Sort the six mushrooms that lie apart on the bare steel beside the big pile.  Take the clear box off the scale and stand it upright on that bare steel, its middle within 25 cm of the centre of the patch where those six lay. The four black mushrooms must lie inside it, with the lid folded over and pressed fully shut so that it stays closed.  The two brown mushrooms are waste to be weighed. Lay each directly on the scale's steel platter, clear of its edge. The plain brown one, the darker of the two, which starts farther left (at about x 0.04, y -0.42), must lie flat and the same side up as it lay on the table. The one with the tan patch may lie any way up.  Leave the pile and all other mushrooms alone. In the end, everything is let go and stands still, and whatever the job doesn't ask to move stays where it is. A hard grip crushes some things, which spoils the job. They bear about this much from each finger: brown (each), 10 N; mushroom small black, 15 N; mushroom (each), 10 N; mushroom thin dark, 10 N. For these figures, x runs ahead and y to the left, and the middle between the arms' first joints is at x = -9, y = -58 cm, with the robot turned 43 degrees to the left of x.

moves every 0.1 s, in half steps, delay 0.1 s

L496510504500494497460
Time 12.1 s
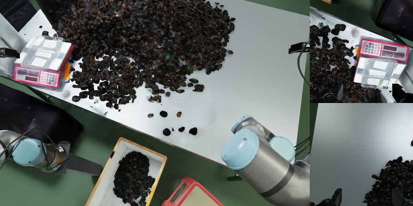C566 R649665381499589546400498501087 L341663379502588548400501502088

L491520511497488494460
L478548526496468484460
L468574539492452477490
L454602553489434469469
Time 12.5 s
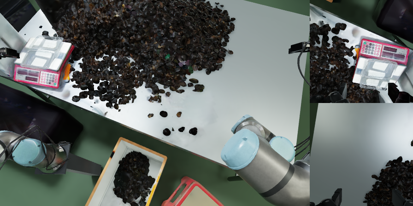C566 R649665381499589546400498501087 L340666381502588547400505494059

L443624565488420462485
L436640572487410457500
L432648576487404454500
L429654576485400453500
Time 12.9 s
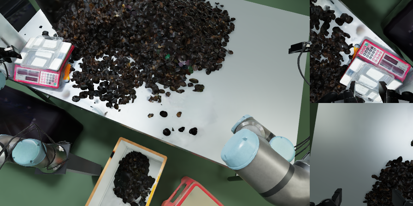C566 R649665381499589546400498501087 L333681389501590543410519461045

L428656578485400453500
L428656578485398453500
L428656578485398453500
L432648573487404454500
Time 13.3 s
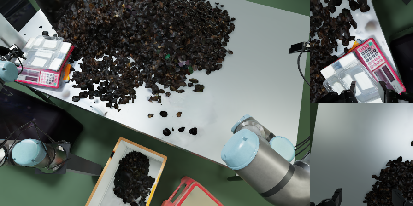C566 R649665381499589546400498502087 L325700399502593538439531427045

L436640569487410457500
L449612557489428466500
L461588543492444474500
L474558528495464483500
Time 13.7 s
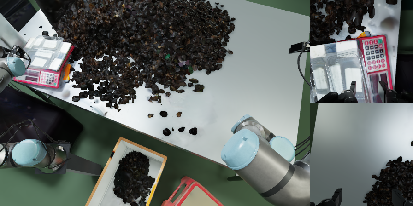C566 R649665381499589546400498502087 L318716407505594534474534410045

L484534518499478490500
L491516511500488494500
L494508506500494497500
L497504503
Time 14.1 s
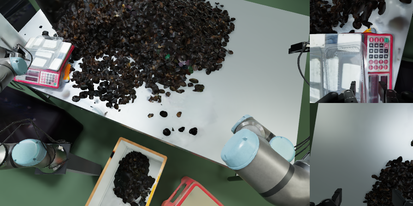C566 R649665381499589546400498502087 L316719409506594534483534408045

hold
hold
hold
hold
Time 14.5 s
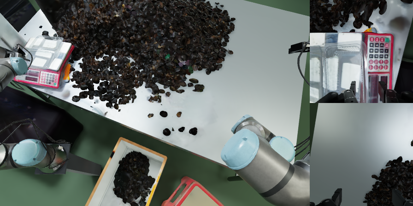C566 R649665381499589546400498502087 L316720409506594534484534407045

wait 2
L503508503500498500500
L505518509500496500500
L510538516500490500500
L514558523500486500500
L514568526500488500500
L511572526500492500500
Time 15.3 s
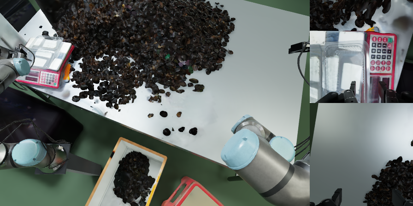C566 R649665381499589546400498502087 L317724411505594534488535407045

L509566521
L507558519
L505542511
L503528506
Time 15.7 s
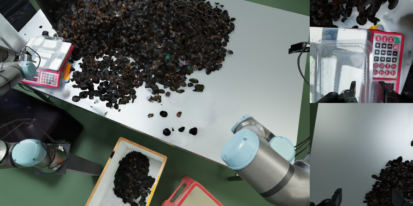C566 R649665381499589546400498502087 L318732414504594535490535407045

L503518503
L500510500
L501506499
L501504499
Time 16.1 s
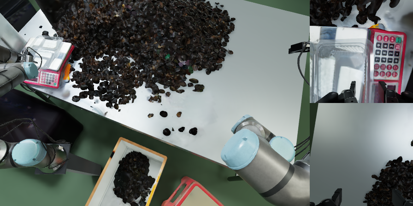C566 R649665381499589546400498502087 L318733415504594535490535407045

L501504499
hold
hold
hold
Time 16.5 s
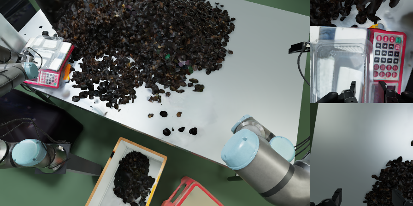C566 R649665381499589546400498502087 L318734414504594534490535407045

hold
hold
L500498500500500500460
L500498500500500500460
L500498500500500500460
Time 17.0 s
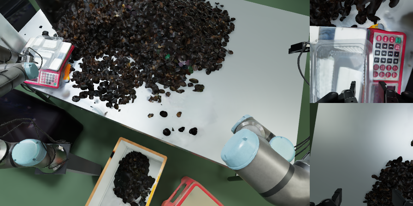C566 R649665381499589546400498501087 L318734414504594534490534407045

hold
L501484499500500500469
L504470499500500500485
L521436493500500500492
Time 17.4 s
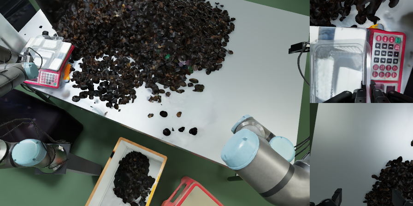C566 R649665381499589546400498501087 L318733414504594534490534407009

L538406491500500500492
L573402480499504501492
L602406471499508501492
L645428458497514503492
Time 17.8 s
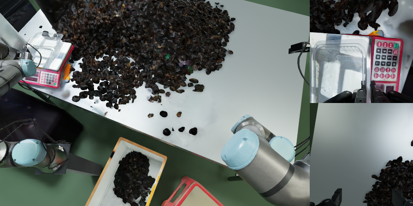C566 R649665381499589546400498502087 L324723413504594533489534406009

L679448447496520504492
L705466437493522504492
L719480431493524504492
L728488429493524504492
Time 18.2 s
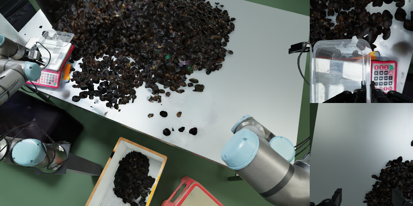C566 R649665381499589546400498501087 L346717407505595531481531407009

L732494427493526504492
L734498426493526504492
L734502426494526506492
L735506425494526506492
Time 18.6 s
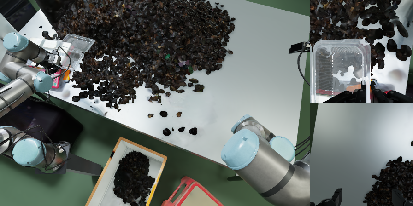C566 R649665381499589546400498501087 L374716398507596527471528409009

L735508425494526506492
L736510426493526504492
L738508427493526504492
L738510427493526504492
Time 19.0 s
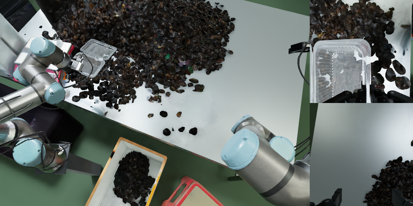C566 R649665381499589546400498501087 L403717390508597524460525412009

L738510427493524504492
L738510427493524504492
L738510427493524504492
L738512427493526504492
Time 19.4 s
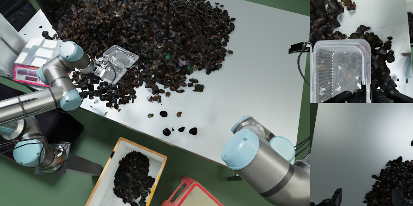C566 R649665381499589546400498501087 L431718381508598520451522416009

L739512426493526504492
L739512426493526504492
L739512426493526504492
L739514426493526504492
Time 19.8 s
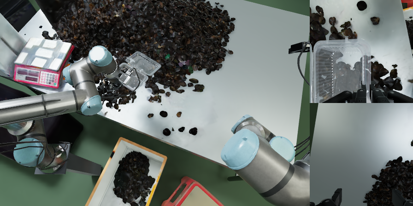C566 R649665381499589546400498501087 L460719373509598516442518421009

L739514426493526504492
L739520426493526504492
L738524427493526504492
L736534426494526506492
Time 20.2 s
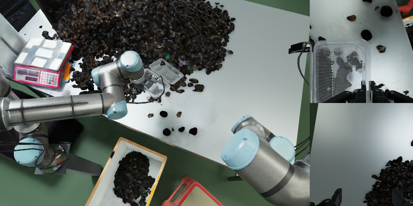C566 R649665381499589546400498502087 L489721365508599513433515427009

L735542427494526506492
L732552427494526506492
L731560429493526504492
L729568430493526504492
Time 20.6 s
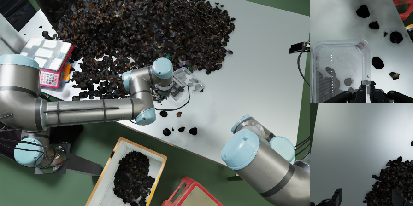C566 R649665381499589546400498502087 L517725356507599509425512434009

L726576430493526504492
L708576437493524504492
L691574442493522504492
L650560454494518503492
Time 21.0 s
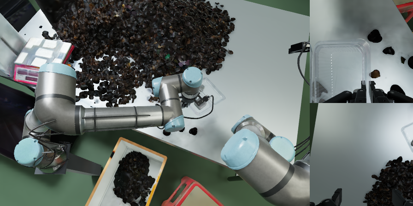C566 R649665381499589546400498502087 L544734348507600506419509442009

L614548463497514503492
L573532475499508501492
L543522484
L523512492
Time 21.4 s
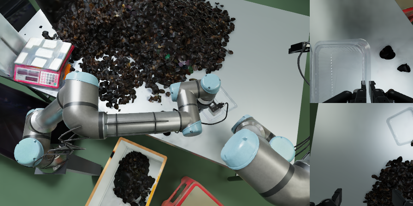C566 R649665381499589546400498502087 L557739344506600504416507446009

L510508496
L506506497
L503504500
L501504499
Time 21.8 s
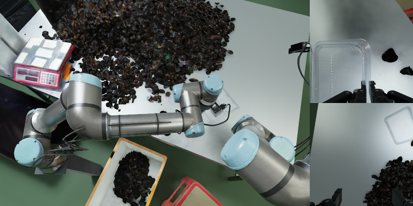C566 R649665381499589546400498502087 L558740344506600504416507447009

hold
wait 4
L506510503499500501492
L514522506497500503492
L518550507496500507492
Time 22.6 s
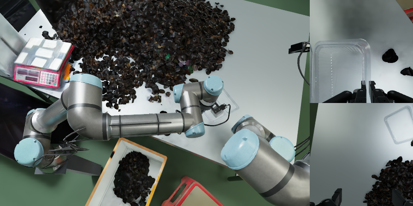C566 R649665381499589546400498502087 L559741343506600504416507447009

L520572509493500510492
L513580507497500506492
L507580504501500499492
L497572500510500485492
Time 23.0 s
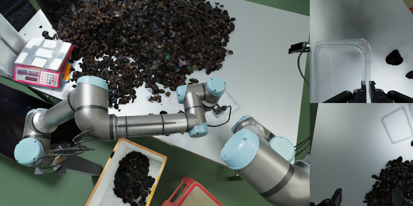C566 R649665381499589546400498502087 L561749344503600502415503447009

L490564498518500472492
L487554493522500465492
L487542493525500460492
L486536494524500461492
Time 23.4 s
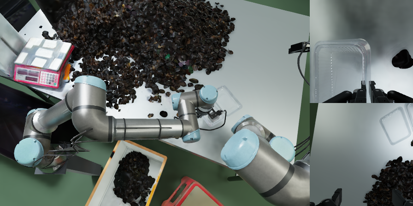C566 R649665381499589546400498502087 L560757344514599509416517448010

L486534494522500465492
L487524495515500475491
L492514497510498485491
L493506498506498492491
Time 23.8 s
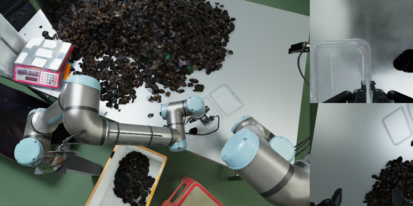C566 R649665381499589546400498502087 L559761343527595517420532450010

L496502498
hold
hold
hold
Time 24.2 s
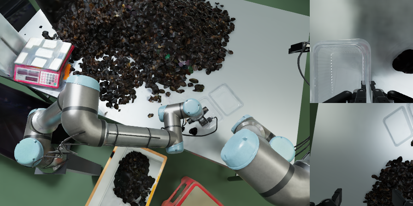C566 R649665381499589546400498502087 L559762343529594518420534450010

hold
hold
hold
L501498501500500500525
L501498501500502500525
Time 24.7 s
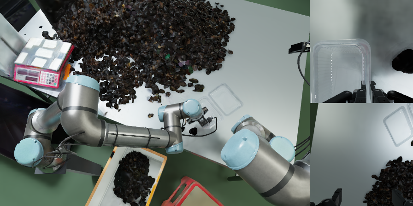C566 R649665381499589546400498502087 L558762343529594518421534450010

L501498501500502500525
L501498501500502500525
L499484499499500499517
L493470496
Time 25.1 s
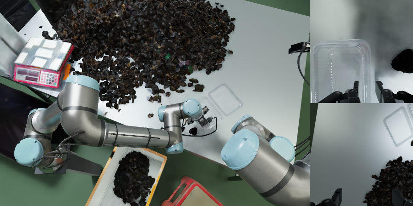C566 R649665381499589546400498502087 L558761343529594518420534450035

L478438491
L462412486
L431428500491494514500
L402452513481488526500
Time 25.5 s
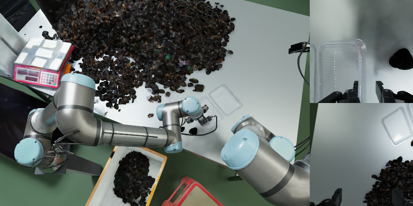C566 R649665381499589546400498502087 L556754342529594518420534450035

L373486533472482540500
L352514550465478550500
L369520548468480545500
L390520541472482538500
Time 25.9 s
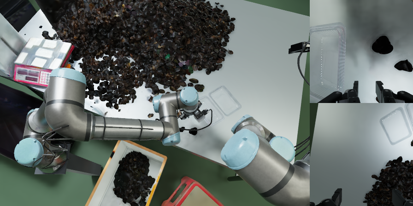C566 R649665381499589546400498502087 L540752346511599508420514442035

L424514528481488526500
L454508516488492517500
L476506509494494508500
L487506504497496503500
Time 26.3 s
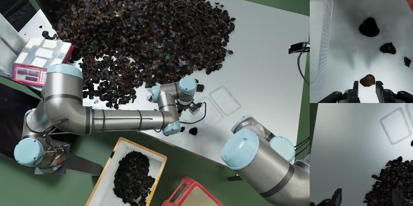C566 R649665381499589546400498502087 L532753349501600501422501437035

L494506503
L496506501
L497506500
L500504500
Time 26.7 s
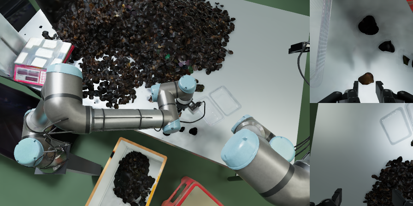C566 R649665381499589546400498502087 L531754350500600500423500436035

hold
hold
hold
L500514500501500501518
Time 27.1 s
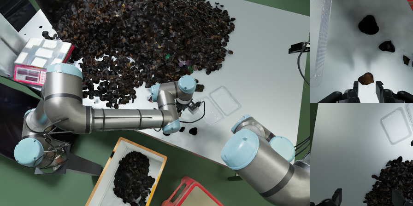C566 R649665381499589546400498502087 L531754350501600500423500436035

L499526501500500503518
L499550501500500503518
L499568501500498500518
L499572501500498500506
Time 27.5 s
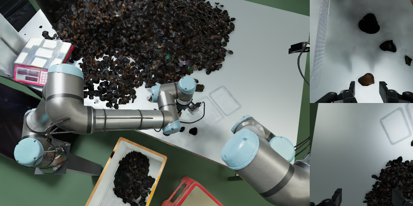C566 R649665381499589546400498502087 L531758350500600500423500436053

L497570503
L497550503
L499534501
L499518501
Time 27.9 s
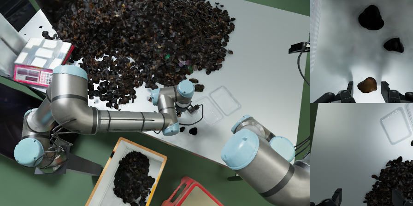C566 R649665381499589546400498502087 L531765350500600500424500435053

L500510500
L500504500
hold
hold
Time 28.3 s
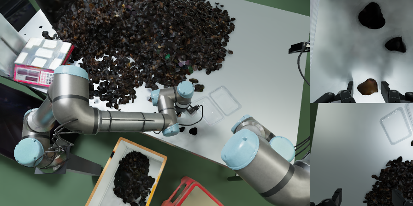C566 R649665381499589546400498502087 L531766350500600500424500435053

hold
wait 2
L500500500500500500479
L500500500500500500479
L500484500500500500479
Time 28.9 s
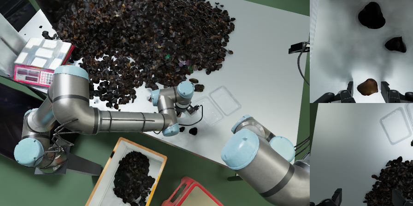C566 R649665381499589546400498502087 L531767350500600500424500435053

L500470500
L494436503500500500491
L490402507
L486398508
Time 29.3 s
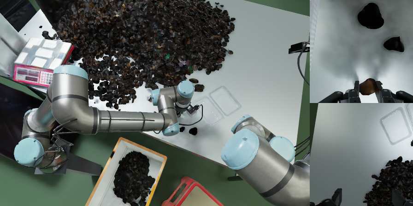C566 R649665381499589546400498502087 L530763350499600500424500435032

L481406509
L486432508
L490454507
L496472504
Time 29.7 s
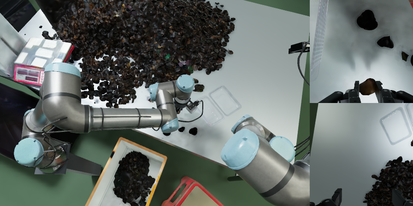C566 R649665381499589546400498502087 L528753351499600500424500435032

L499482501
L500488500
L500492500
L501494501
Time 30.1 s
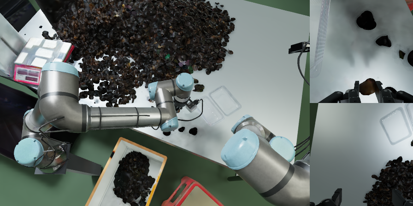C566 R649665381499589546400498502087 L528751351500600500424500435032

hold
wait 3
L490498504
L477494508
L443482524
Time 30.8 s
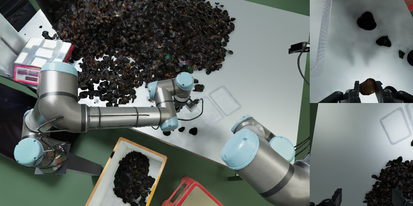C566 R649665381499589546400498502087 L528750352500600500424500435032

L413472539
L373458558
L341446571
L317442581
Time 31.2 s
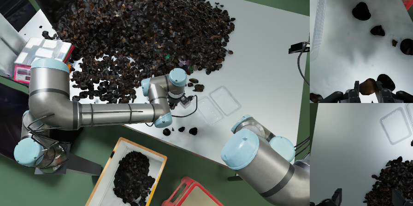C566 R649665381499589546400498502087 L516746357500600500424500435032

L303438586
L293442590
L289444591
L286450594
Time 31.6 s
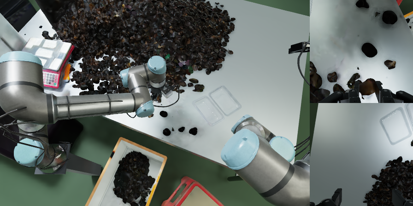C566 R649665381499589546400498502087 L493739368500600500424500435032

L286456594
L283462594
L283466594
L280472594
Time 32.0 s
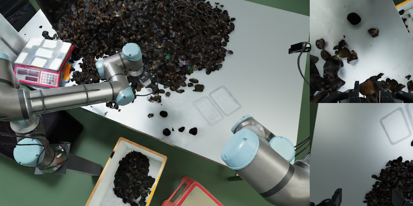C566 R649665381499589546400498501087 L467733380500600500424500435032

L280476594
L280482594
L280488594
L280492594
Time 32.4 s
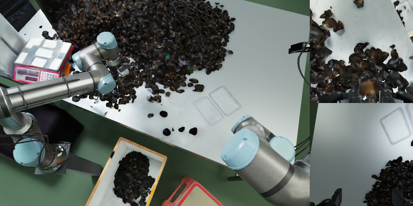C566 R649665381499589546400498501087 L441730392500600500424500435032

L280496594
L280498594
L280498594
L280500594
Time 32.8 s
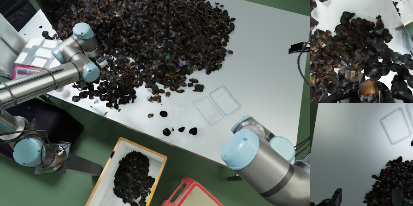C566 R649665381499589546400498501087 L414729404500600500424500435032

L280500594
L280500594
L281500596
L280500594
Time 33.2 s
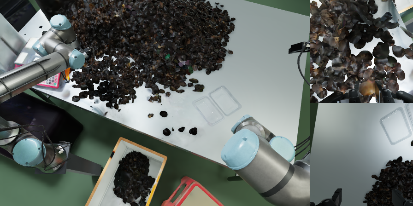C566 R649665381499589546400498501087 L388729416500600500424500435032

L280502594
L279502596
L280502597
L286502594
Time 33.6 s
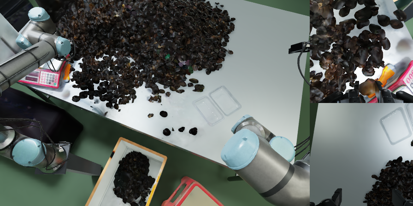C566 R649665381499589546400498501087 L362728428500600500424500435032

L291502592
L320512578
L347522566
L387540547
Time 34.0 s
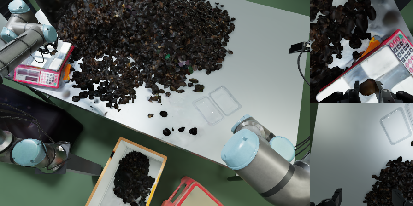C566 R649665381499589546400498501087 L338728439500600500424500435032

L421556534
L451560522
L473562512
L486546505
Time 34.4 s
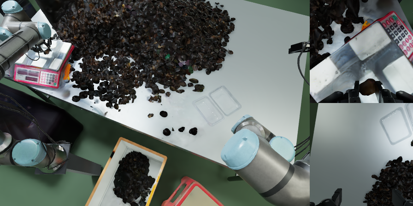C566 R649665381499589546400498501087 L329734443500600500424500435032

L493534501
L497522500
L499514499
L500510497
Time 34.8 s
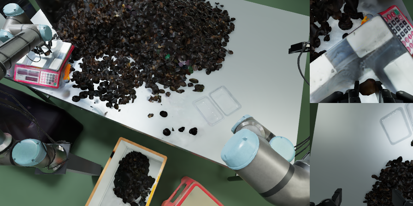C566 R649665381499589546400498501087 L328737443500600500424500435032

L500508497
L500508497
L501506499
hold
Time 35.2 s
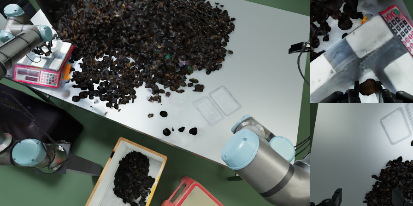C566 R649665381499589546400498501087 L328738443500600500424500435032

hold
hold
hold
hold
L500498500500500500521
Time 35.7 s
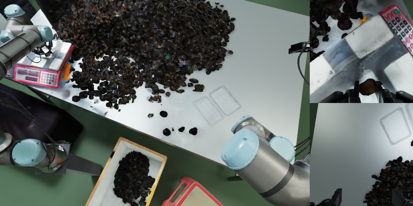C566 R649665381499589546400498501087 L328739443500600500424500435032

L500498500500500500521
L500484500500500500521
L500470500500500500521
L510446496500500500509
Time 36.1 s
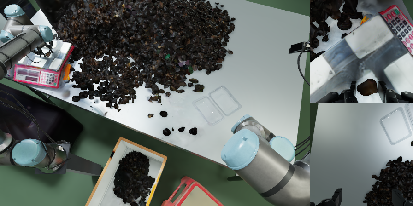C566 R649665381499589546400498501087 L328738442500600499424500435053

L521424491
L552430470500494500500
L579444455500488500500
L620466429500482500500
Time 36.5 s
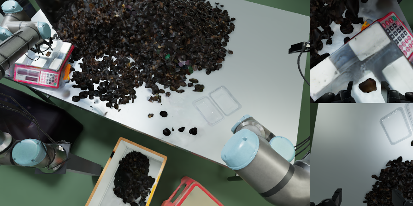C566 R649665381499589546400498501087 L332730441500600500425500434053

L652486407500478500500
L679496392500474500500
L694502384503472500500
L701506377503472500500
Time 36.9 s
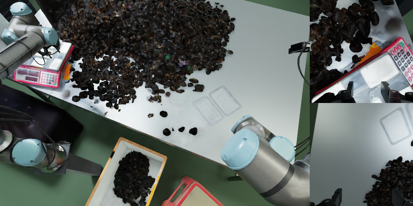C566 R649665381499589546400498501087 L351729430500600499431500427053

L704508374503472500500
L705508373500472500500
L707510372500470500500
L708512373500470500500
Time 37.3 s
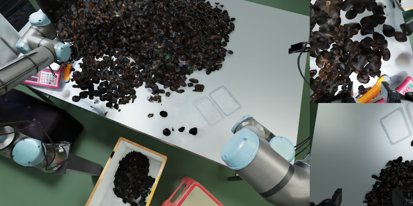C566 R649665381499589546400498501087 L376730415500600500440500420053

L708514373500470500500
L708518373500470500500
L708522373500470500500
L707526372500470500500
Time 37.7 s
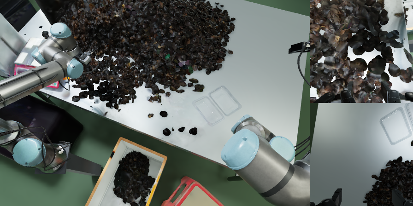C566 R649665381499589546400498501087 L401732400500600500451500413053

L707530372500470500500
L707536372501470499500
L705540373501470499500
L705548373500472500500
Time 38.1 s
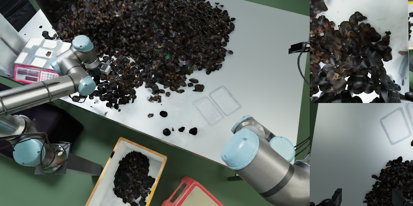C566 R649665381499589546400498501087 L427736385500600500462500407053

L704550374500472500500
L704556374500472500500
L706558377500470500500
L704562377500470500500
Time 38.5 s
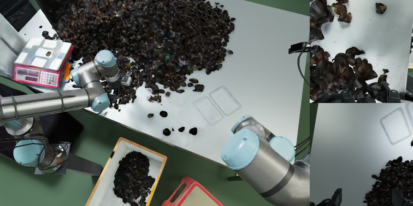C566 R649665381499589546400498501087 L451742370500600500474500403053

L704564377500470500500
L688560387500472500500
L673556395500476500500
L636546417500480500500
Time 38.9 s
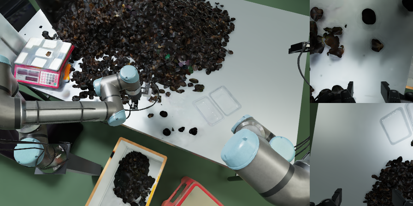C566 R649665381499589546400498501087 L475749356500600500486500401053

L605536436500486500500
L569524459501490499500
L540514475
L521506488
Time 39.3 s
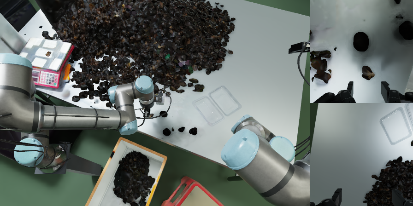C566 R649665381499589546400498501087 L487754348500600500492500400053

L511502495
L507500499
L504500499
hold
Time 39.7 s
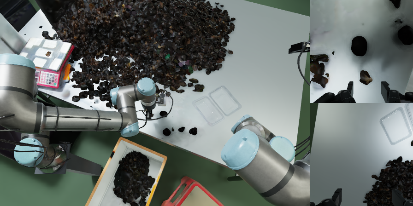C566 R649665381499589546400498501087 L488754348500600500492500400053

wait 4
L496514501
L496526501
L493550501
L490570501499498501500
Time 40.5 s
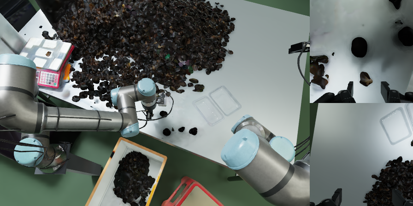C566 R649665381499589546400498502087 L488756348501600500492500400053

L493574501
L493572501
L494552500
L494534500
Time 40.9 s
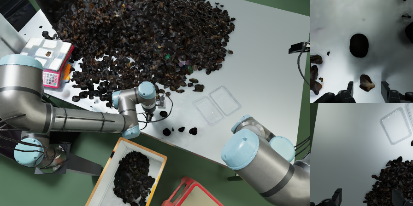C566 R649665381499589546400498502087 L488764348500600500493500400053

L496520501
L496510501
L497506500
L497504500
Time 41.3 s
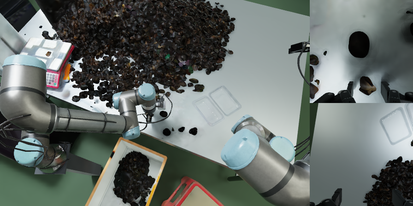C566 R649665381499589546400498502087 L488766348500600500493500400053

hold
hold
hold
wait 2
L500498500500500500472
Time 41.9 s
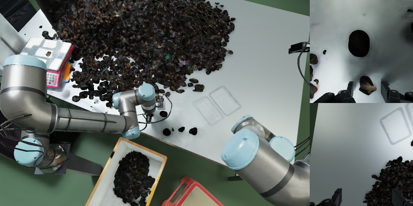C566 R649665381499589546400498502087 L487767348500600500493500400053

L500498500500500500472
L500484500500500500472
L500470500
L496434504500500500484
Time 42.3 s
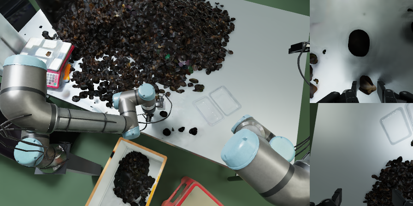C566 R649665381499589546400498502087 L487766348500600500493500400025

L491402505
L487402510
L483408511
L486436508
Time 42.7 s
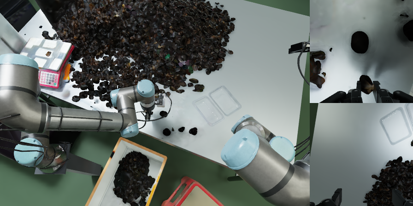C566 R649665381499589546400498502087 L486756348499600500494500400024

L491458505
L496476504
L500486503
L501492501
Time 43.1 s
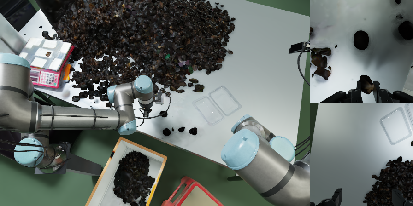C566 R649665381499589546400498502087 L484752349499600500494500400024

L501494501
L503496500
hold
hold
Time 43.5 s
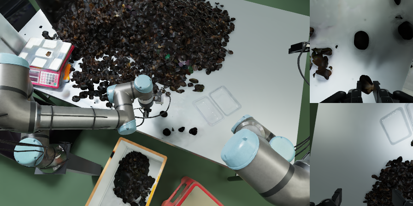C566 R649665381499589546400498502087 L484751349500600500493500400024

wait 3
L487496507
L476492512
L441478531
L407468547
L367454569
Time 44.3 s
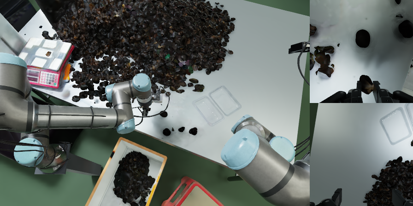C566 R649665381499589546400498502087 L481749351500600500493500400024

L335444585
L312440599
L297438606
L290442610
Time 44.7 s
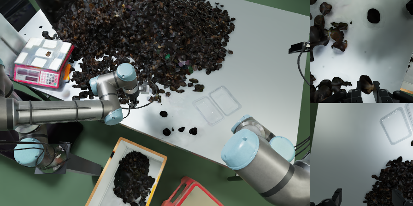C566 R649665381499589546400498502087 L461742362500600500493500400024

L284444610
L283450611
L281454610
L280462611
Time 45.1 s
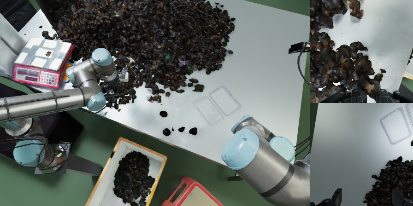C566 R649665381499589546400498502087 L436735376500600500493500400024

L280466611
L278472612
L278478612
L278484612
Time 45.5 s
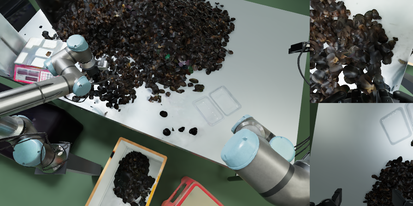C566 R649665381499589546400498502087 L410731390500600500493500400024

L278486615
L277492614
L277496614
L277498614
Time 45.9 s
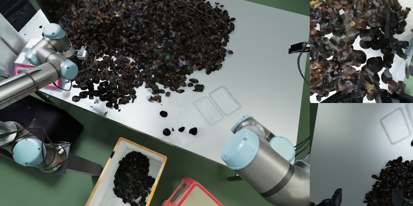C566 R649665381499589546400498502087 L383729404500600500493500400024

L277500614
L277500614
L277500614
L277500614
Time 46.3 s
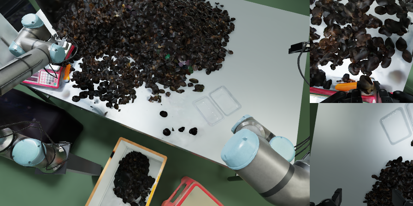C566 R649665381499589546400498502087 L357728419500600500493500400024

L275500615
L278500612
L283502611
L310512596
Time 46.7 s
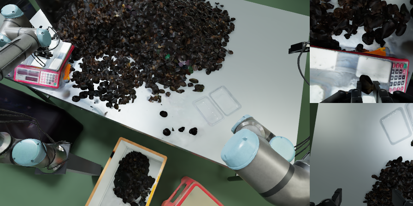C566 R649665381499589546400498502087 L331728433500600500493500400024

L335522583
L377540560
L413554542
L444560526
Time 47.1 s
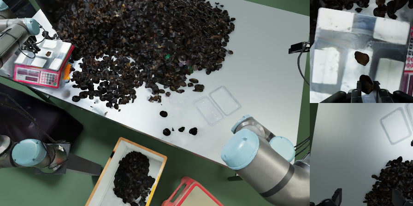C566 R649665381499589546400498502087 L312731442500600500493500400024

L467562515
L481548507
L491534503
L496524498
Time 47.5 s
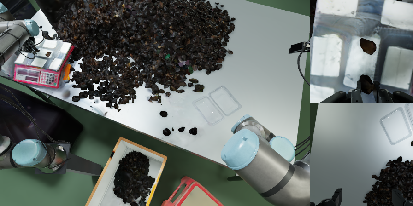C566 R649665381499589546400498502087 L308736444500600500493500400024

L497514497
L497510497
L497508497
L497506497
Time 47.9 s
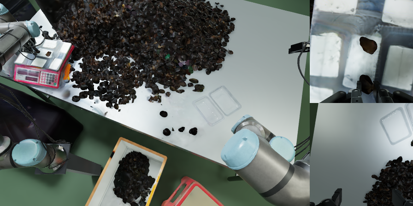C566 R649665381499589546400498502087 L308738444500600500493500400024

L499504499
hold
hold
hold
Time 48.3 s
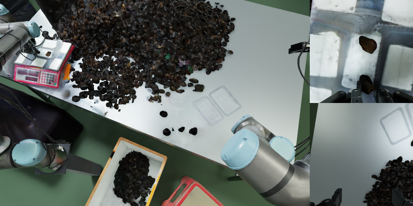C566 R649665381499589546400498502087 L308738444500600500493500400024

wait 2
R490508496499494499469 L500498500501500499521
R480518488497488497469 L500498500501500499521
R452542473496474493469 L500486500501500499521
R429564457493460490490 L500474500500500500521
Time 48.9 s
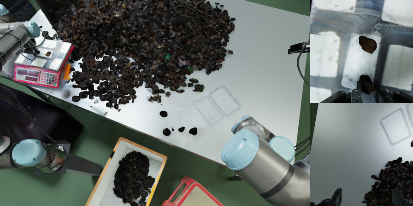C566 R648666380498589545400499498078 L308738444500600500493500400036

R398592440492440486478 L499438501500500500509
R373616425491426481492 L497404503
R355632415489414480500 L491378503
R342642407488408479500 L486360503
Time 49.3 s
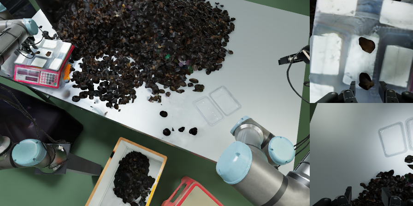C566 R635678373493591541404504473056 L308731444500600499493499400045

R338648403486406477500 L484374501
R335650400486404477500 L484394501
R335650400488402476500 L489426500
R337650399488402476500 L493454501
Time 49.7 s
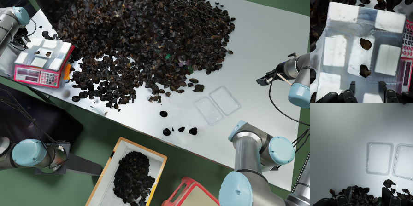C566 R615695362487594532422510438056 L306717444500600499493499400045

R337650399488402476500 L496474501
R337650399488402476500 L499484501
R337650399486402474500 L499490501
R337652399486402474500 L500492500
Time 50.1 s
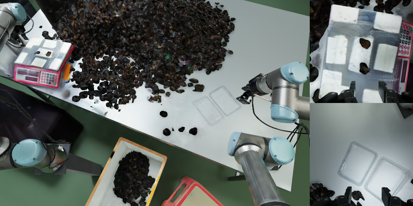C566 R595713350485597521455512411056 L306715444500600499493499400045

R335652397486402474500 L500494500
R337652396486402474500
R337652396488404476500
R338652395488404476500
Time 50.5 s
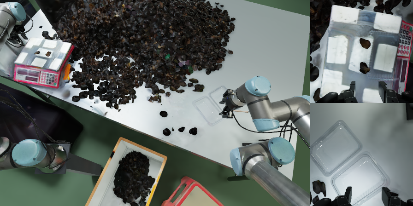C566 R575731339490599510496509401056 L306714444500600500493500400045

R351640402488410479500
R365630411489418480500
R393602428490434484500
R416578447493450487500
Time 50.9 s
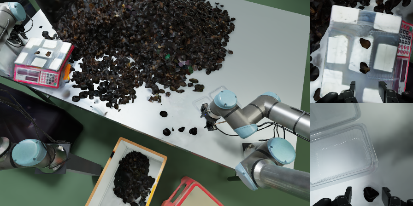C566 R557748328496600502532503405056 L306714444500600500493500400045

R446550466496468493500
R468530481499480496500
R482516490500490497500
R492506497
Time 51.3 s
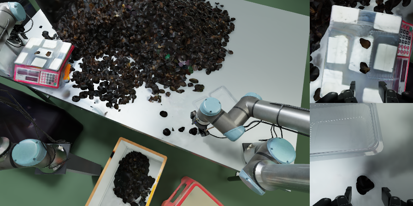C566 R551754323500600500544500410056 L306714444500600500493500400045

R496502498
hold
hold
hold
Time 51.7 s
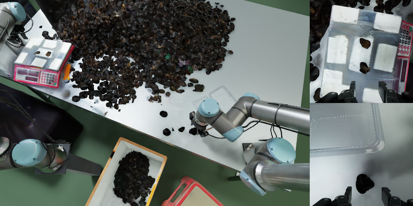C566 R551754323500600500545500411056 L306714444500600500493500400045

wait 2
R500512500
R500526500
R500548500
R503568497
R502572496
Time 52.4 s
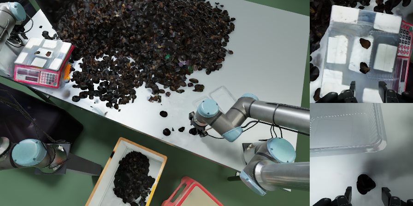C566 R550759324500600500545500411056 L306714444500600500493500400045

R502570496
R502550496
R503534497
R503520497
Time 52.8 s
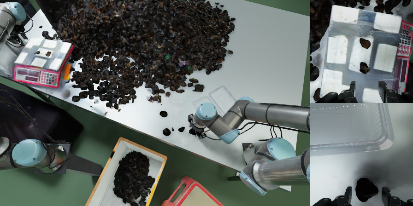C566 R550765323500600500545500411056 L306714444500600500493500400045

R503510497
R503506497
R503504497
hold
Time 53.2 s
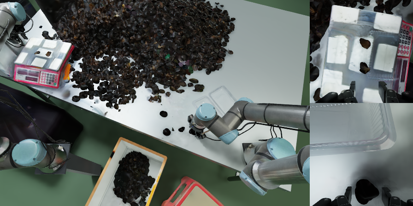C566 R550766323500600500545500411056 L306714444500600500493500400045

hold
hold
hold
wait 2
R499498501500500500479
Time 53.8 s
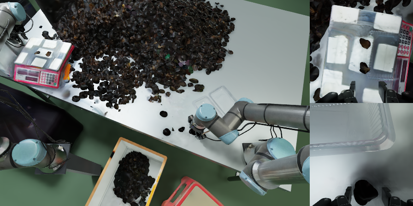C566 R551766323500600500545500411056 L306714444500600500493500400045

R499498501500500500479
R499486501500500500479
R499472501
R499436501500500500488
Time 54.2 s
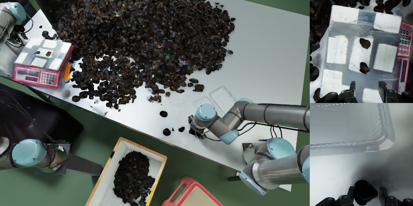C566 R551766323500600500545500411035 L306714444500600500493500400045

R499402501
R508382509
R517372515
R542396535500496500500
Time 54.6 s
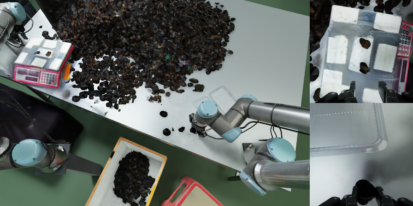C566 R551754324500600500545500411036 L306714444500600500493500400045

R565424554501494501500
R596456580501490501500
R621478600501488501500
R631494608500488500500
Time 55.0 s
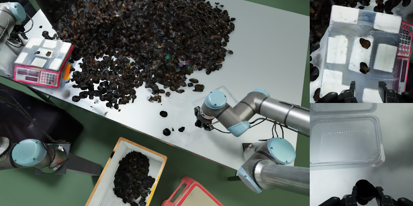C566 R560745331500600500548500412036 L306714444500600500493500400045

R632500606500488500500
R608502587500490500500
R588504568500492500500
R556504544
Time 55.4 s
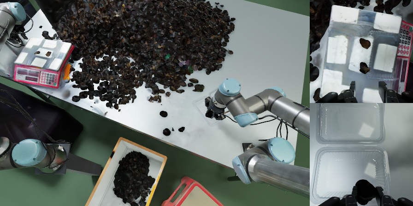C566 R574745344500600500552500415036 L306714444500600500493500400045

R535502525
R518502513
R508500506
R504500502
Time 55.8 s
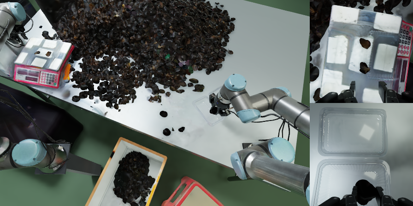C566 R578746347500600500553500415036 L306714444500600500493500400045

hold
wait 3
R500514500
R499526501
R499548501
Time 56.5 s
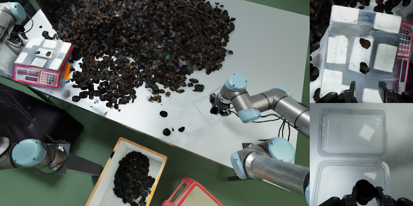C566 R579746347500600500553500415036 L306714444500600500493500400045

R498566504
R500580503
R500588503
R499582501
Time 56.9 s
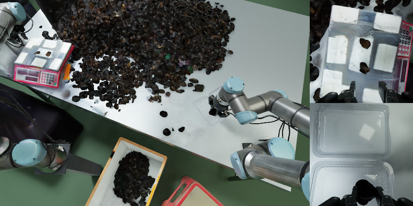C566 R578754347500600500553500415036 L306714444500600500493500400045

R499574501
R499552501
R499532501
R499518501
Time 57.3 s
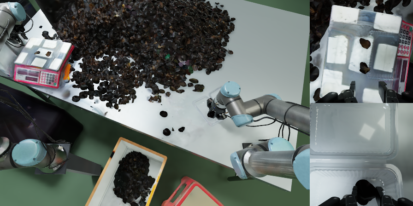C566 R578762347500600500553500415036 L306714444500600500493500400045

R499508501
R499504501
hold
hold
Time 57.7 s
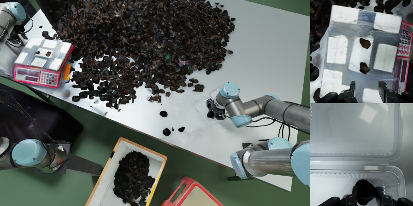C566 R578763347500600500553500415036 L306714444500600500493500400045

hold
hold
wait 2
R500500500500500500509
R500500500500500500509
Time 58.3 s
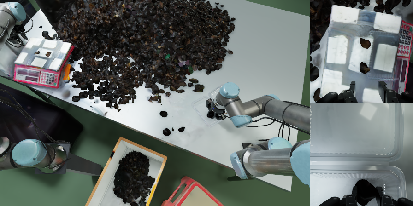C566 R578764347500600500553500415036 L306714444500600500493500400045

R500484500500500500509
R500470500500500500509
R499436499500500500505
R494406497
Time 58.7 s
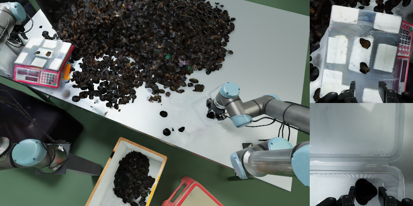C566 R578761347500600500553500415045 L306714444500600500493500400045

R471412487
R450426476
R405456455
R368482438500502500500
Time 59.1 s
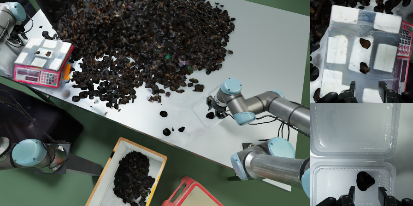C566 R574752345500600500553500415045 L306714444500600500493500400045

R331500421
R305512407500504500500
R304516408
R311516410500506500500
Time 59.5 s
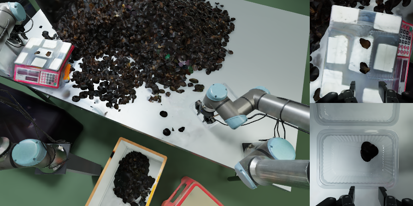C566 R554752336500600500552500415045 L306714444500600500493500400045

R349514426
R381512442
R423508463
R454504478
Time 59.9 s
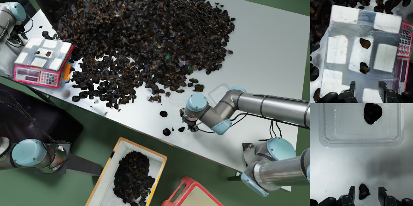C566 R536753327500600500551500414045 L306714444500600500493500400045

R475502488
R487500495
R493500498
hold
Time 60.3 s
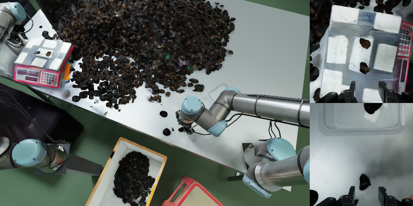C566 R533754326500600500550500414045 L306714444500600500493500400045

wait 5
R503514500
R503526500
R503550500
R504570499
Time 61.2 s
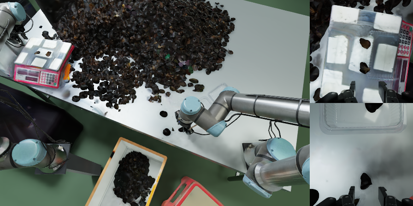C566 R533755326500600500550500414045 L306714444500600500493500400045

R503572497
R503570497
R503552497
R503534497
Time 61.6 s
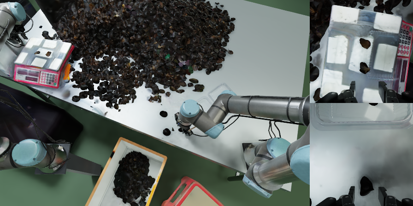C566 R533763326500600500550500414045 L306714444500600500493500400045

R501520499
R501512499
R501506499
R503504497
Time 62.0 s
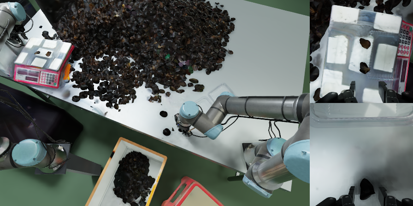C566 R533766326500600500550500414045 L306714444500600500493500400045

R503502497
hold
hold
hold
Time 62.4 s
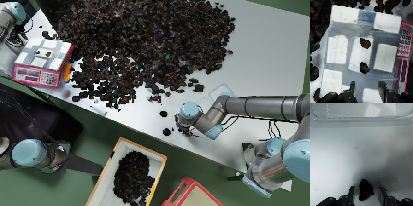C566 R533766326500600500550500414045 L306714444500600500493500400045

hold
hold
R499498501500500500475
R499498501500500500475
R499486501500500500475
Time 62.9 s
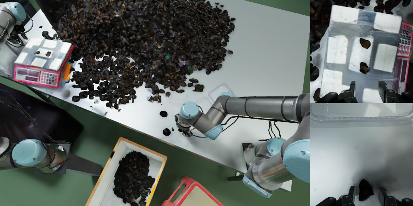C566 R533766326500600500550500414045 L306714444500600500493500400045

R499472501
R500438503500500500484
R501406504
R515398519
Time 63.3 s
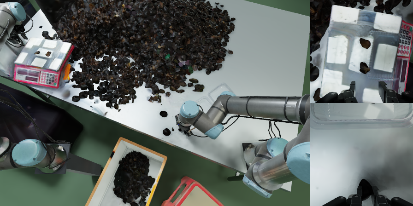C566 R533762326500600500550500414020 L306714444500600500493500400045

R528400532
R557428559500498500500
R580454584
R606476611500496500500
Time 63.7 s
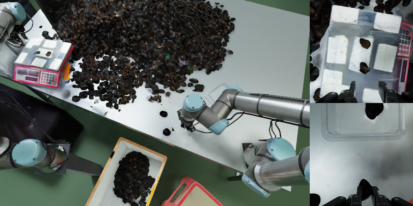C566 R537751330500600500551500414020 L306714444500600500493500400045

R627492627500494500500
R630500630
R629504626
R605504601
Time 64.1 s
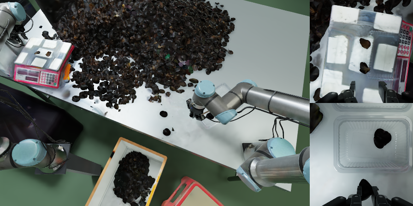C566 R552749346500600500552500415020 L306714444500600500493500400045

R582504580
R553504552
R532502530
R517502517
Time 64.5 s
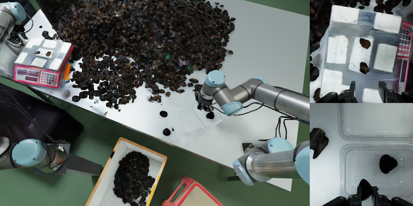C566 R561750354500600500553500415020 L306714444500600500493500400045

R508502509
R504502504
R503502503
hold
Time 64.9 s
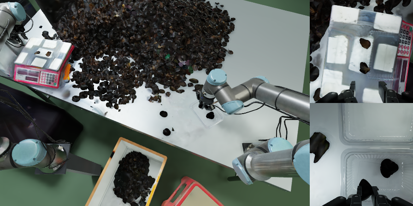C566 R562750355500600500553500415020 L306714444500600500493500400045

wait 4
R494514494500498500500
R492526491
R489550488
R488570487
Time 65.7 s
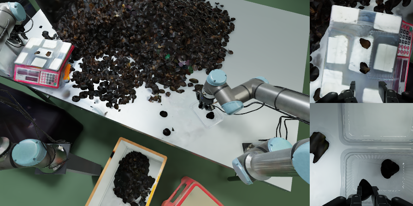C566 R562752355500600500553500415020 L306714444500600500493500400045

R490576490
R493574493
R496554496
R497536497
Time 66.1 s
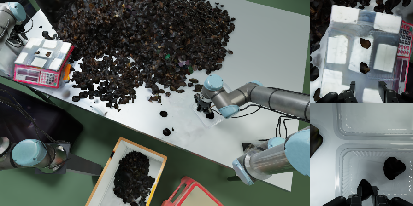C566 R561761354500600500554500416020 L306714444500600500493500400045

R499520499
R499510499
hold
hold
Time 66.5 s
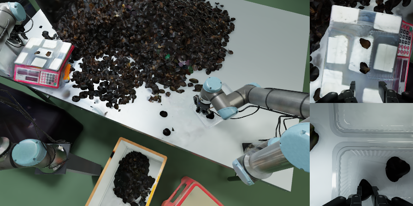C566 R561763354500600500554500416020 L306714444500600500493500400045

hold
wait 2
R500498500500500500510
R500498500500500500510
R501486501500500500510
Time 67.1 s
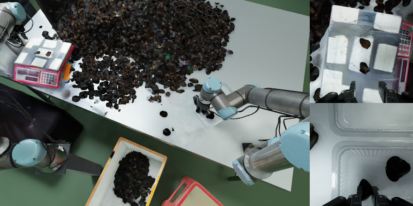C566 R560764354500600500554500416020 L306714444500600500493500400045

R501472501500500500510
R499440501
R496412501
R479412490
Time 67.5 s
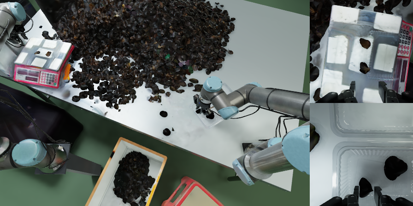C566 R561759354500600500554500416030 L306714444500600500493500400045

R464420479
R429448455
R400472436
R363492412
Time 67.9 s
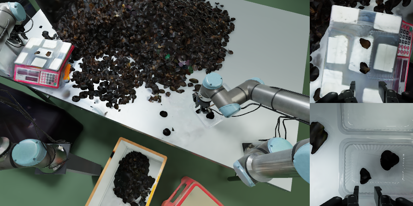C566 R555751350500600500554500416030 L306714444500600500493500400045

R338504395
R322512383500502500500
R310514377
R322514383
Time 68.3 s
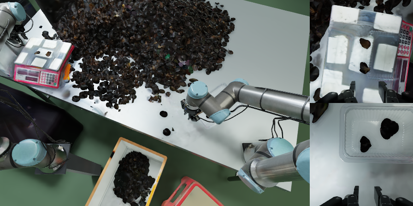C566 R535751338500600500553500415030 L306714444500600500493500400045

R333514392
R369512415
R398510434
R434506458
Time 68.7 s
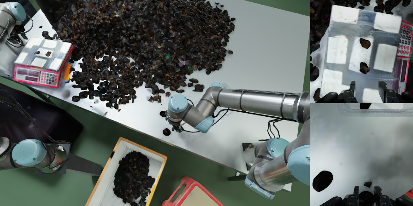C566 R517753326500600500553500415030 L306714444500600500493500400045

R462504475
R479502487
R490500496
R496500498
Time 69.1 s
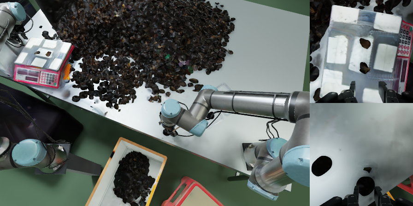C566 R512753322500600500553500415030 L306714444500600500493500400045

hold
hold
hold
R500514500500502500527
R500526500500502500527
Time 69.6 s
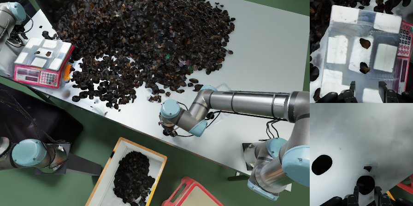C566 R512754322500600500553500415030 L306714444500600500493500400045

R500550500500502500527
R501570499500500500527
R501574499500500500518
R503572497
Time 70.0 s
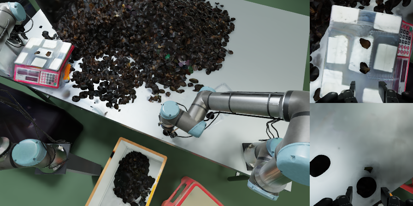C566 R512759322500600500552500415057 L306714444500600500493500400045

R503552497
R503534497
R501520499
R501510499
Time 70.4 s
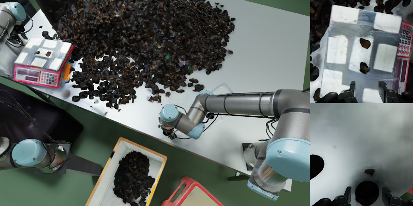C566 R512765322500600500552500415057 L306714444500600500493500400045

R501506499
hold
hold
hold
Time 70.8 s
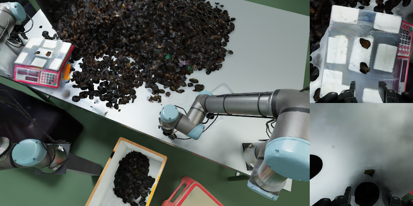C566 R512766322500600500552500415057 L306714444500600500493500400045

hold
hold
R500498500500500500479
R500498500500500500479
R500484500500500500479
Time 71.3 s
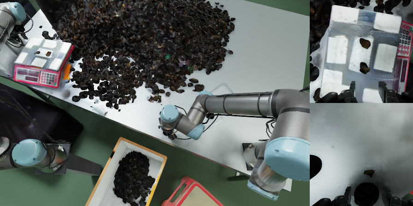C566 R512766322500600500552500415057 L306714444500600500493500400045

R500470500
R501434501500500500487
R501402504
R518396516
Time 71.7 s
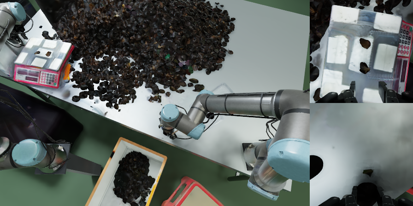C566 R512762322500600500552500415036 L306714444500600500493500400045

R533400526
R570428550
R600454567
R632476586
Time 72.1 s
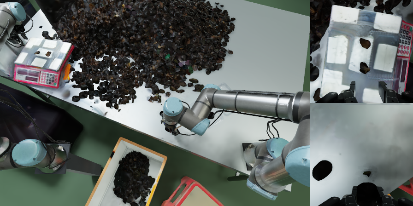C566 R517751326500600500552500415036 L306714444500600500493500400045

R656490600500498500500
R670498608
R679502611
R681504614
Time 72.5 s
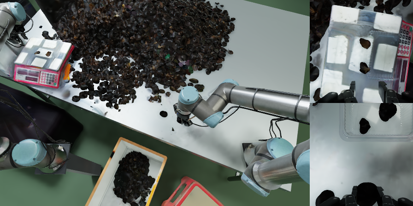C566 R536749338500600500553500415036 L306714444500600500493500400045

R684504614
R673504609
R663504601501498501500
R631502582
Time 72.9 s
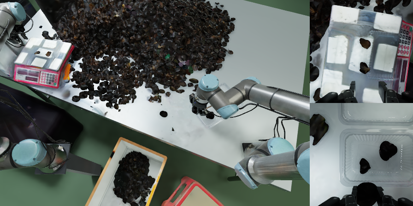C566 R558750352500600500553500415036 L306714444500600500493500400045

R602502563
R567502541
R538500525
R521500513
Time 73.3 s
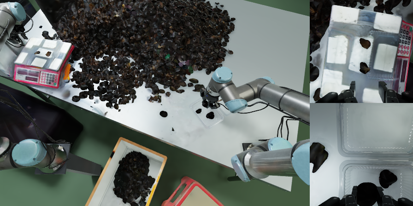C566 R569750359500600500554500416036 L306714444500600500493500400045

R510500507
R504500504
hold
hold
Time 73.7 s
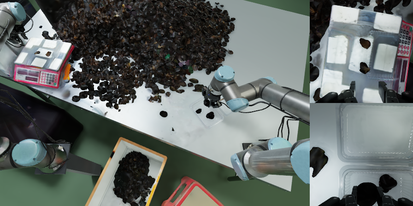C566 R571750360500600500554500416036 L306714444500600500493500400045

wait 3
R499514499
R500530500
R499554501
R499574501
R497576503
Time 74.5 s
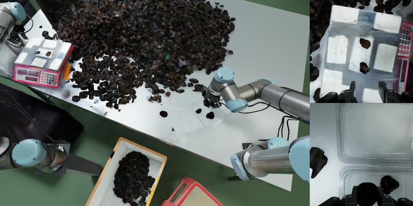C566 R571754360500600500554501416036 L306714444500600500493500400045

R497574500
R497554500
R499536499
R499520499
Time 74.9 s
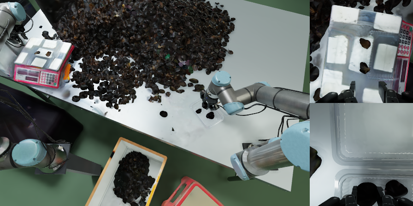C566 R570762361500600500554501416036 L306714444500600500493500400045

R499510499
R499506499
hold
hold
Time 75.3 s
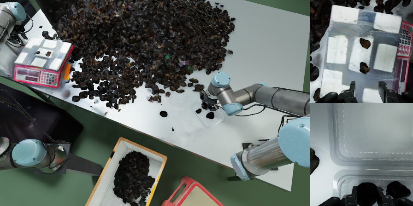C566 R570763360500600500554501416036 L306714444500600500493500400045

hold
hold
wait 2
R501498501500500500510
R501498501500500500510
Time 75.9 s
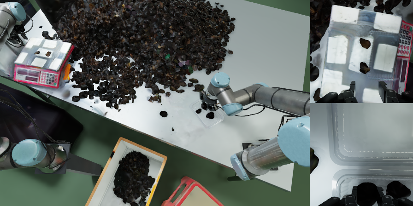C566 R570764360500600500554500416036 L306714444500600500493500400045

R501484501500500500510
R500470500500500500510
R499438501500500500505
R493408501
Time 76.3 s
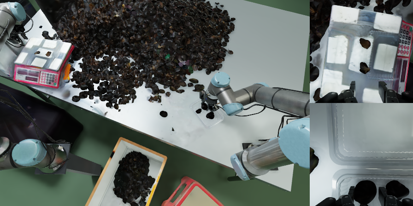C566 R570762360500600500554500416046 L306714444500600500493500400045

R472412497500510500500
R449424493500518500500
R403452485500534500500
R363476479500546500500
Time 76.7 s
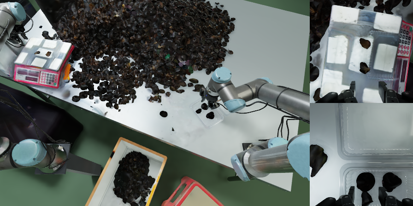C566 R566752360500600500550500413046 L306714444500600500493500400045

R321494472500558500500
R293506466500568500500
R273512462500574500500
R262516459500576500500
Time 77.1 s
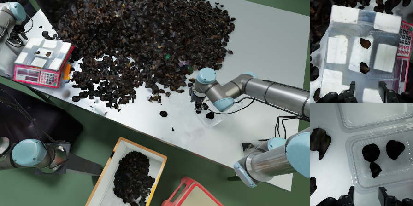C566 R545751356500600500527500404046 L306714444500600500493500400045

R275516461500572500500
R290516463500568500500
R334514468500554500500
R372512476500542500500
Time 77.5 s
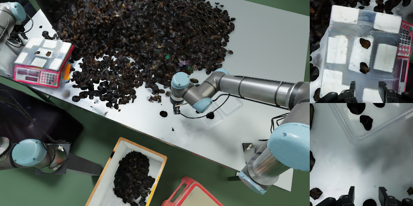C566 R518753352500600500497500400046 L306714444500600500493500400045

R417508483500526500500
R449504490500516500500
R473502495500508500500
R487502498
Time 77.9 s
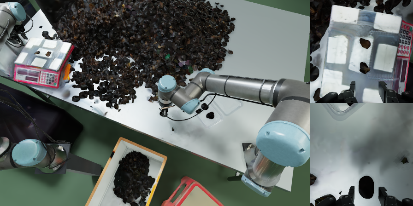C566 R509754350500600500486500401046 L306714444500600500493500400045

R493500498
hold
hold
hold
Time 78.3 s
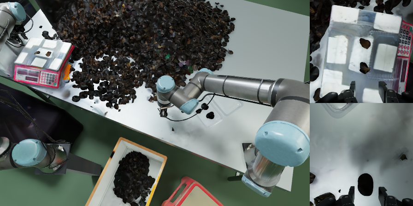C566 R508754350500600500485500401046 L306714444500600500493500400045

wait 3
R501514501
R501528501
R501550501
R503570500
R501572499
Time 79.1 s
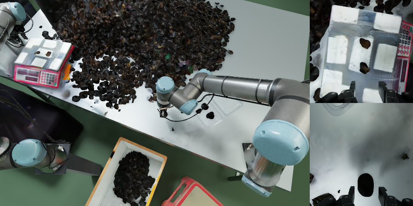C566 R508757350500600500486500401046 L306714444500600500493500400045

R501570499
R501552499
R501534499
R501520499
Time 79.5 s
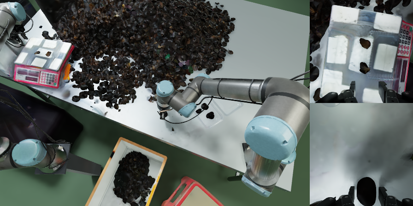C566 R508765350500600500486500401046 L306714444500600500493500400045

R501512499
R501506499
hold
hold
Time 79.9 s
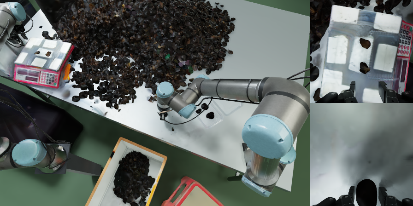C566 R508767350500600500486500401046 L306714444500600500493500400045

hold
R500496500
R500496500
R500496500
R500496500
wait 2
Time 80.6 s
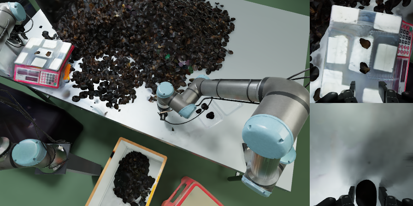C566 R508766350500600500485500401046 L306714444500600500493500400045

hold
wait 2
R499500501500498500484
R499500501500498500484
R499488501500498500484
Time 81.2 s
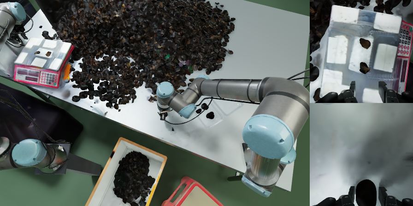C566 R508766350500600500486500401046 L306714444500600500493500400045

R501478501
R503444500500500500492
R503414500
R518402499500496500500
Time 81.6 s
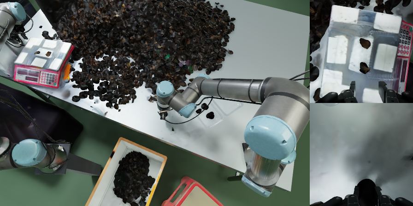C566 R508762350500600500486500401030 L306714444500600500493500400045

R533400496500492500500
R568424493500480500500
R599448488500468500500
R638474482500456500500
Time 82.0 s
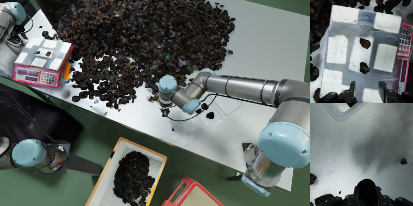C566 R513751349499600500492500400030 L306714444500600500493500400045

R666490477500446500500
R684498473500440500500
R694502472500436500500
R700506469500436500500
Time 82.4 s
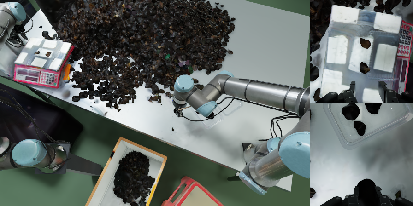C566 R533749347499600500515500401030 L306714444500600500493500400045

R700506469500434500500
R687508470500440500500
R673508473500444500500
R638508476500456500500
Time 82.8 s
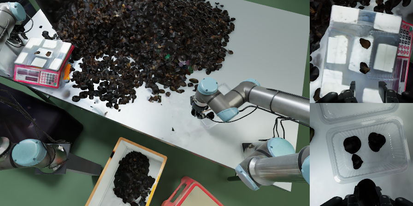C566 R556749344499600500540500408030 L306714444500600500493500400045

R608506480499466499500
R570506486499478499500
R541504491499486499500
R523504495500494500500
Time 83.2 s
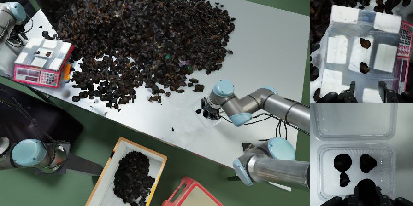C566 R568750342500600500552500415030 L306714444500600500493500400045

R513504496
R507504496
R503502497
hold
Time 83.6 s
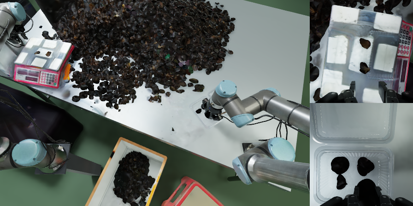C566 R569750342500600500553500415030 L306714444500600500493500400045

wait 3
R500514500
R500528500500498500500
R501554499
R503572497499496499500
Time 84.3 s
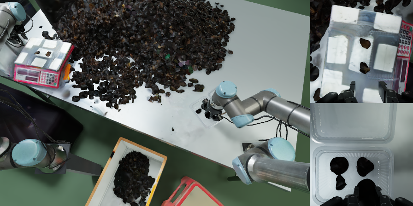C566 R570752342499600500553501415030 L306714444500600500493500400045

R503576497
R503574497
R503554497
R501536499
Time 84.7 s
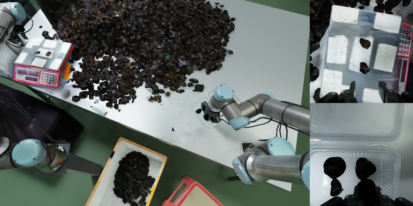C566 R570761341500600500554500416030 L306714444500600500493500400045

R501520499
R503510500
R503506500
hold
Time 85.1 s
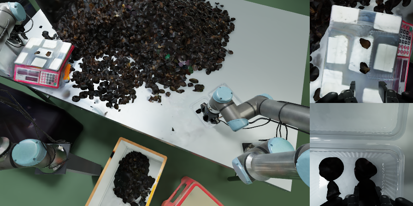C566 R570763341500600500555500416030 L306714444500600500493500400045

hold
hold
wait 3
R497498500500498500509
R499498499500498500509
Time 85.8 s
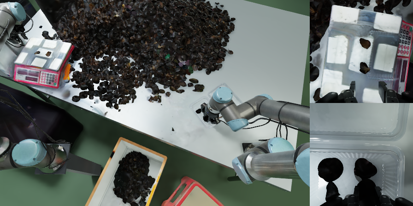C566 R570764341500600500555500416030 L306714444500600500493500400045

R499486499500498500509
R497472500500500500509
R500438503501500501505
R503410506
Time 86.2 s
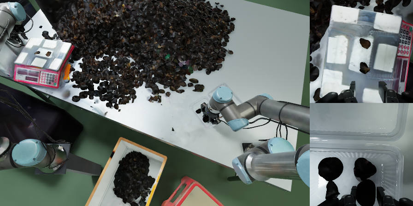C566 R570762341500600499555499417039 L306714444500600500493500400045

R518408519497500506500
R533416535494500511500
R562438562487500521500
R589456587482500528500
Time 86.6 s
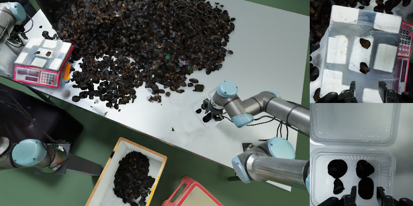C566 R573751344498600498555500417039 L306714444500600500493500400045

R615470611478500535500
R632476626475500540500
R644480636475502543500
R651482641474502545500
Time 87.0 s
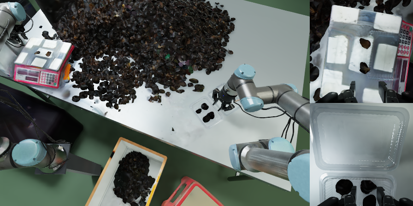C566 R586748357484598488556499417039 L306714444500600500493500400045

R658488636469502552500
R664492631465502556500
R653512614466502557500
R639528599465502556500
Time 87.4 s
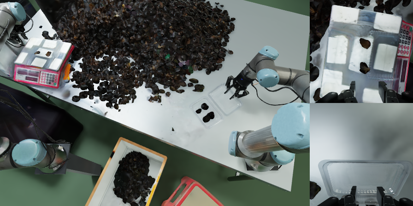C566 R605747374464590474556499417039 L306714444500600500493500400045

R599564569474502545500
R564594544481502532500
R535596522490500521500
R515588510493500513500
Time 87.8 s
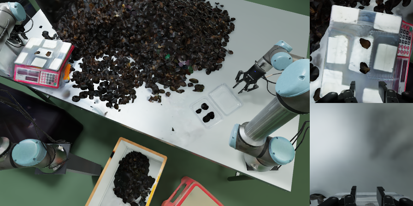C566 R617755381449579465555499417039 L306714444500600500493500400045

R507562504497500508500
R501540501
R500522500
R499512499
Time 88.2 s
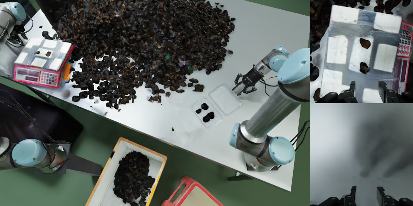C566 R617762382446577464556500417039 L306714444500600500493500400045

R500506500
hold
hold
hold
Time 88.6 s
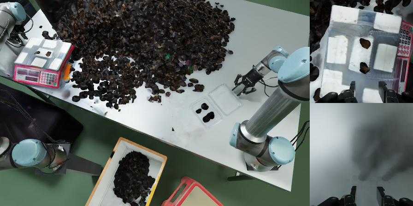C566 R617762382446576464555500417039 L306714444500600500493500400045

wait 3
R487500493
R475502485
R451498469
R432490457
R433462456
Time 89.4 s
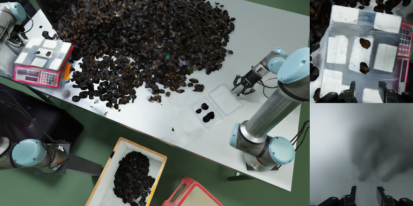C566 R614763379446576464555500417039 L306714444500600500493500400045

R441434462
R450412468
R454396469
R451394466
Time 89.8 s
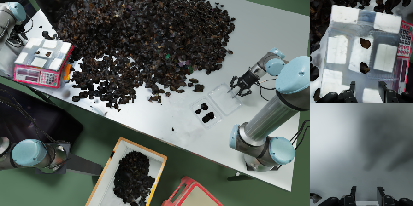C566 R607755375446576464555500417039 L306714444500600500493500400045

R446394463
R436404459506500489500
R427412453512500480500
R418428446519500471500
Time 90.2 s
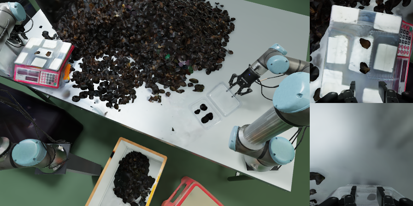C566 R600742371447578465555500417039 L306714444500600500493500400045

R412442440523500464500
R408460436526500461500
R404474434529500458500
R402494433529500458500
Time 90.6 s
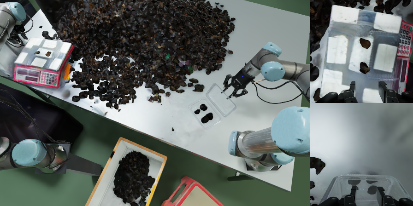C566 R589736363460588473555500417039 L306714444500600500493500400045

R402510433531500457500
R407530437531500457500
R409544440531500457500
R418562446531500457500
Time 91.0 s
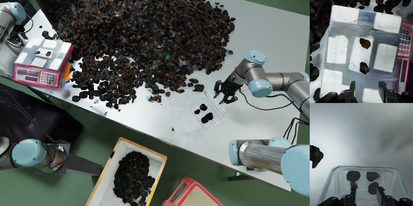C566 R577738356477596484555499417039 L306714444500600500493500400045

R425574450531500457500
R439578459528500462500
R450578465522500468500
R465566475516500479500
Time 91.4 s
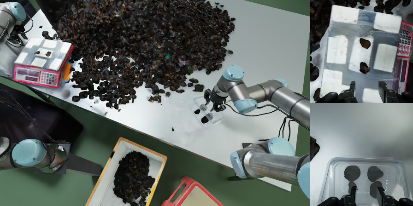C566 R569747350494600496555500417039 L306714444500600500493500400045

R476554484510500487500
R486540488504500493500
R492532494
R497522497
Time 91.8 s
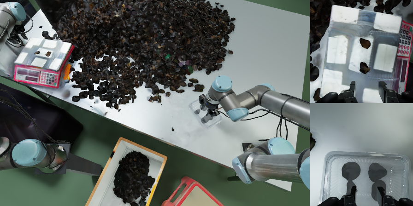C566 R566753348499600499555500417039 L306714444500600500493500400045

R499514499
R500508500
hold
hold
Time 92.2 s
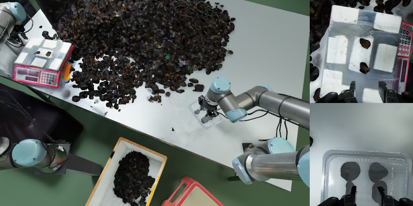C566 R566755348500600499555500417039 L306714444500600500493500400045

hold
hold
R500488500501500499540
R500478500501502499540
R497448497500502500540
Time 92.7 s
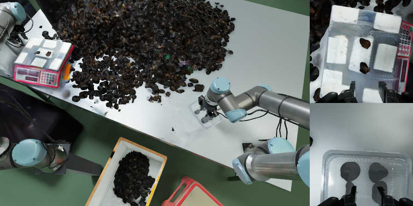C566 R566755348500600499555499417039 L306714444500600500493500400045

R492420497501502501540
R476404487501504501539
R461396476501504501525
R458410474501504501510
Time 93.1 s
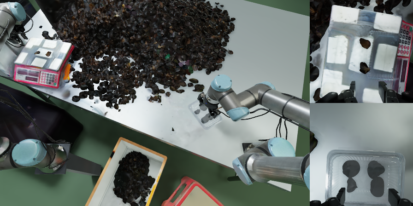C566 R565746347500600500554500416079 L306714444500600500493500400045

R460426475500502500508
R472450482
R482470490
R490482496
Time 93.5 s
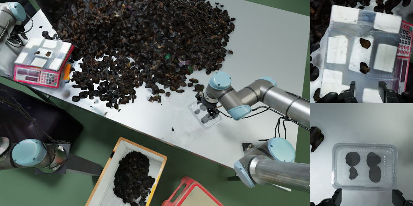C566 R560738344500600500554500416087 L306714444500600500493500400045

R494490497
R497494500
R497496500
R499496501
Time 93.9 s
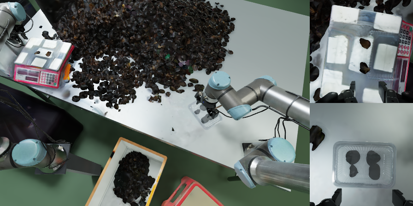C566 R560737344500600500554500416087 L306714444500600500493500400045

hold
hold
hold
hold
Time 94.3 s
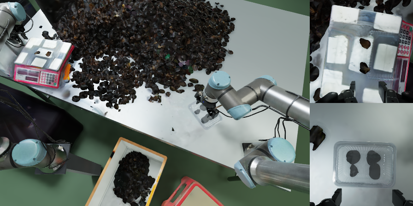C566 R559737344500600500554500416087 L306714444500600500493500400045

hold
hold
hold
hold
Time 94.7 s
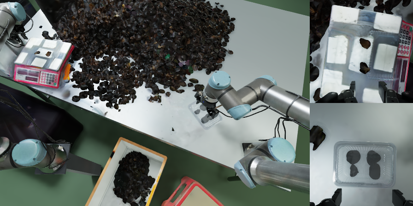C566 R559737344500600500554500416087 L306714444500600500493500400045

hold
hold
hold
hold
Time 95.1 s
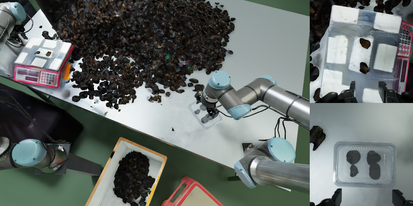C566 R560737344500600500554500416087 L306714444500600500493500400045

hold
hold
hold
hold
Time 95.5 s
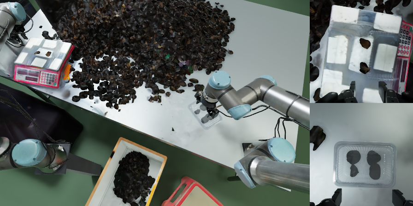C566 R559737344500600500554500416087 L306714444500600500493500400045

done
